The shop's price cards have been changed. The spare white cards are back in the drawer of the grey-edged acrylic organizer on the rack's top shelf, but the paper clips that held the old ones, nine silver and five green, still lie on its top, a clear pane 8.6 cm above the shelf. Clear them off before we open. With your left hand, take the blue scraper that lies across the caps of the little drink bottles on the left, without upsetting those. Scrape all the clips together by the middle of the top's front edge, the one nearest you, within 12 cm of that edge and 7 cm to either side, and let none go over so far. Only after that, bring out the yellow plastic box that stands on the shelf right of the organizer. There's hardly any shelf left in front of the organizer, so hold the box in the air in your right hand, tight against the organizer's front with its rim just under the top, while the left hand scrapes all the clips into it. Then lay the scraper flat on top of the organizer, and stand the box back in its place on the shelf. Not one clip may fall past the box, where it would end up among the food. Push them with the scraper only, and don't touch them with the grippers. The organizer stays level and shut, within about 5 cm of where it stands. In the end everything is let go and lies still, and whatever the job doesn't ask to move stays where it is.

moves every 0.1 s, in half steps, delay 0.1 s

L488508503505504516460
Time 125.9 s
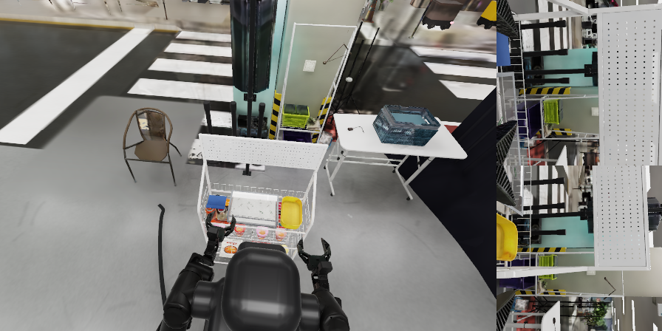C549 R590759368503503600600502497095e570747220 L477760402520505598598503479094e434761257

L474516506513508529460
L466524507513508535460e427480518
L466528507511508535460e431478518
L468524507513510535473
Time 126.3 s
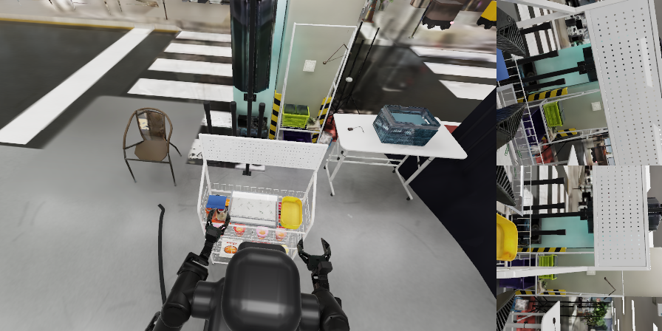C549 R590759368503503600600502497095e570747220 L472763403526501597593527475049e425758259

L468526507513508535483
L466526507511508535492
L466524507511508535500
L466524507513508535500
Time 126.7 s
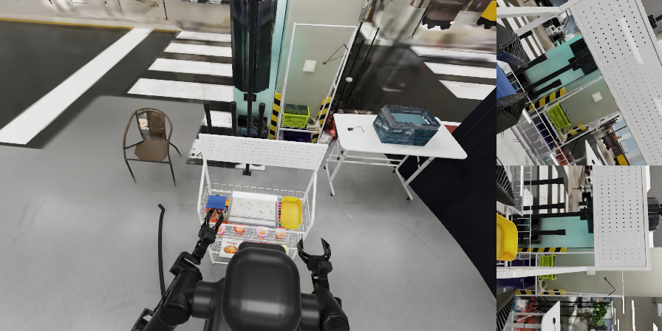C549 R590759368503503600600502497095e570747220 L466767404531499595583550473032e416755263

L466526507513508533500
L467524509513508535500
L467522509513508535500
L469522509513508533500
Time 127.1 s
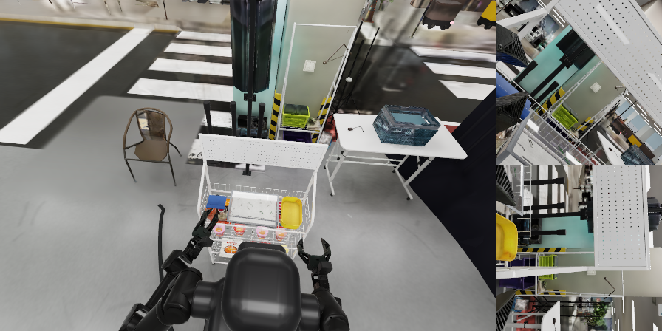C549 R590759368503503600600502497095e570747220 L461771405538499593565572475032e409751267

L469522509513508535500
L471524509513508535500
L473522510513508535500
L479524510513508535500
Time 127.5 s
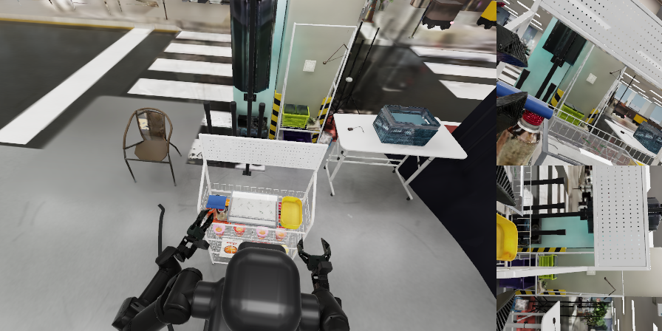C549 R590759368503503600600502497095e570747220 L455776407544500590543588479032e403747272

L483526508513510533500
L491528507513508531500
L495524508510506527500
L498520504508506519500
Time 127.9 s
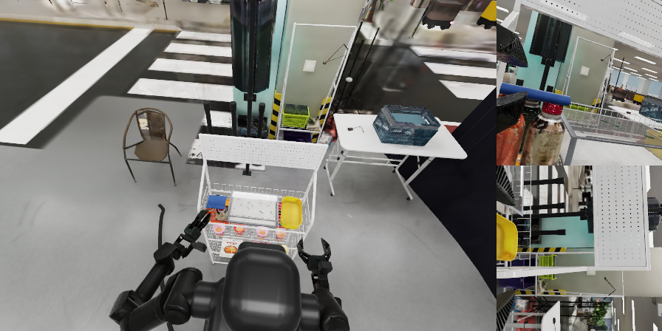C549 R590759368503503600600502497095e570747220 L453781408549502587519597487032e400745277

L497516506508504517500
L500516504505504516500
L502514504505504516500
L500514504505504516500
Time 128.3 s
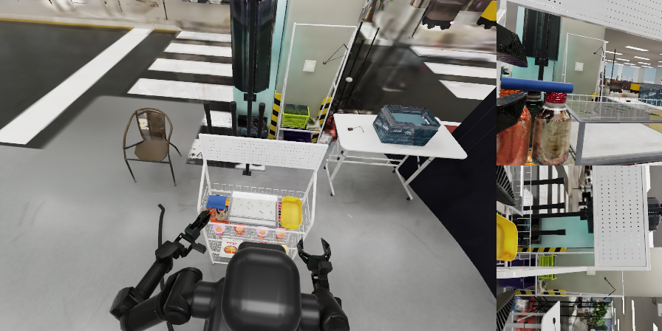C549 R590759368503503600600502497095e570747220 L453784409552504585506599491032e399744279

L500512504505502512500
L498506504
hold
hold
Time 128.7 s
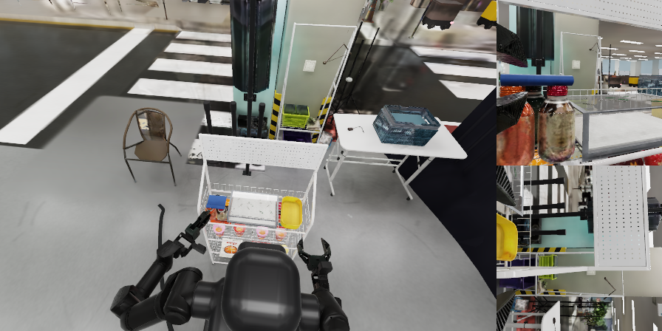C549 R590759368503503600600502497095e570747220 L453786409553506585499600494032e399745281

hold
L514502523
L528504548
L532502551
L526502544
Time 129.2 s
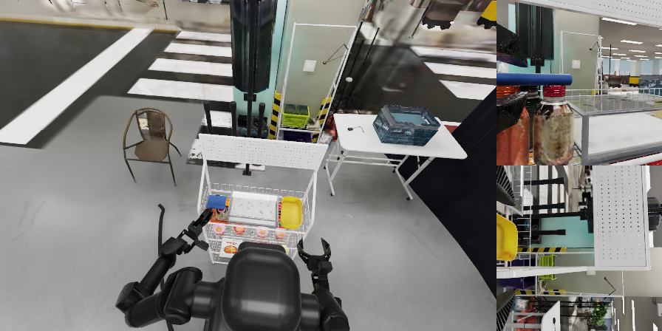C549 R590759368503503600600502497095e570747220 L457787415553506585499600494032e401747285

L521502532
L516502527
L512502519
L507502513
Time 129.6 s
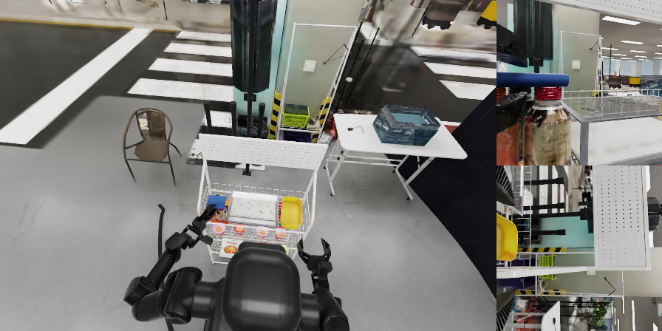C549 R590759368503503600600502497095e570747220 L460787422552505585499600494032e405751290

L504502506498500500468
L502502500498500500468
L502500500500500500478
L500500500500500500485
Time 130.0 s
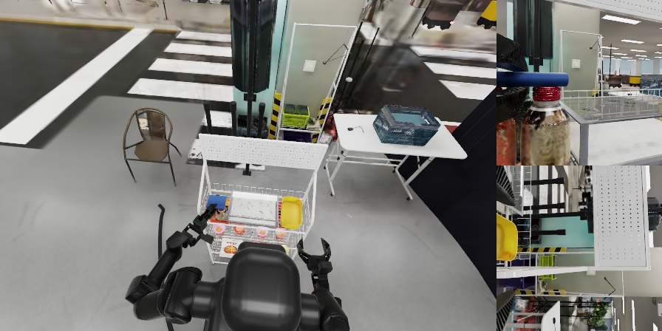C549 R590759368503503600600502497095e570747220 L461787423552506585499600494015e405751292

L500500500500500500485
L500500500500500500485
L500486500
L500474500
L498444500
L498426500
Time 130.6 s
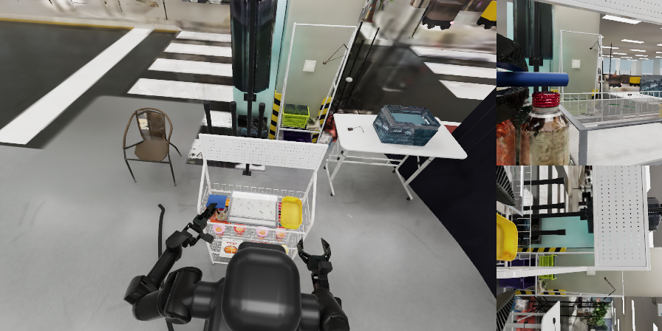C549 R590759368503503600600502497095e570747220 L461784423552507585499600493015e405750291

L500446500
L502482500
hold
hold
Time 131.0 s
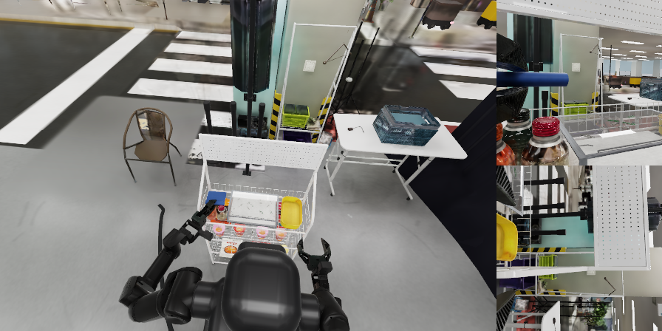C549 R590759368503503600600502497095e570747220 L461775423552506585499600494015e403749289

hold
L514494501489498487490
L530488503478498476490
L541480505478496472490
L537476507480494472490
L539476505480496472490
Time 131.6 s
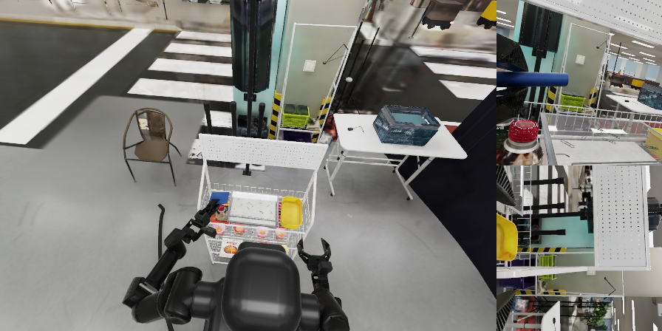C549 R590759368503503600600502497095e570747220 L467774424551511585516596478015e405751289

L537476507478494472490
L537476507478494472490
L539476505480494472490
L537476505480492472490
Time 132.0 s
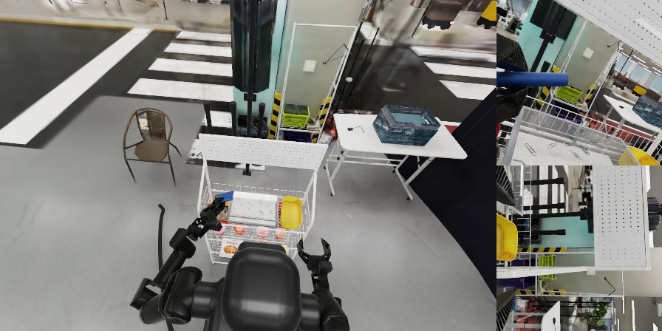C549 R590759368503503600600502497095e570747220 L474771425550515585537585463015e412756288

L539476505480492472490
L541476505480492472490
L541476505478492472490
L543476504478492472490
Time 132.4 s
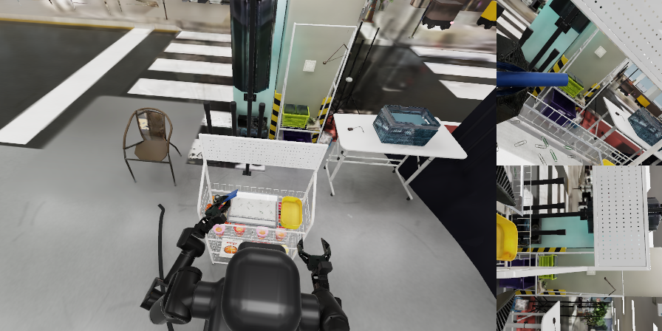C549 R590759368503503600600502497095e570747220 L482769426548520585556568453015e421761289

L543476506480492472490
L545480504478490472490
L545480504476490474490
L550478504476490476490
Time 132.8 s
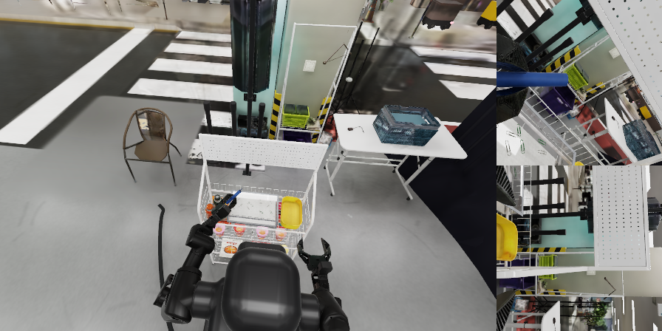C549 R590759368503503600600502497095e570747220 L490766427546526585571546447016e432766293

L549478506476488476490
L552480504476488476490e547500552
L553482506474488478490e543494559
L553484506474488482490
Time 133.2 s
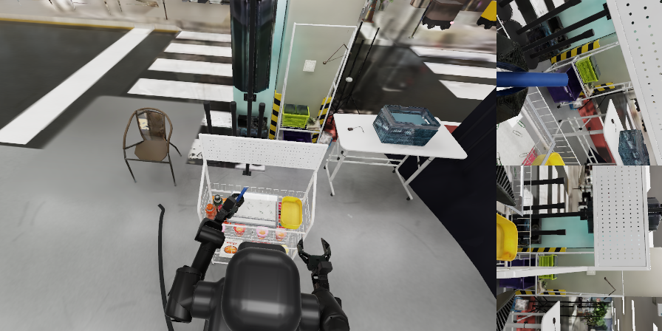C549 R590759368503503600600502497095e570747220 L501765428543537582583519448016e447767303

L559484505472486482490
L561492505471486486490
L563492507471486488490e545466578
L561498507469484493490
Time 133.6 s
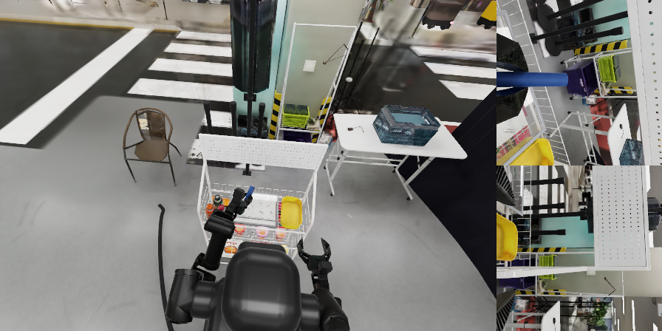C549 R590759368503503600600502497095e570747220 L514764427541549577589498454016e460763316

L553502510465482495490e504444598
L565508507460482497490e505432606
L573512504454480500490e506418612
L579516503448476504490e514404613
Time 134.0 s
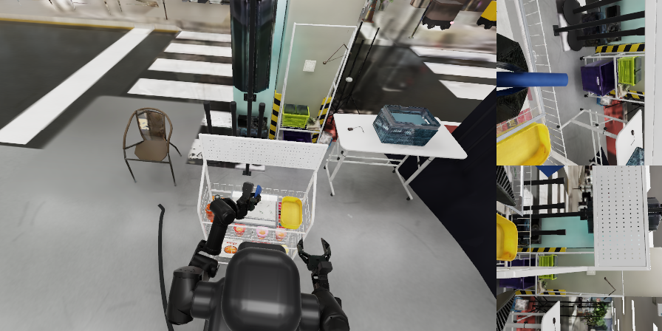C549 R590759368503503600600502497095e570747220 L524764429537559572592490462016e461756328

L578524501444476507490e523394608
L572534502447476511490e526390596
L555532505459480512490e524398574
L533522507477488510490
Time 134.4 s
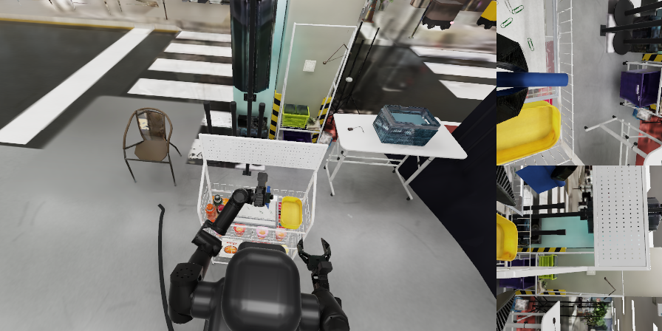C549 R590759368503503600600502497095e570747220 L540768428527580553596481479016e465739345

L521522506488492505490
L520524500494494503490
L518524498494496503490
L516516501e503474514
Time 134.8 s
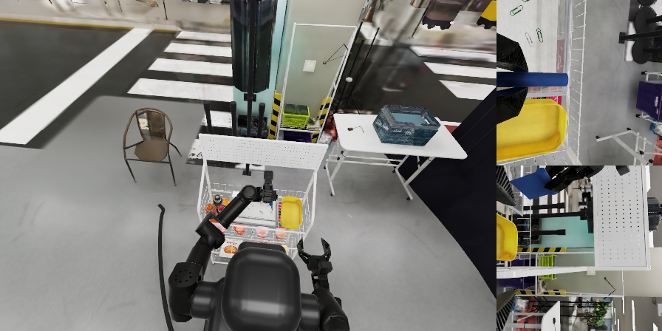C549 R590759368503503600600502497095e570747220 L546773428522586546598482487016e468729351

L510512503498498502490
L504512504496498502490
L510510501
L508508503498498502490
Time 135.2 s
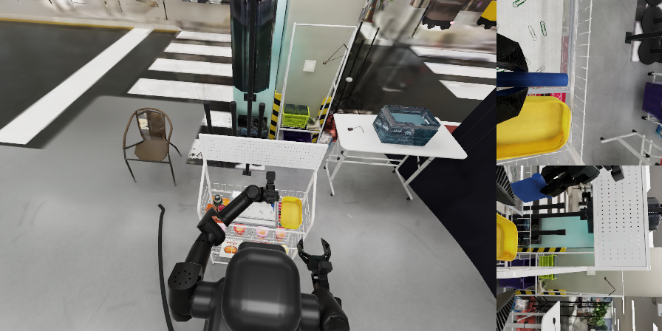C549 R590759368503503600600502497095e570747220 L548775428521587544598482488016e469726352

L510510499
L506506501500498502490
L502504502
hold
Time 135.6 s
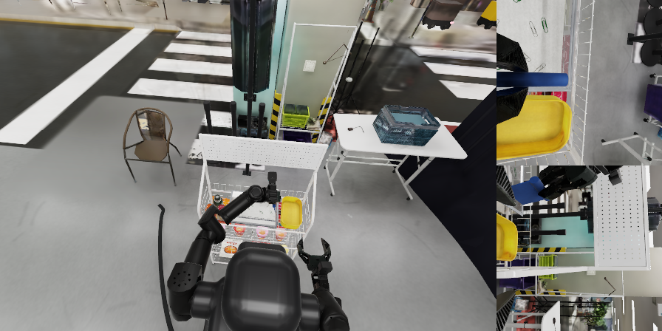C549 R590759368503503600600502497095e570747220 L549777428520588544598483489016e470723353

hold
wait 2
L497514488
L494530478
L493530487
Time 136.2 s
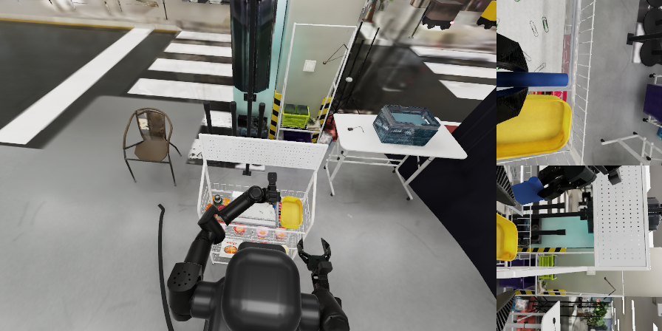C549 R590759368503503600600502497095e570747220 L549778427520588544598483489016e469724353

L498516498e492498503
L500506504e495488506
L495506506
L495508506
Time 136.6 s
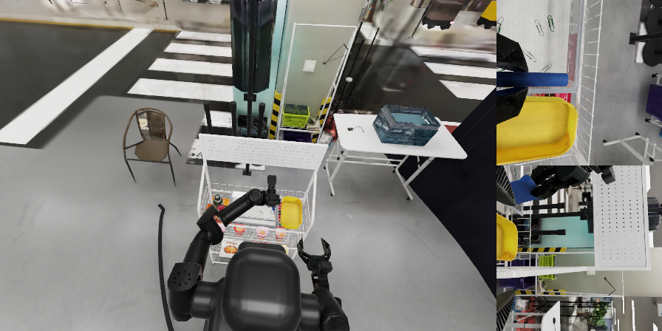C549 R590759368503503600600502497095e570747220 L549782426520588544598483489016e467725353

L492508505
L486508503
L478506502e479486510
L470506501498500504490e471484511
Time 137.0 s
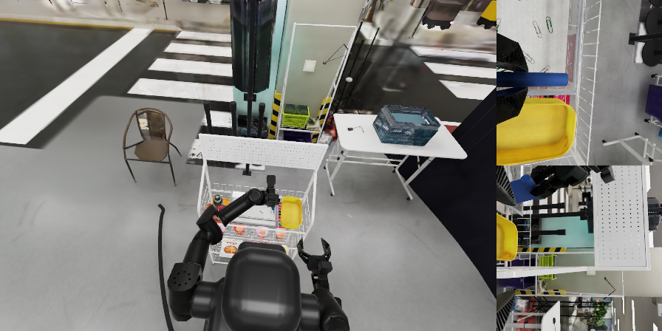C549 R590759368503503600600502497095e570747220 L548782427521588543598482489016e466725353

L460504501501500508490
L458508502501500508490
L460510501501500506490
L460510499501500506490
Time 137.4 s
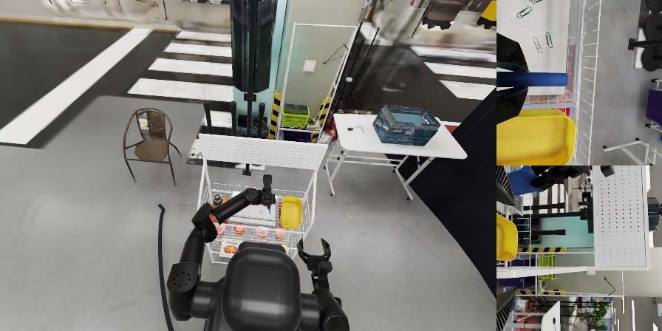C549 R590759368503503600600502497095e570747220 L542782428518588544598486489016e461723355

L458510498499500508490e468492505
L458512498499500508490e468490505
L454512500501500508490
L454510498501500508490
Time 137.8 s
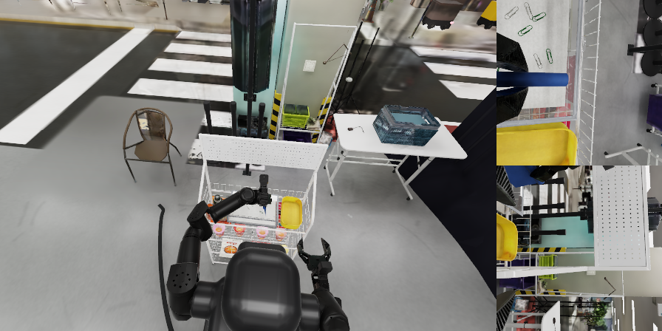C549 R590759368503503600600502497095e570747220 L535782428515588544599489489016e455722355

L453510496501500508490
L457510496499500506490
L457510496499500506490
L462510497499500506490
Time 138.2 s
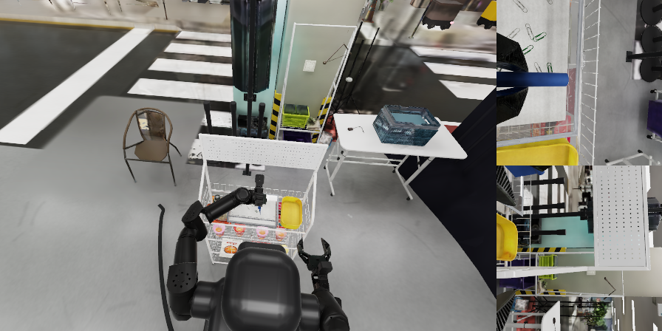C549 R590759368503503600600502497095e570747220 L527782428512589545599492489016e450722355

L468510497499500506490e476488502
L479492494e482480506
L487472493
L472460502503500506490
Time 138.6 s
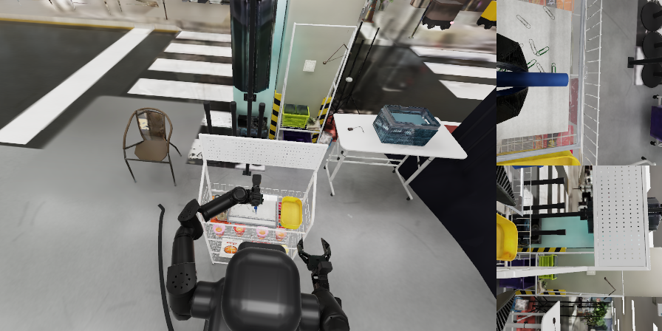C549 R590759368503503600600502497095e570747220 L522781427509589544599495489015e446720356

L449460512503500508490
L447472513501500508490
L447484513501500508490
L437492513503500510490
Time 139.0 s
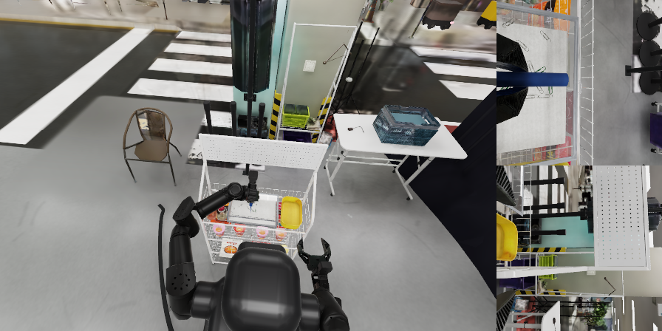C549 R590759368503503600600502497095e570747220 L512775429504589545599501489015e440715356

L429494514503500512490e464472499
L433494510501502512490e466470499
L435490512501500512490
L441494509501500510490
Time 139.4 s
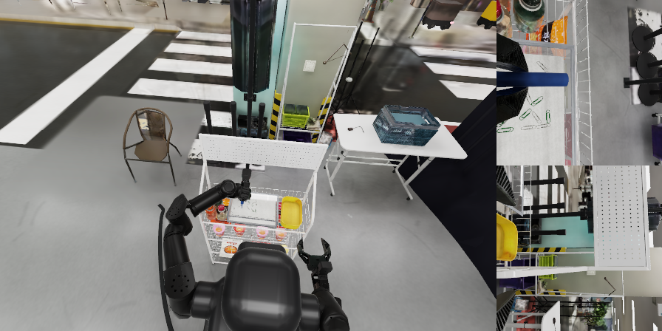C549 R590759368503503600600502497095e570747220 L500774431498589545599508489015e435712356

L460500507501500506490
L466502507503500506490
L468502505501500506490e486482499
L468502505501500506490e486478499
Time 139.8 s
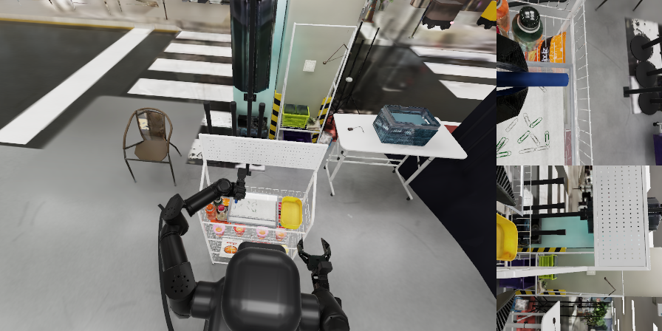C549 R590759368503503600600502497095e570747220 L491774432494589546599513489015e431710355

L475500508
L480506506
L482506504500500504490
L480506504
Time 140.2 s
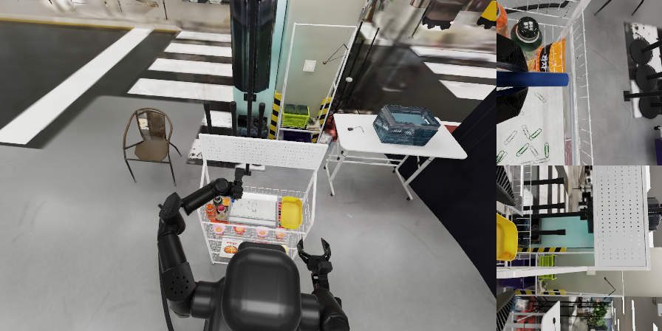C549 R590759368503503600600502497095e570747220 L487774433492588546598515489015e429708355

L480504506
L480504506500500504490
L486504505e496486500
L492504503e496488500
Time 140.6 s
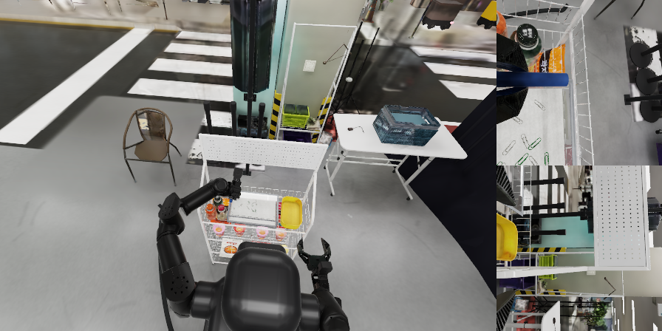C549 R590759368503503600600502497095e570747220 L484775434490588546598517489015e429707355

L494502504
L496506502
L496508504
L500500500
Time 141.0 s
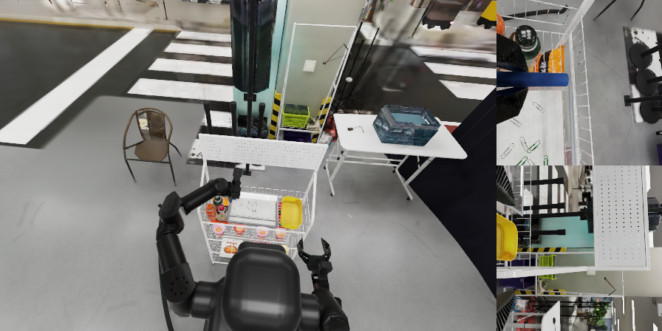C549 R590759368503503600600502497095e570747220 L483776435489588547598518489015e429706355

L500500500
hold
hold
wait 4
R498504502494496495460 L503506492500500496490
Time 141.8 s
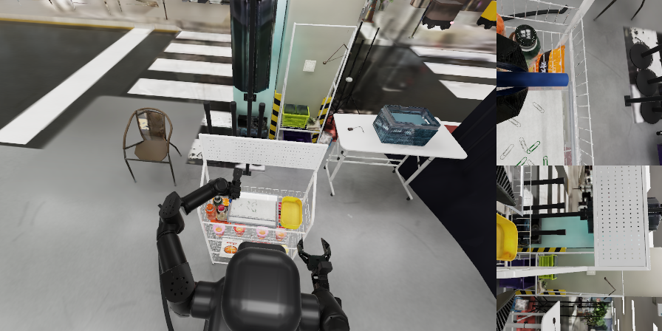C549 R590759368503503600600502497095e572747220 L483776435489588547598518489015e428706355

R495508508489492489460 L505516486499500494490
R493506513489488487460e583490503 L503526484499500494490
R493504513489488489465e599484504 L505528484499500494490
R493506507487488487481 L503518490
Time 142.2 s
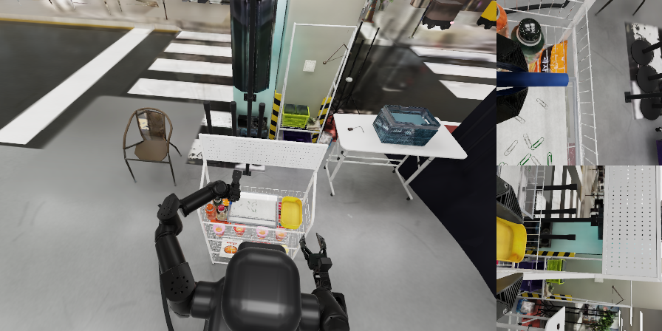C549 R589761370497511599600496503056e580746220 L484780433492588547598514489015e427708354

R494508504485490487490 L500510498
R494506504487490487500e561486511 L500508504
R495502508489488487500e561486515 L500510502
R495506506487488487500 L502510500
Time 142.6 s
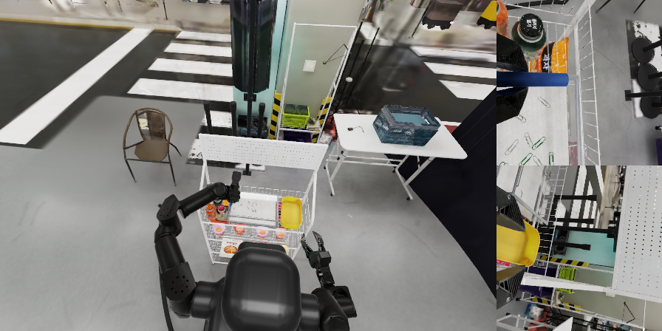C549 R588763371491522597599488512043e593744222 L485781433493588547598513489015e426709353

R495504510489490487500 L502510502
R493502515489490487500 L508510501
R493504517487488487500 L514510501
R493500517489488487500 L526510496498500496490
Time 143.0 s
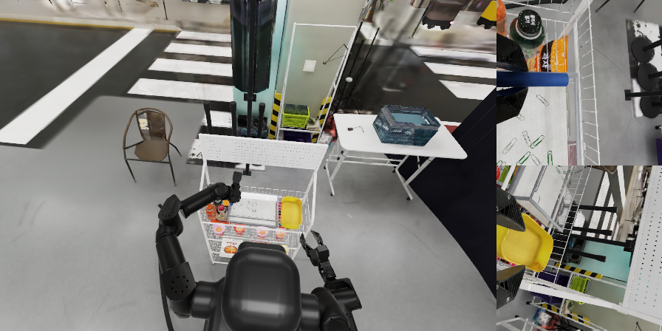C549 R587766373486533593596481521043e603743227 L486782434493588547598513489015e428710354

R495502516489490487500 L534510493
R493504517489490489500 L537510491498500496490
R493502517489488489500 L539508489
R493504517489488487500 L537508489498500496490
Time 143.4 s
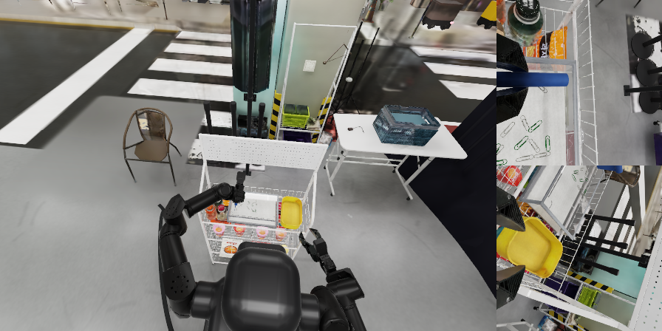C549 R586768375482543589592475531043e611743236 L493783433495588547599511489015e431710355

R493504517489490487500 L539508491
R491504517489488487500 L536508493498500496490
R491504517489488487500e547484560 L537508491497500494490
R493506517487490489500 L538510493
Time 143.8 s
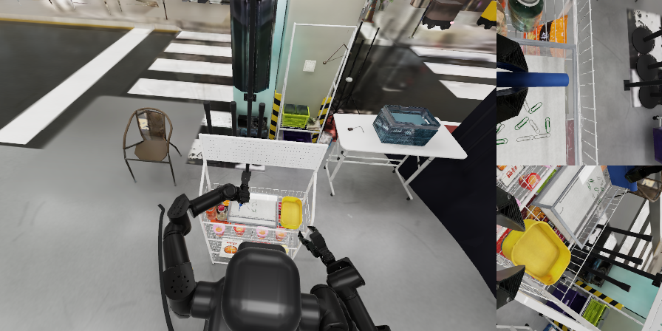C549 R584770378480553582586470540043e620742247 L500783432498588547599509489015e436711356

R495506516487490487500 L540512495498500496490
R495506516489488487500 L538512493
R493506517489488487500 L535510491498500496490
R495510516487490487500 L537510489
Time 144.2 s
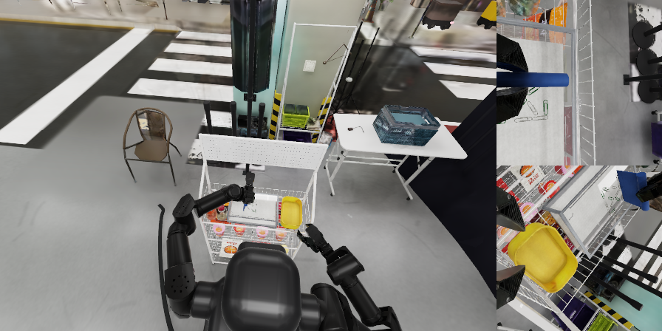C549 R583772381479563575580467550043e628739260 L508783432500589547599506489015e441712357

R493506517489490489500 L537508489498500496490
R495506516489490489500 L531508489
R495510516487490487500 L523508492498500496490
R495508516487488487500 L513492493
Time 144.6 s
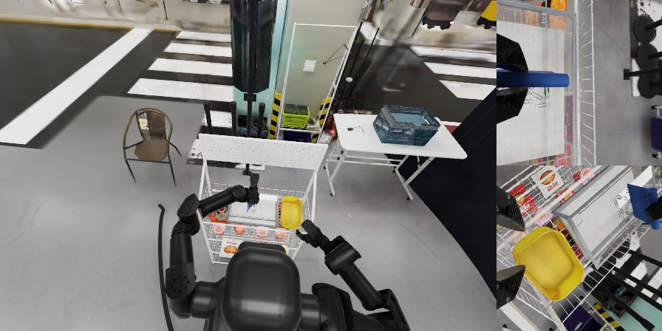C549 R582774384479571567573466559043e632735273 L515783431502589546599504489015e444713358

R493508517487488487500 L503474492
R495508516487490487500 L502464500500512502490
R495508516489490487500e509466561 L505462510502524502490
R497508516489490487500e507462558 L503478514502530502490
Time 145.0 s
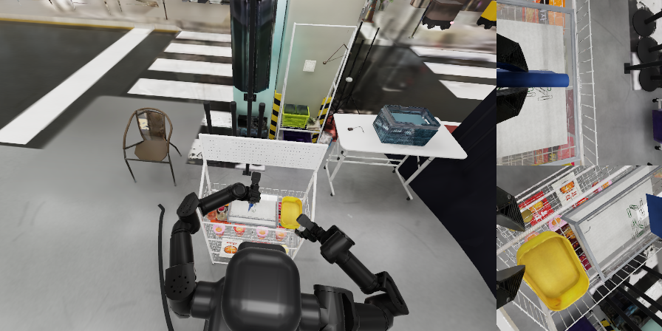C549 R581777386481579558565466568043e634730286 L517779430506589545598503482015e445710358

R499510516487490487500 L501492512500532504490
R497510516487490487500 L499500510501534506490
R495510516487490487500 L505498512502534504490
R493510515487488487500 L503498512502534504490
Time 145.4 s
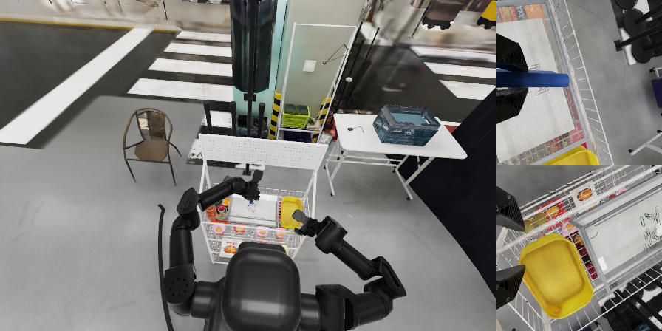C549 R580779389484586548557468576043e634724298 L519777432515589543590505457015e446704359

R495510514487488487500 L503498510502534504490
R497512514487490487500 L503498510502534504490
R497512514489490487500 L503500508502534504490
R497512514487490487500 L503500508502534504490
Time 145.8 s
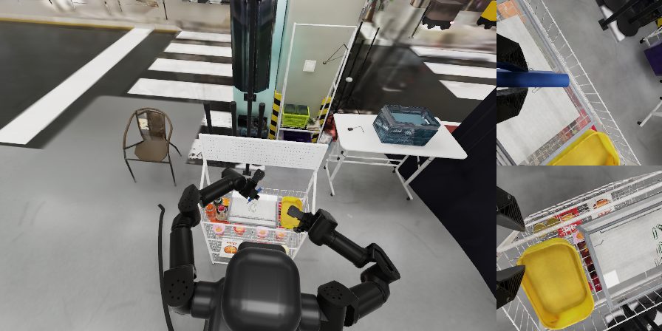C549 R579782392489592537546471584043e631718309 L520776435526588539574508433015e447698360

R497512514487490487500 L503502508502534504490
R497512516489490487500 L503502506502536504490
R497514514487490487500 L503502506502536502490
R499514514487490487500e478462544 L501502508504534502490
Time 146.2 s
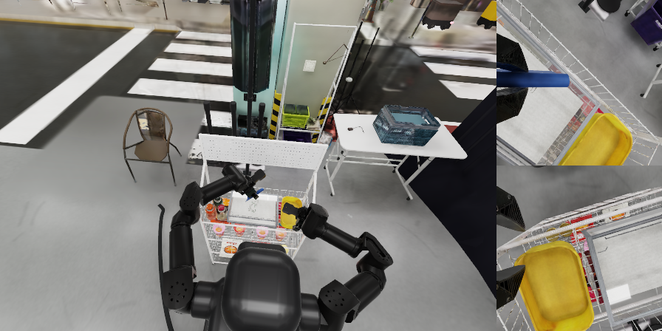C549 R578785394495596528538476589043e627713317 L521776436533588533556510418015e448694360

R501514516487490487500e476464542 L499502510504534502490
R504514518489490487500 L497502508504536502490
R499518514487490487500 L495502510504534502490e496508500
R501520514487490487500 L495504512504534502490e498514500
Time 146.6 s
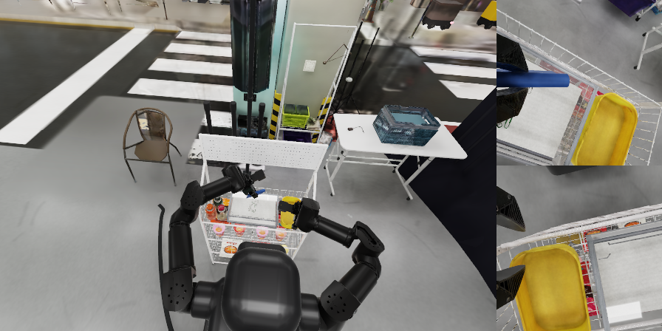C549 R577788396501598519529482594043e622708326 L522776438540588526532513406015e447692360

R503520516489490487500 L499506510502534500490
R507522513489492489500 L497506510502530500490
R505522512489492491500 L495508508502524500490
R505520510491494491500 L495508508502520500490
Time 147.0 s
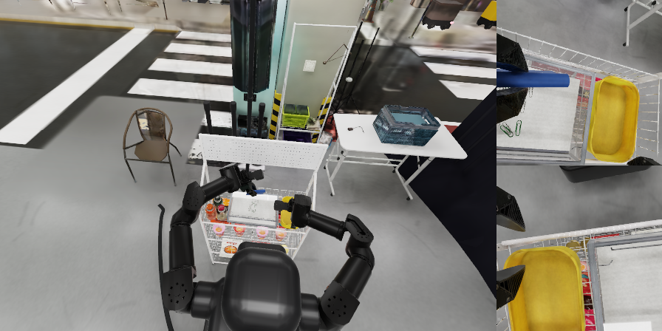C549 R577793399508599510521489597043e615705332 L522776440545587517508515402015e448694360

R504514506496496494500 L499508506502510500490
R503514508496496494500 L499508506502512500490
R505516510493494493500 L499508506502522500490
R501516508491492491500 L493512509502520500490
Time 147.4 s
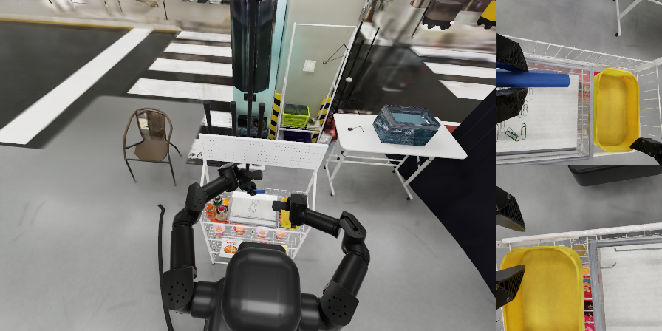C549 R577796400512599506517492598043e611705335 L522777441548587513495517402015e450697360

R504508506496498494500 L493510507500508500490
R502502504 L498508502
R502500502 L504506500
R502498502 L504510500
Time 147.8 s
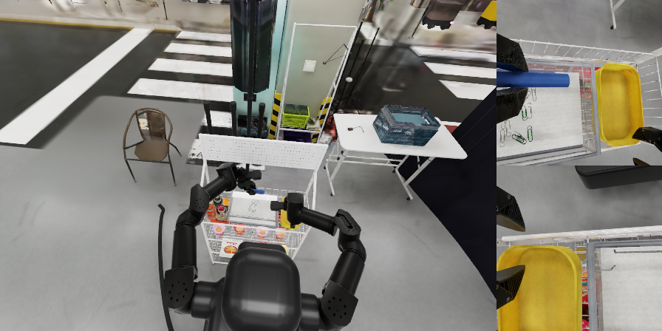C549 R577798401515599503514495599043e608705337 L522778442548587510490517402015e453699361

R500500500 L500500500
L500500500
hold
hold
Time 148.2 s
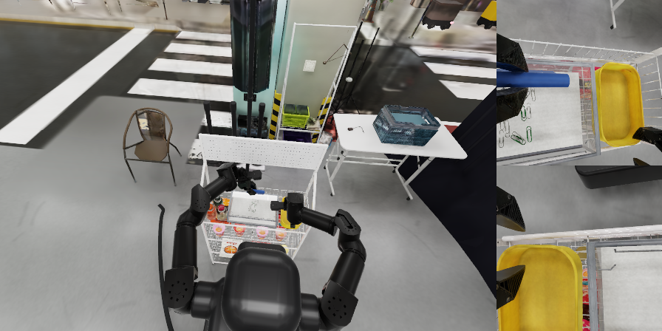C549 R577798401515599503515495599043e608705337 L522779442548587510490517402015e453699361

hold
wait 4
L485516493
L471534488
L477532492
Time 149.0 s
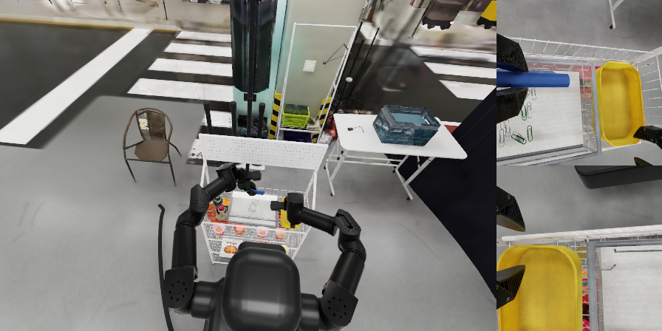C549 R577798401515599503515495599043e608705337 L520781441549587510489517402015e452700360

L497516494
L506504499
L502506502
L504508500
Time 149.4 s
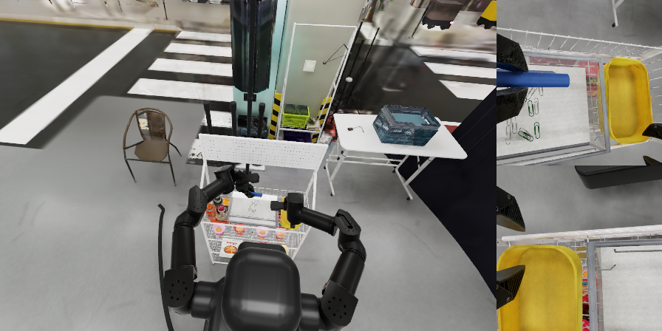C549 R577798401515599503515495599043e608705337 L519784440548587510489517402015e450701360

L504508498
L501506492498500502490
L499504486494500503490
L498502476488502503490
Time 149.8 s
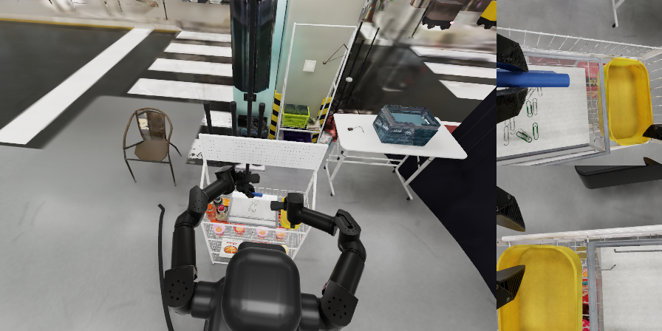C549 R577798401515599503515495599043e608705337 L520784440548587510490517402015e451702360

L498504472486500503490
L496504472486500501490
L496504472486500501490
L494504482490500503490
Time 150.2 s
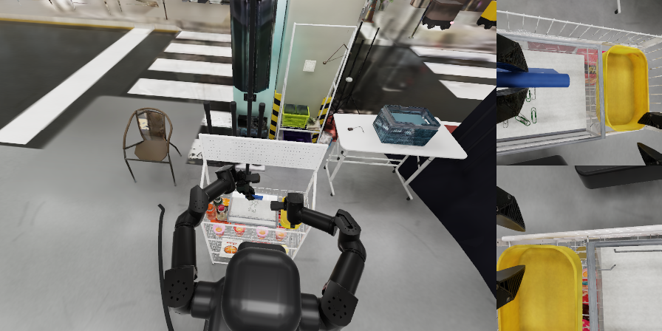C549 R577798401515599503515495599043e608705337 L520784435548588501489507401015e451701360

L495502484492500503490
L495502484492500503490e496508498
L497502484492500503490e498510498
L501504486492498499490
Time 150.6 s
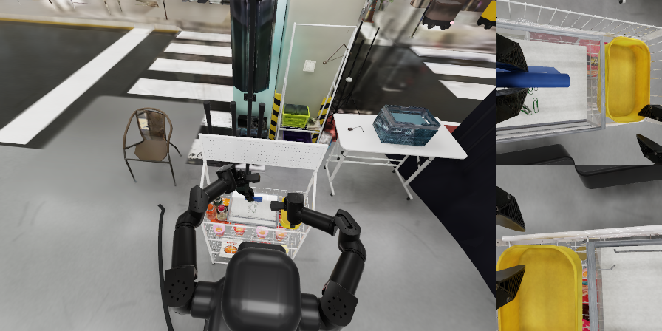C549 R577798401515599503515495599043e608705337 L519784432546589496488502401015e452701360

L499504486492498501490
L497504484492500501490
L497504486494500501490
L497504494
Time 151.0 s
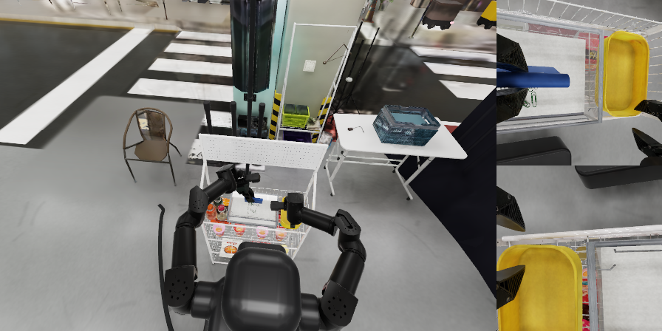C549 R577798401515599503515495599043e608705337 L519784429546588492489497401015e452702360

L496504496
L496504496
L496504496
L500500500
hold
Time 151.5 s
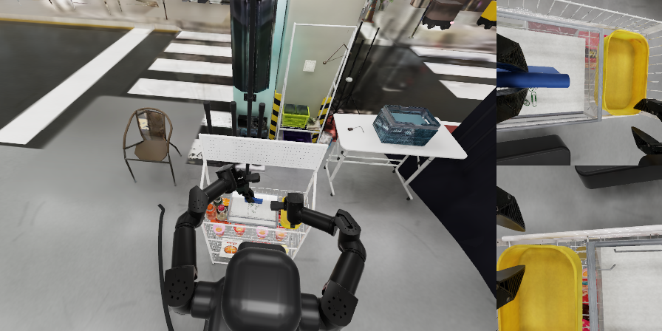C549 R577798401515599503515495599043e608705337 L519784429546588491489496401015e452702360

hold
hold
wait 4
R504526498
R505550494
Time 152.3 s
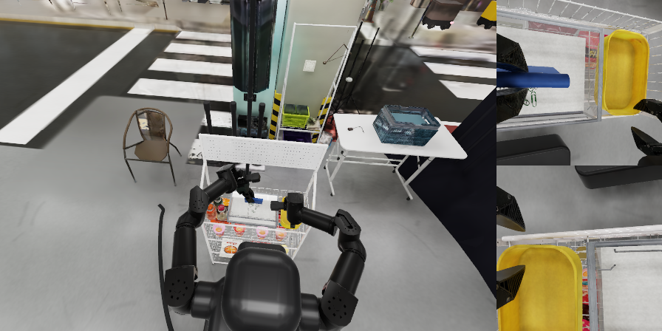C549 R577799401515599503515494599043e608706337 L519784429546588491489496401015e452702360

R505564492
R500558498
R500534500
R500524500
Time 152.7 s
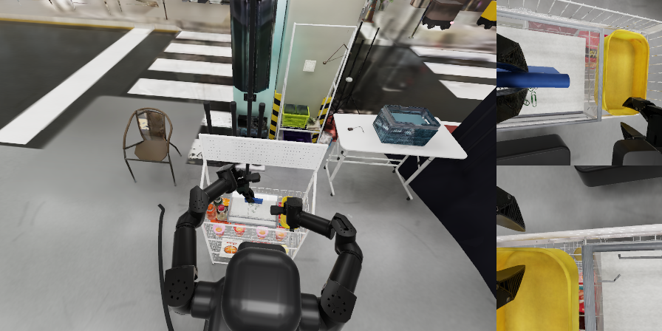C549 R578810400515599503515495599043e606711337 L519784429546588491489496401015e452702360

R500524502
R500518498500498500460
R500506500500498500460
R500498504500500500467
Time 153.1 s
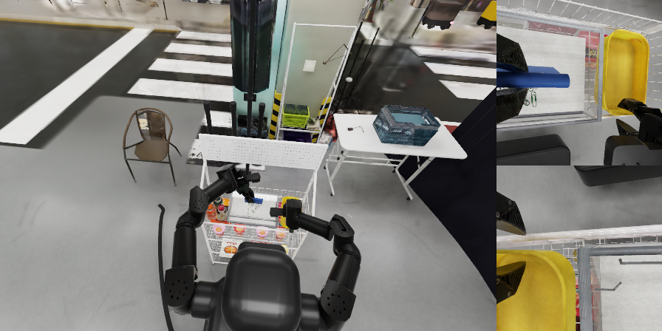C549 R578814400515599503514495599024e606714336 L519784429546588491489496401015e452702360

R500498502500500500486
hold
hold
hold
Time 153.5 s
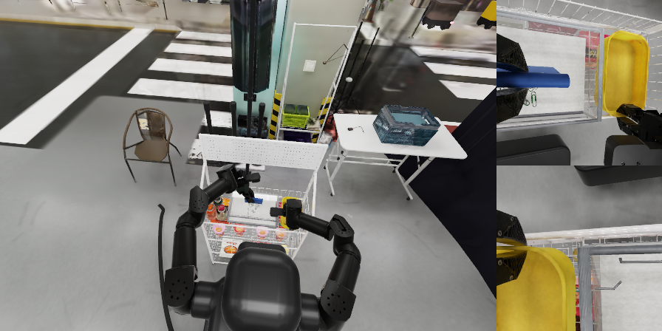C549 R578814400515599503514495599003e606713337 L519784429546588491489496401015e452702360

R500490502
R500480502
R502462502
R502452502
R500468504
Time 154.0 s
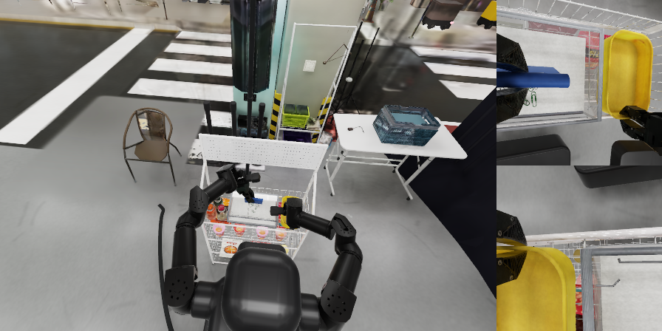C549 R578809400515599503514495599003e607711337 L519784429546588491489496401015e452702360

R500490504
R504500500
hold
hold
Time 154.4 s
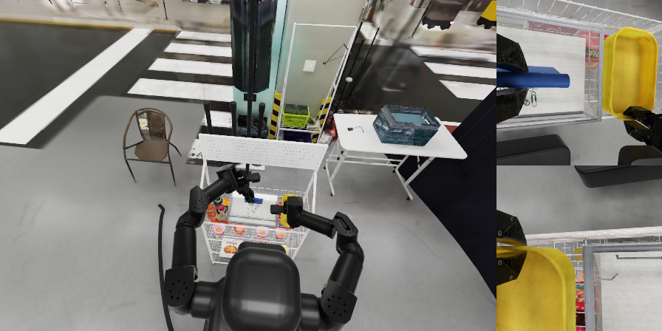C549 R578806400515599503514495599003e608709336 L519784429546588491489496401015e452702360

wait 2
R499500470
R497500440
R492502426498496500497
R490504427
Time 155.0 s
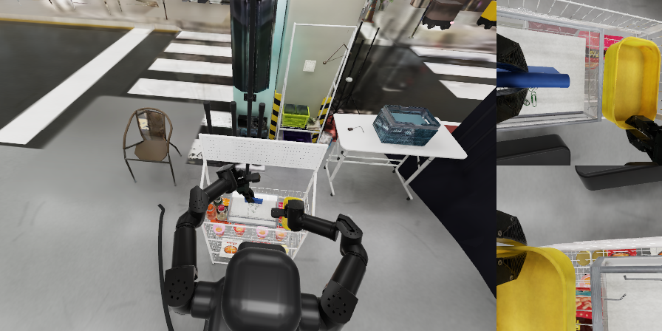C549 R579806393515599503514494599003e612709334 L519784429546588491489496401015e452702360

R492504426500496500497
R492504424
R490502425500494502497
R492502424498494502497
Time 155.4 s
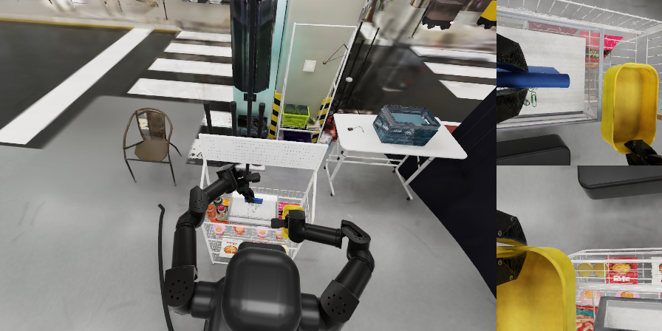C549 R578806378516599504512494599003e618710329 L519784429546588491489496401015e452702360

R492502424
R494502426500492500497
R496504426500488500497
R498504424498486500497
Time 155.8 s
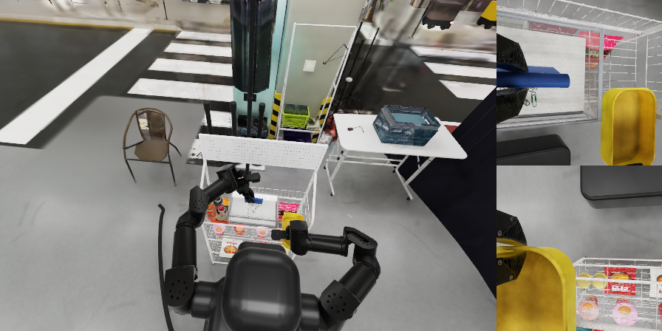C549 R577806363515599504508494600003e623711323 L519784429546588491489496401015e452702360

R503504423498478500497
R510502425500470500497
R508500451500478500497
R509500469498474500497
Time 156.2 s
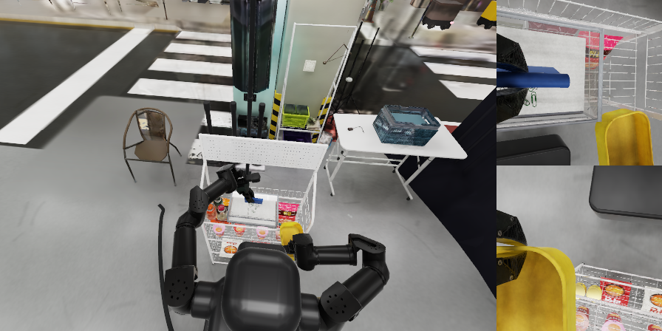C549 R578807349515599506492495600003e629709317 L519784429546588491489496401015e452702360

R514500479500466502497
R518500478500464500497
R515500487500464498497
R506500497500464498497
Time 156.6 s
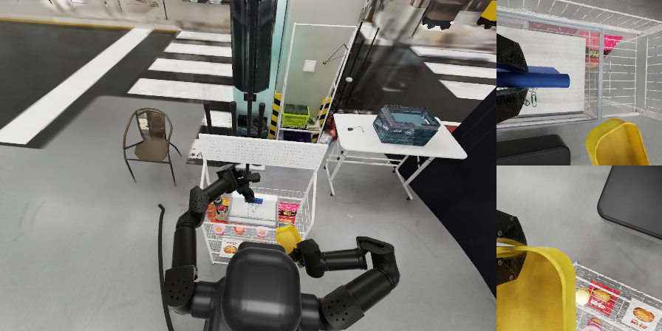C549 R580807345512599510468494595003e633701313 L519784429546588491489496401015e452702360

R498500504500464498497
R487500513500464498497
R478500520500462500497
R466502529500462500497
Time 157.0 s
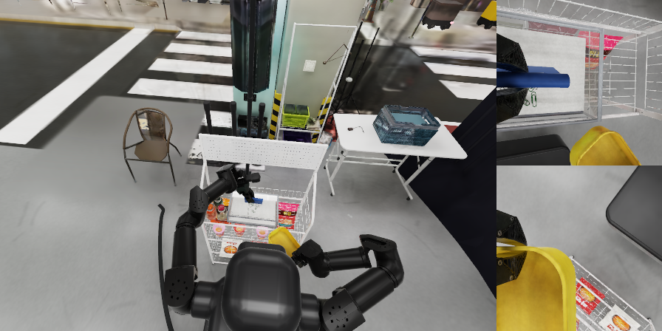C549 R577807346509599512444495582003e633694314 L519784429546588491489496401015e452702360

R461502533500464498497
R449500540502464498497
R444500545502466500497
R463500531502478500497
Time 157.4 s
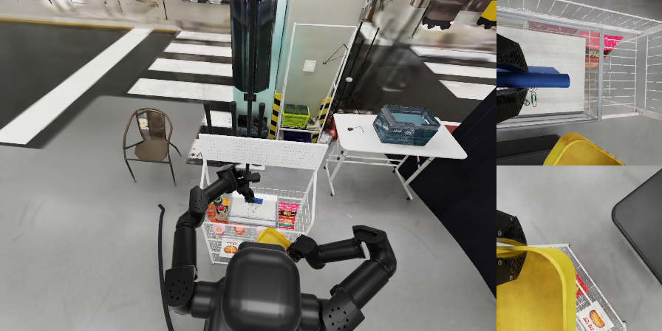C549 R568808352506599514424495564003e627691322 L519784429546588491489496401015e452702360

R465500533502480500497
R449502536500472500497
R455500536500476500497
R457502536500478500497e472506524
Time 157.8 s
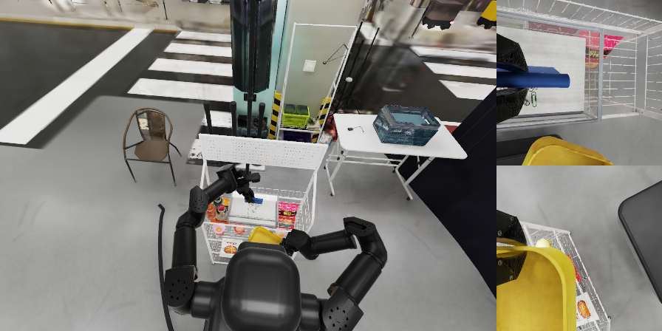C549 R559808359503599515413495549003e620690329 L519784429546588491489496401015e452702360

R449504542500474500497e464508529
R455504538500478502497
R460502544502478502497
R458504548502474500497
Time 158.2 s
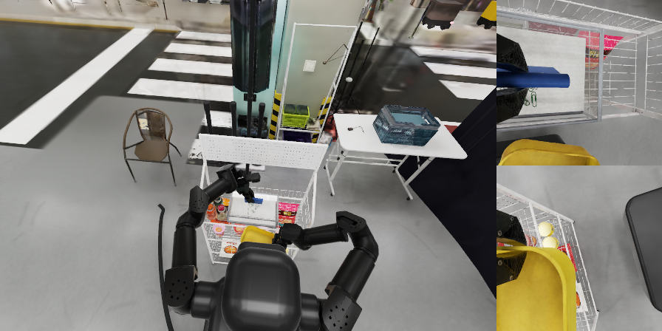C549 R550808367500599515406495534003e613690335 L519784429546588491489496401015e452702360

R458502548502476500497
R472502545500484500497
R481502540500488500497
R487502533500490500497
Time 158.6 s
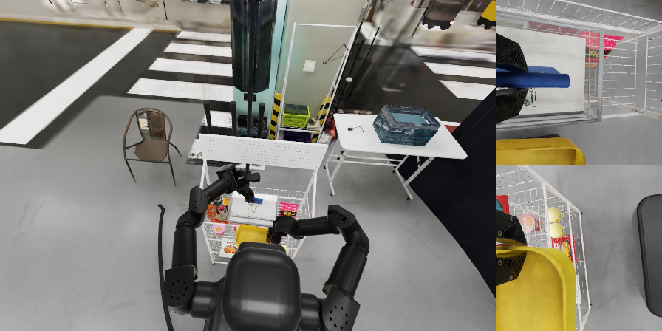C549 R543809375498599515402495519003e605690340 L519784429546588491489496401015e452702360

R488502525500492500497
R490502521500494500497
R489502517500494502497
R491502515
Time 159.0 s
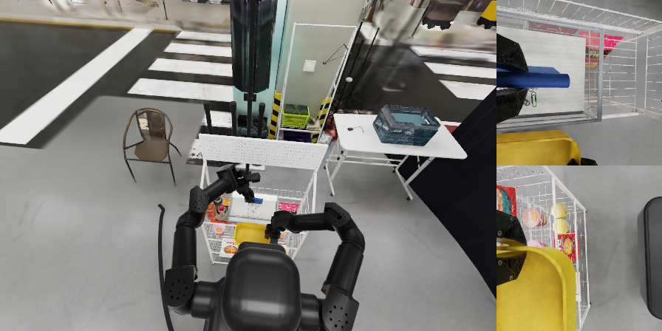C549 R541809380497599515401495514003e602689342 L519784429546588491489496401015e452702360

R493502513500496500497
R491502511
R489502511500496500497
R493502507
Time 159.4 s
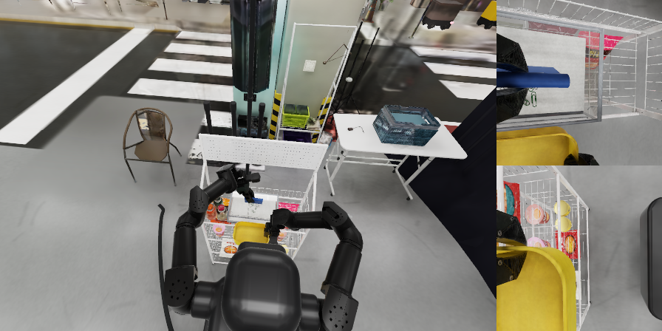C549 R540809383497599515401495511003e600690342 L519784429546588491489496401015e452702360

R496502502
hold
R496502498
R496502498
hold
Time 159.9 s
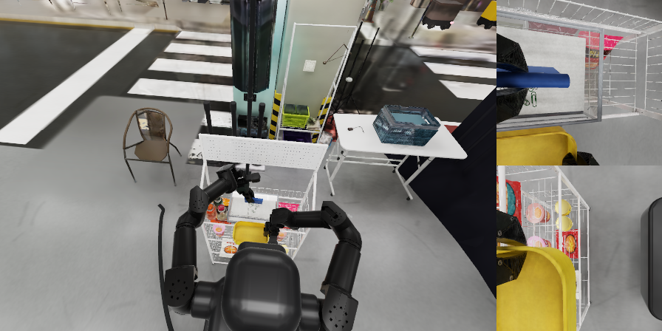C549 R540809384497599515401495510003e599690343 L519784429546588491489496401015e452702360

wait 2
R500498504
R501498508500502502497
R503496510
R503496510500504500497
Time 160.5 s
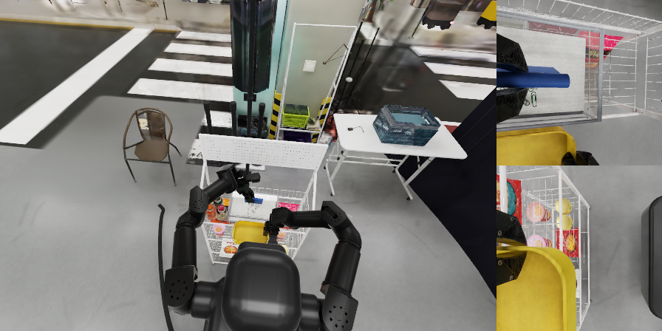C549 R540809385496599515401494511003e599690343 L519784429546588491489496401015e452702360

R503498510
R503498510
R503500506
R501500506
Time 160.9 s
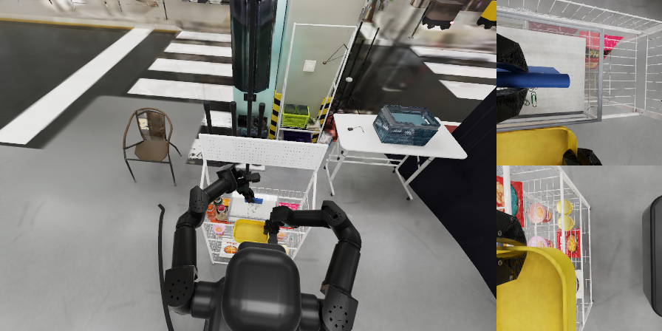C549 R540809386496599515401495512003e599690343 L519784429546588491489496401015e452702360

R499500506
R501500506
R501500508
R501500508
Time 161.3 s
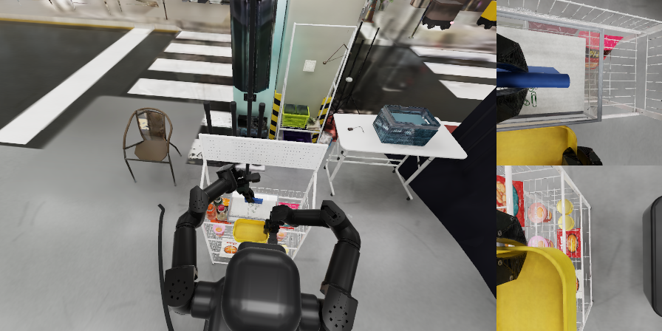C549 R540809387496599515401495512003e598690343 L519784429546588491489496401015e452702360

R501500508
R501498510
R501498510
R501498508
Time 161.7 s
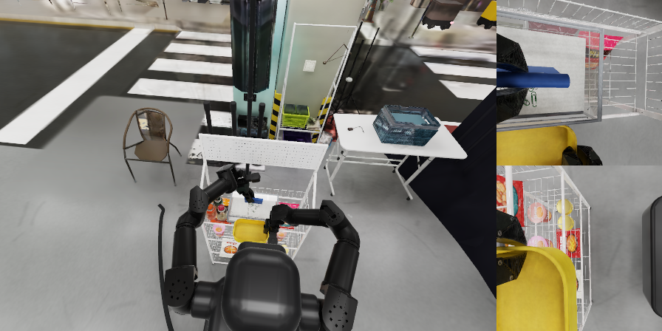C549 R540809388496599514401495512003e597690343 L519784429546588492489496401015e452702360

R501498508
R501496508
R503496508
R503498508
R501498506
R500500500
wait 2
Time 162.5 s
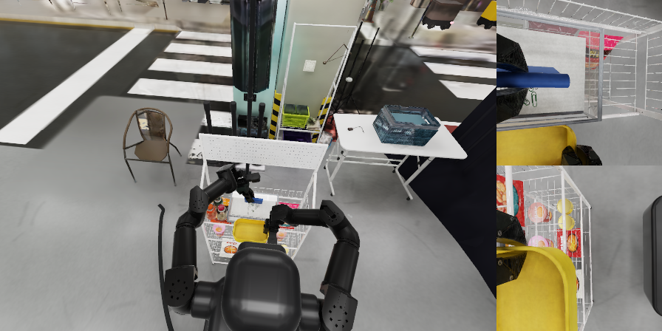C549 R540809388496599515401495512003e597691344 L519784429546588492489496401015e452702360

hold
hold
L499500492
L499500484
L498498472496502500490
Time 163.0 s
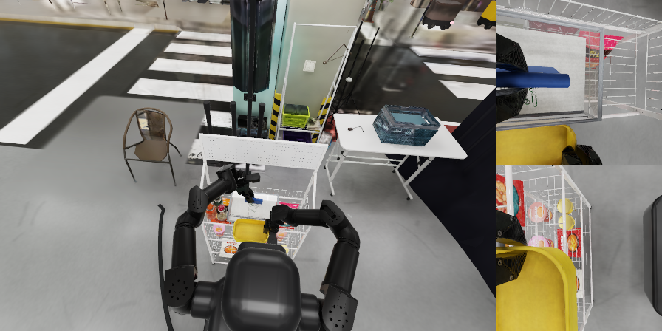C549 R540809388496599515401494512003e598691343 L519784428546588492490496401015e451701360

L497498464
L497498462496500500490
L497498462494500501490
L499498462494502499490
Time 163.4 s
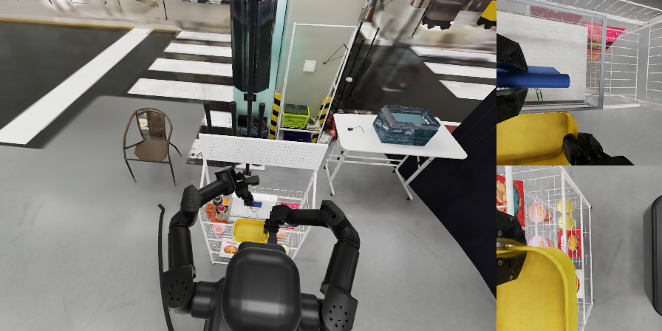C549 R540809388496599515401494512003e598691343 L517784422546588489490493401015e444699360

L499498462
L499498462496500500490
L499498460494502501490
L499496462494502501490
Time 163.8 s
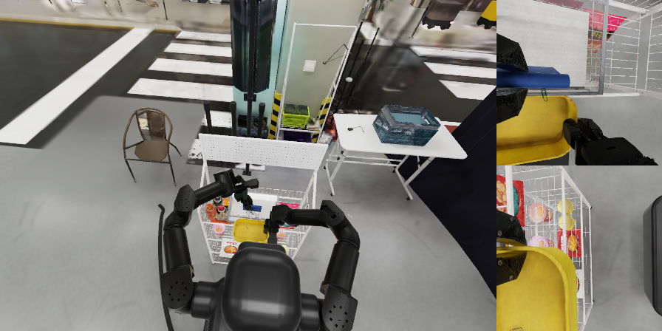C549 R540809388496599515401495512003e598691343 L517783414546588486489490401015e439698359

L497498464
L499498464496500500490
L497496462494500501490e477506494
L493490464494502501490e475504492
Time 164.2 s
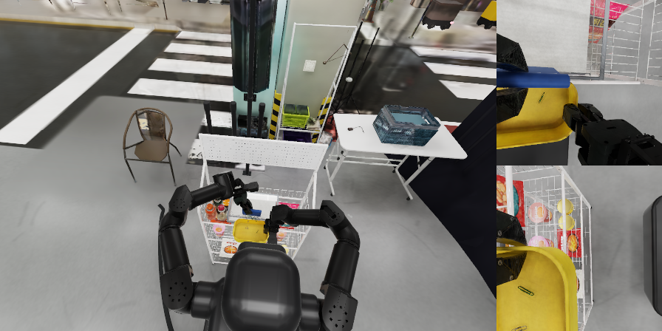C549 R540809388496599515401495512003e598691343 L516783407545588483490486401015e434697358

L495488464
L498486474498500498490
L502486482
L506476496
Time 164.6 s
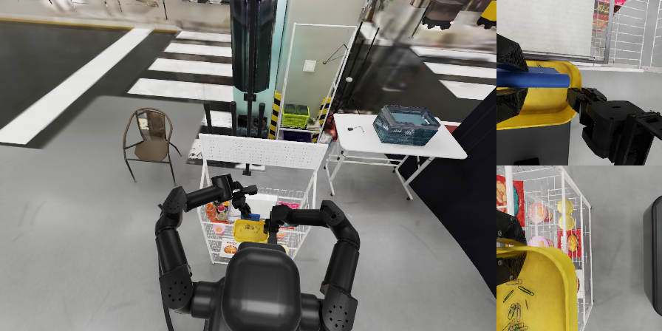C549 R540809388496599515401495512003e598691343 L513783400545587480489482402015e430697356

L506466503
L507458536508500497490
L505456562514500497490
L504468576518500496490
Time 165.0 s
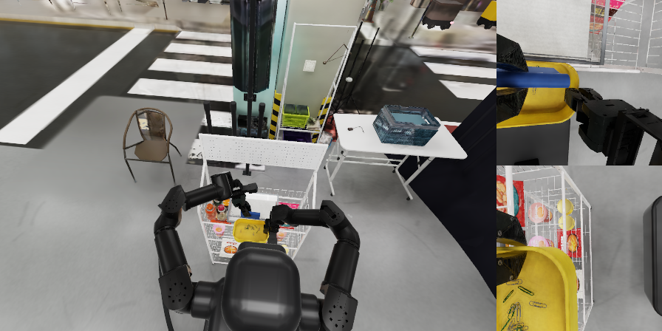C549 R540809388496599515401495512003e598690343 L513777405545588483489486402014e430695356

L505482578520500496490
L505494562516500497490
L503492560514500497490
L501492562516500497490
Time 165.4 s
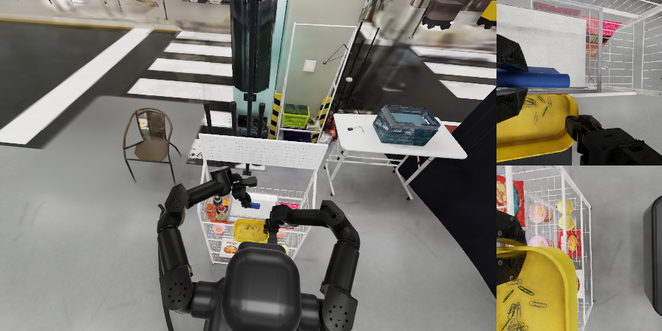C549 R540809388496599515401495512003e598690343 L514775417546588492488497401014e433695357

L501492556514498497490
L503496536510498499490
L505496532508500499490
L505496532508502497490e510518503
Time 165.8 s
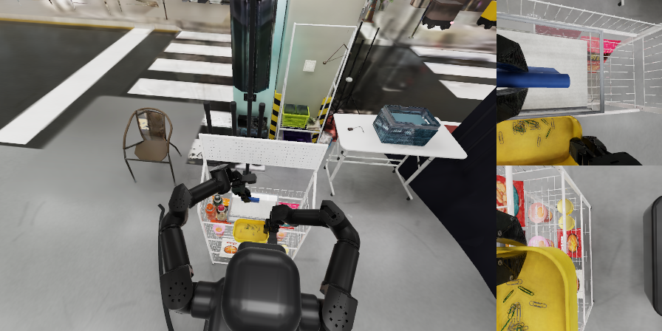C549 R540809388496599515401495512003e598690343 L513775426546589499489505401014e436696358

L503500530508500497490e508518501
L508498521506498496490
L508496519
L506496520506500497490
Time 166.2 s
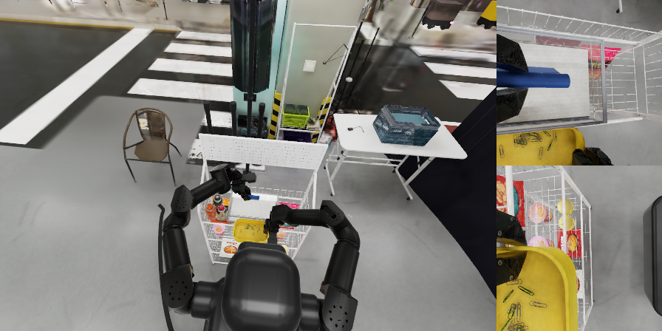C549 R540809388496599515401495512003e598690343 L513777430547588502489508401014e438699359

L506496520
L508496519506500497490
L508498517
L507496511
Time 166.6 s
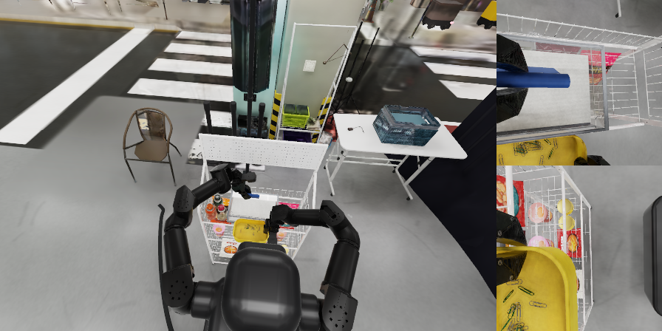C549 R540809388496599515401495512003e598690343 L513778434547588505489511401014e440700359

L508496505
L508496503
L508498505
L500500500500500500490
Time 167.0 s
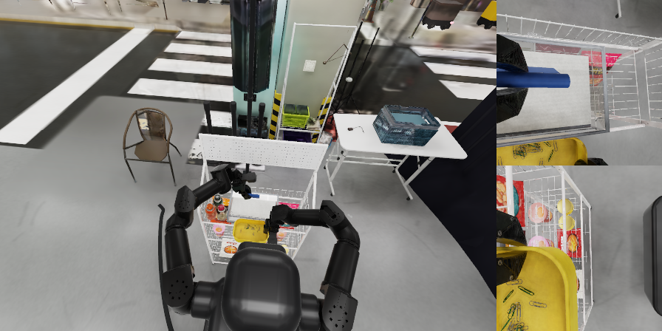C549 R540809388496599515401495512003e598690343 L514779434547588505489511401014e440700359

L500500500
hold
L502494504
L504494504
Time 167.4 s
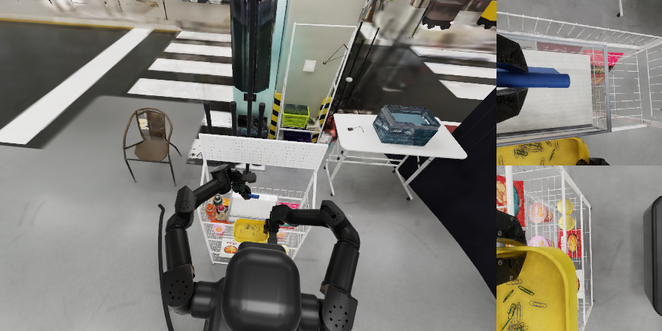C549 R540809388496599515401495512003e598690343 L513780434547588504489510401014e441701359

L504494504
L504494504
L502494502
L502496502
hold
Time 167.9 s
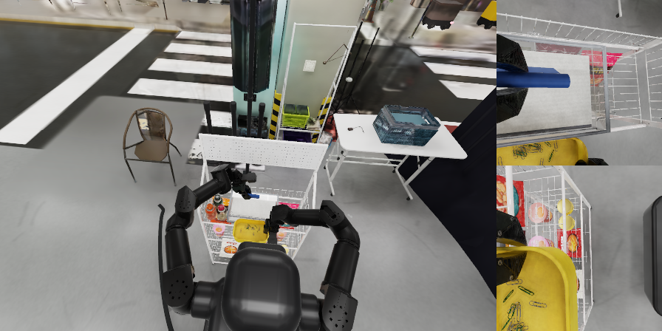C549 R540809388496599515401495512003e598690343 L514779434547588504489511401014e440701359

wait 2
R508500471498506500497 L500504496510500499490
R515498443498512500497 L501508490520500498490
R516500424498512500497 L500512480520502498490
R519500422498516500497 L506514477518504496490
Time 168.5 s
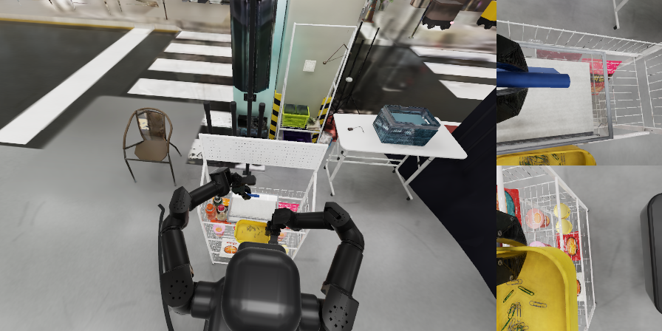C549 R543808382498599516402495519003e603690341 L514780434548587514490521403014e434701357

R530500425498520500497 L502516480520502496490
R532500431498520500497 L500518480518500498490
R537500437496522500497e553516463 L502520478520502498490
R543498440498524502497e557518457 L504520480522502498490
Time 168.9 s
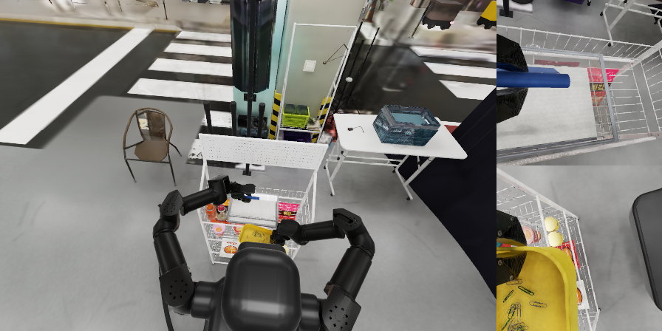C549 R550808370501599516406495534003e612690335 L514781432550582527490537407014e426702354

R536502447498522502497 L500522478516502499490
R537502445496522500497 L502520480518502498490
R546502446496526500497 L501522484524500498490
R538504453496520502497 L500524480516500499490
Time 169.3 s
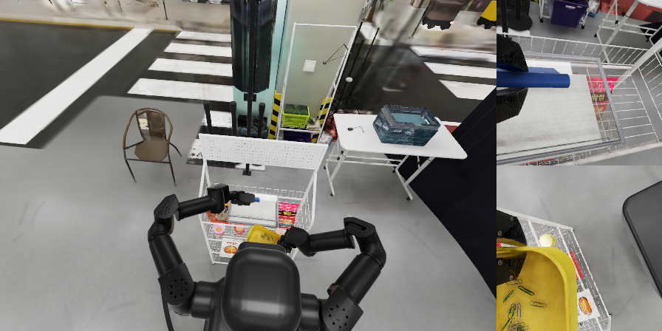C549 R561807360504599516416495554003e623693326 L514784430552574543491554416014e420705351

R538502457498522502497 L502526478516502499490
R548500454498528500497 L501524486526500498490
R535502461498520500497 L498528482516500499490e485530485
R531500463498522502497e529516459 L500534480516502499490e489536483
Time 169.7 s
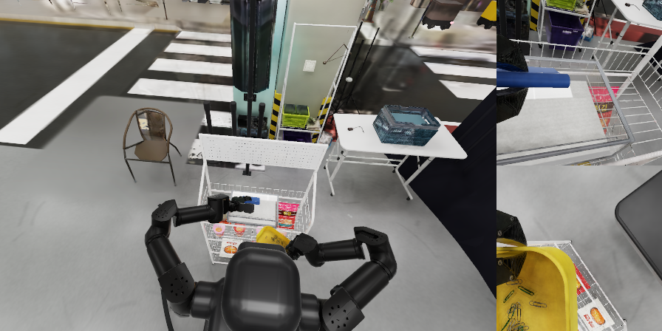C549 R570807354506599515425495566003e629694319 L515788428553567552492565424014e417709349

R541500460498530502497 L499532490528500496490
R538502457496534500497 L498538482510500499514
R529500463498534500497 L497530486492500501512
R518500472498534502497 L500508500482500502519
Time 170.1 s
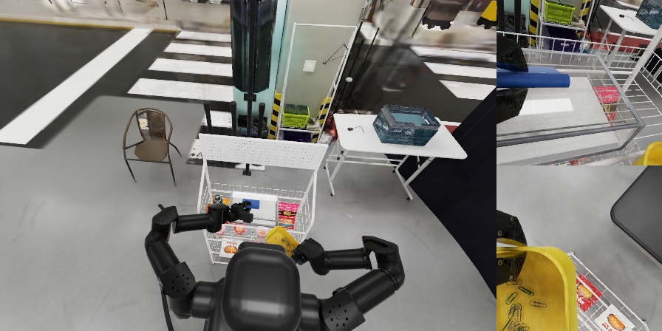C549 R579807348509599513442495582003e634697311 L515794426554561558493572431019e416714346

R512502477498534502497 L500512498470500505513
R501500486500534502497 L502502500470500503508
R493500491498534502497 L500502500470500503500
R480500502498534502497 L496498494472500502500
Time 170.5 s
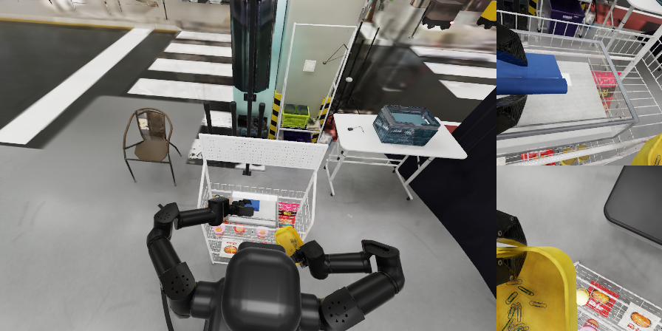C549 R583807345513599510467495594003e635701310 L515796424553573544491556418034e418712348

R475502510500534502497 L497488490478500502500
R472502526502534502497 L492466479488498501508
R473502538500534502497 L489448469498500502508
R477502558500528504497 L483452469500502500506
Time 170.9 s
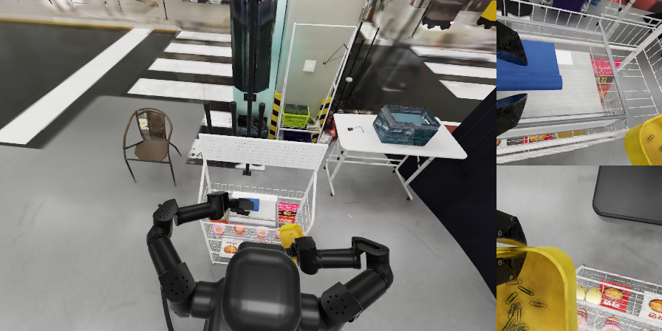C549 R579807349515599506493495600003e630709316 L513792421551579534491545411038e418709349

R484504566500522502497 L482464473e466490481
R489504563500518500497 L476474480
R491504563500512502497 L480476482
R496504569500508502497 L479478484
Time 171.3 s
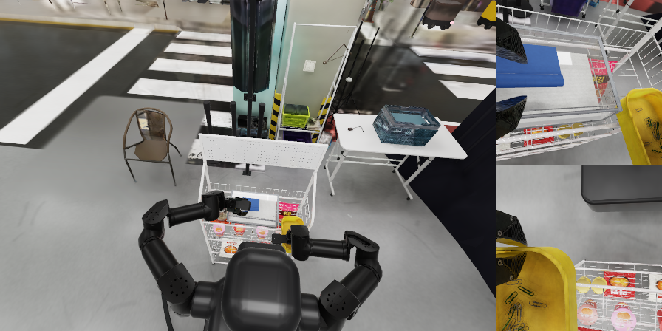C549 R577807362515599504508495600003e623714322 L509784416552579534490545411041e411705346

R498502568 L477478486
R498500570500504500497 L479480486
R502500572 L479482488
R500502570 L481484488
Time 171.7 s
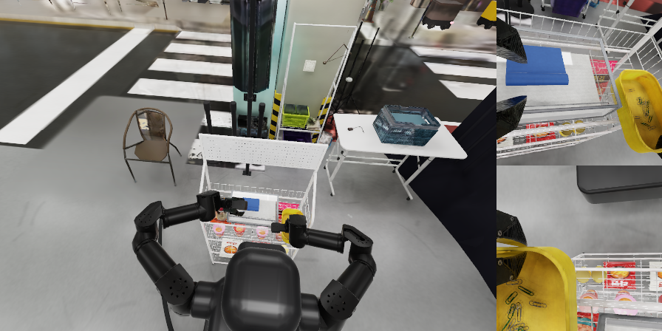C549 R577808378514599503512495599003e618713328 L504779414552579534490545411041e406703342

R502502570500502500497 L481486488
R502502570 L481486488
R502500570500504500497 L481486490
R503506558 L481484490
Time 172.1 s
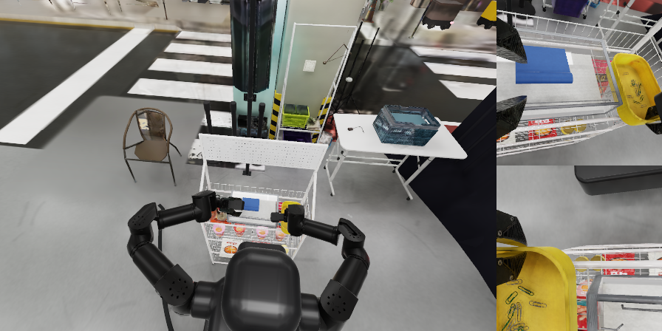C549 R578808391514599503514495599003e613712332 L500776412552579534490545411041e403701339

R504512548 L479484488
R505516532 L479484490
R502520518 L481484490
R496524504 L483486489
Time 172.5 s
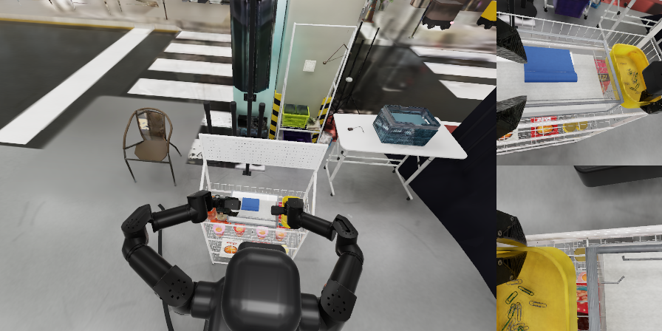C549 R579809400515599503515495599003e608713336 L496773410551579534490545411041e399700336

R496522498 L485488491
R496516496 L487488491
R494512497 L487488491
R494510495500498500525 L487490493
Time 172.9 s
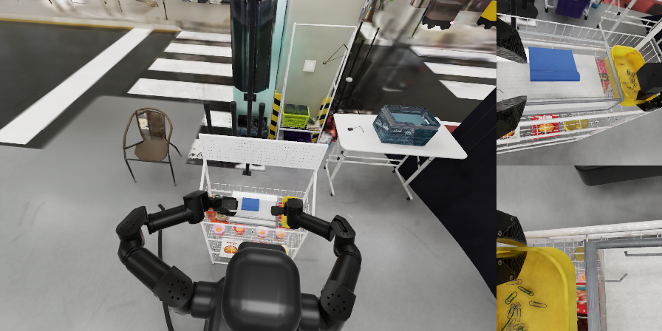C549 R579812401515599503515495599003e606714336 L493771409552579534490545411041e397698333

R494508495500498500525 L487492493
R494486495498498500530 L489492493
R494466495498498500519 L491492493
R494442501500498502520 L496496496
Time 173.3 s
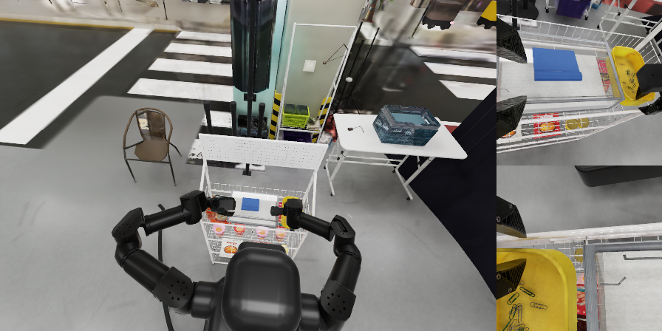C549 R579811400515599503515495599030e607713336 L490769408552579534490545411041e395698331

R496434498500498502514
R496438500500498500509
R493452489e516484495
R492466479e517492490
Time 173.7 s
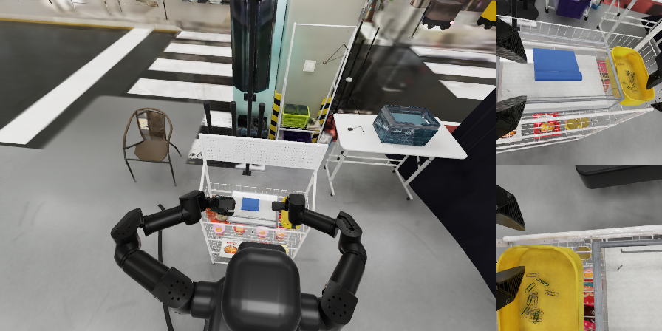C549 R579796400516599503515494599046e610706336 L490768407552579534490545411041e394698330

R490478475
R490480481
R493482487
R493488489
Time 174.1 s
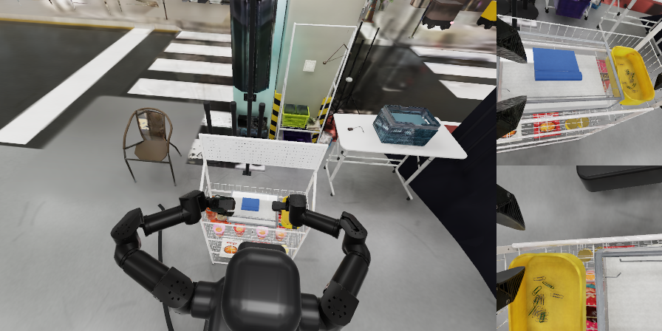C549 R579792397515599503515495599046e612705334 L490768407552579534490545411041e394698330

R495490488
R495490486
R495490486
R495490488
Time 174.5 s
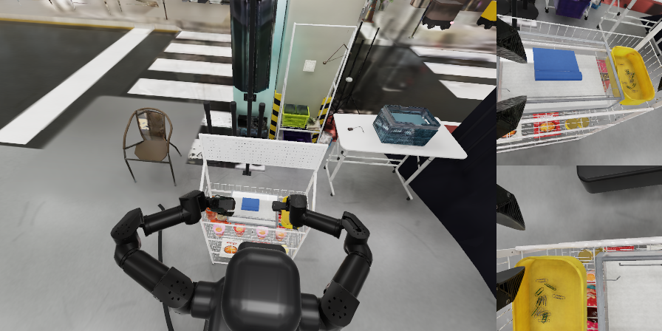C549 R578790395515599503515495599046e613703334 L490768407552579534490545411041e394698330

R495496492
R496500494
R496502494
R496502496
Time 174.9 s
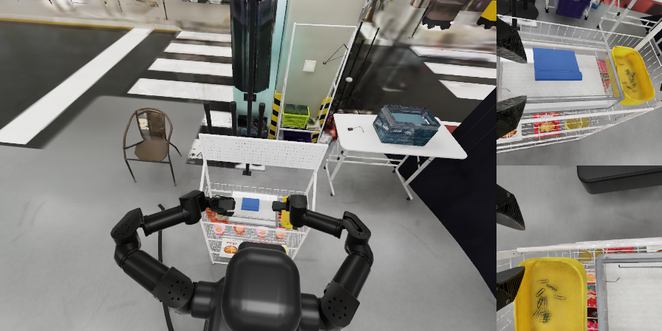C549 R578789395515599503515495599046e614702334 L490768407552579534490545411041e394698330

R498502496
R498504496
R498502496
R498502496
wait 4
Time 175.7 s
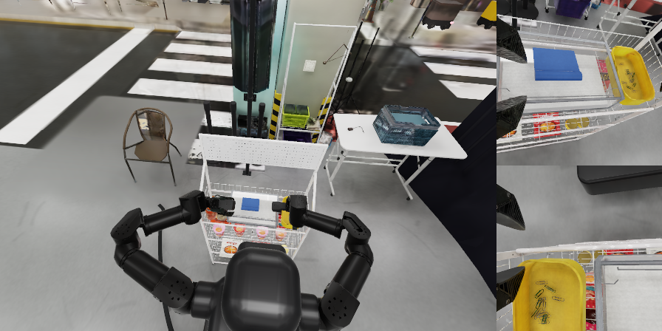C549 R578789394515599503514495599046e614702334 L490768407552579534490545411041e394698330

hold
hold
hold
hold
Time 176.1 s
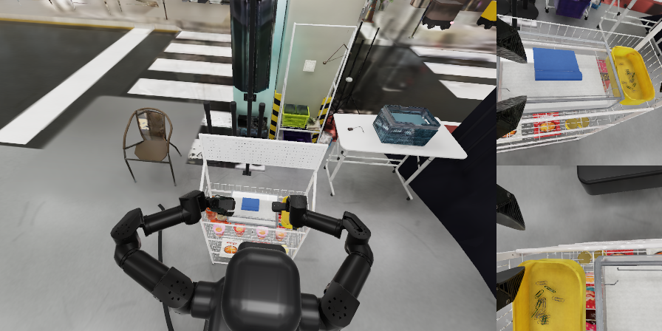C549 R578789394515599503514495599046e614703334 L490768407552579534490545411041e394698330

hold
hold
hold
hold
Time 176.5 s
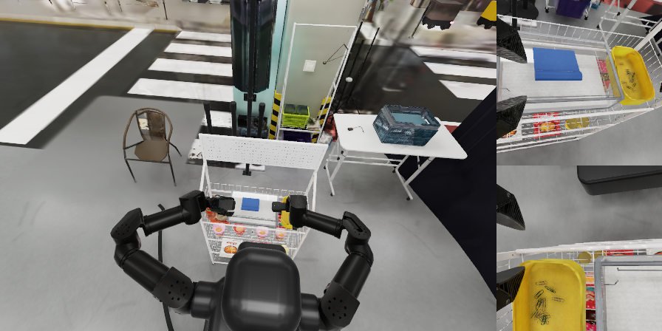C549 R578789394515599503514495599046e614703334 L490768407552579534490545411041e394698330

done
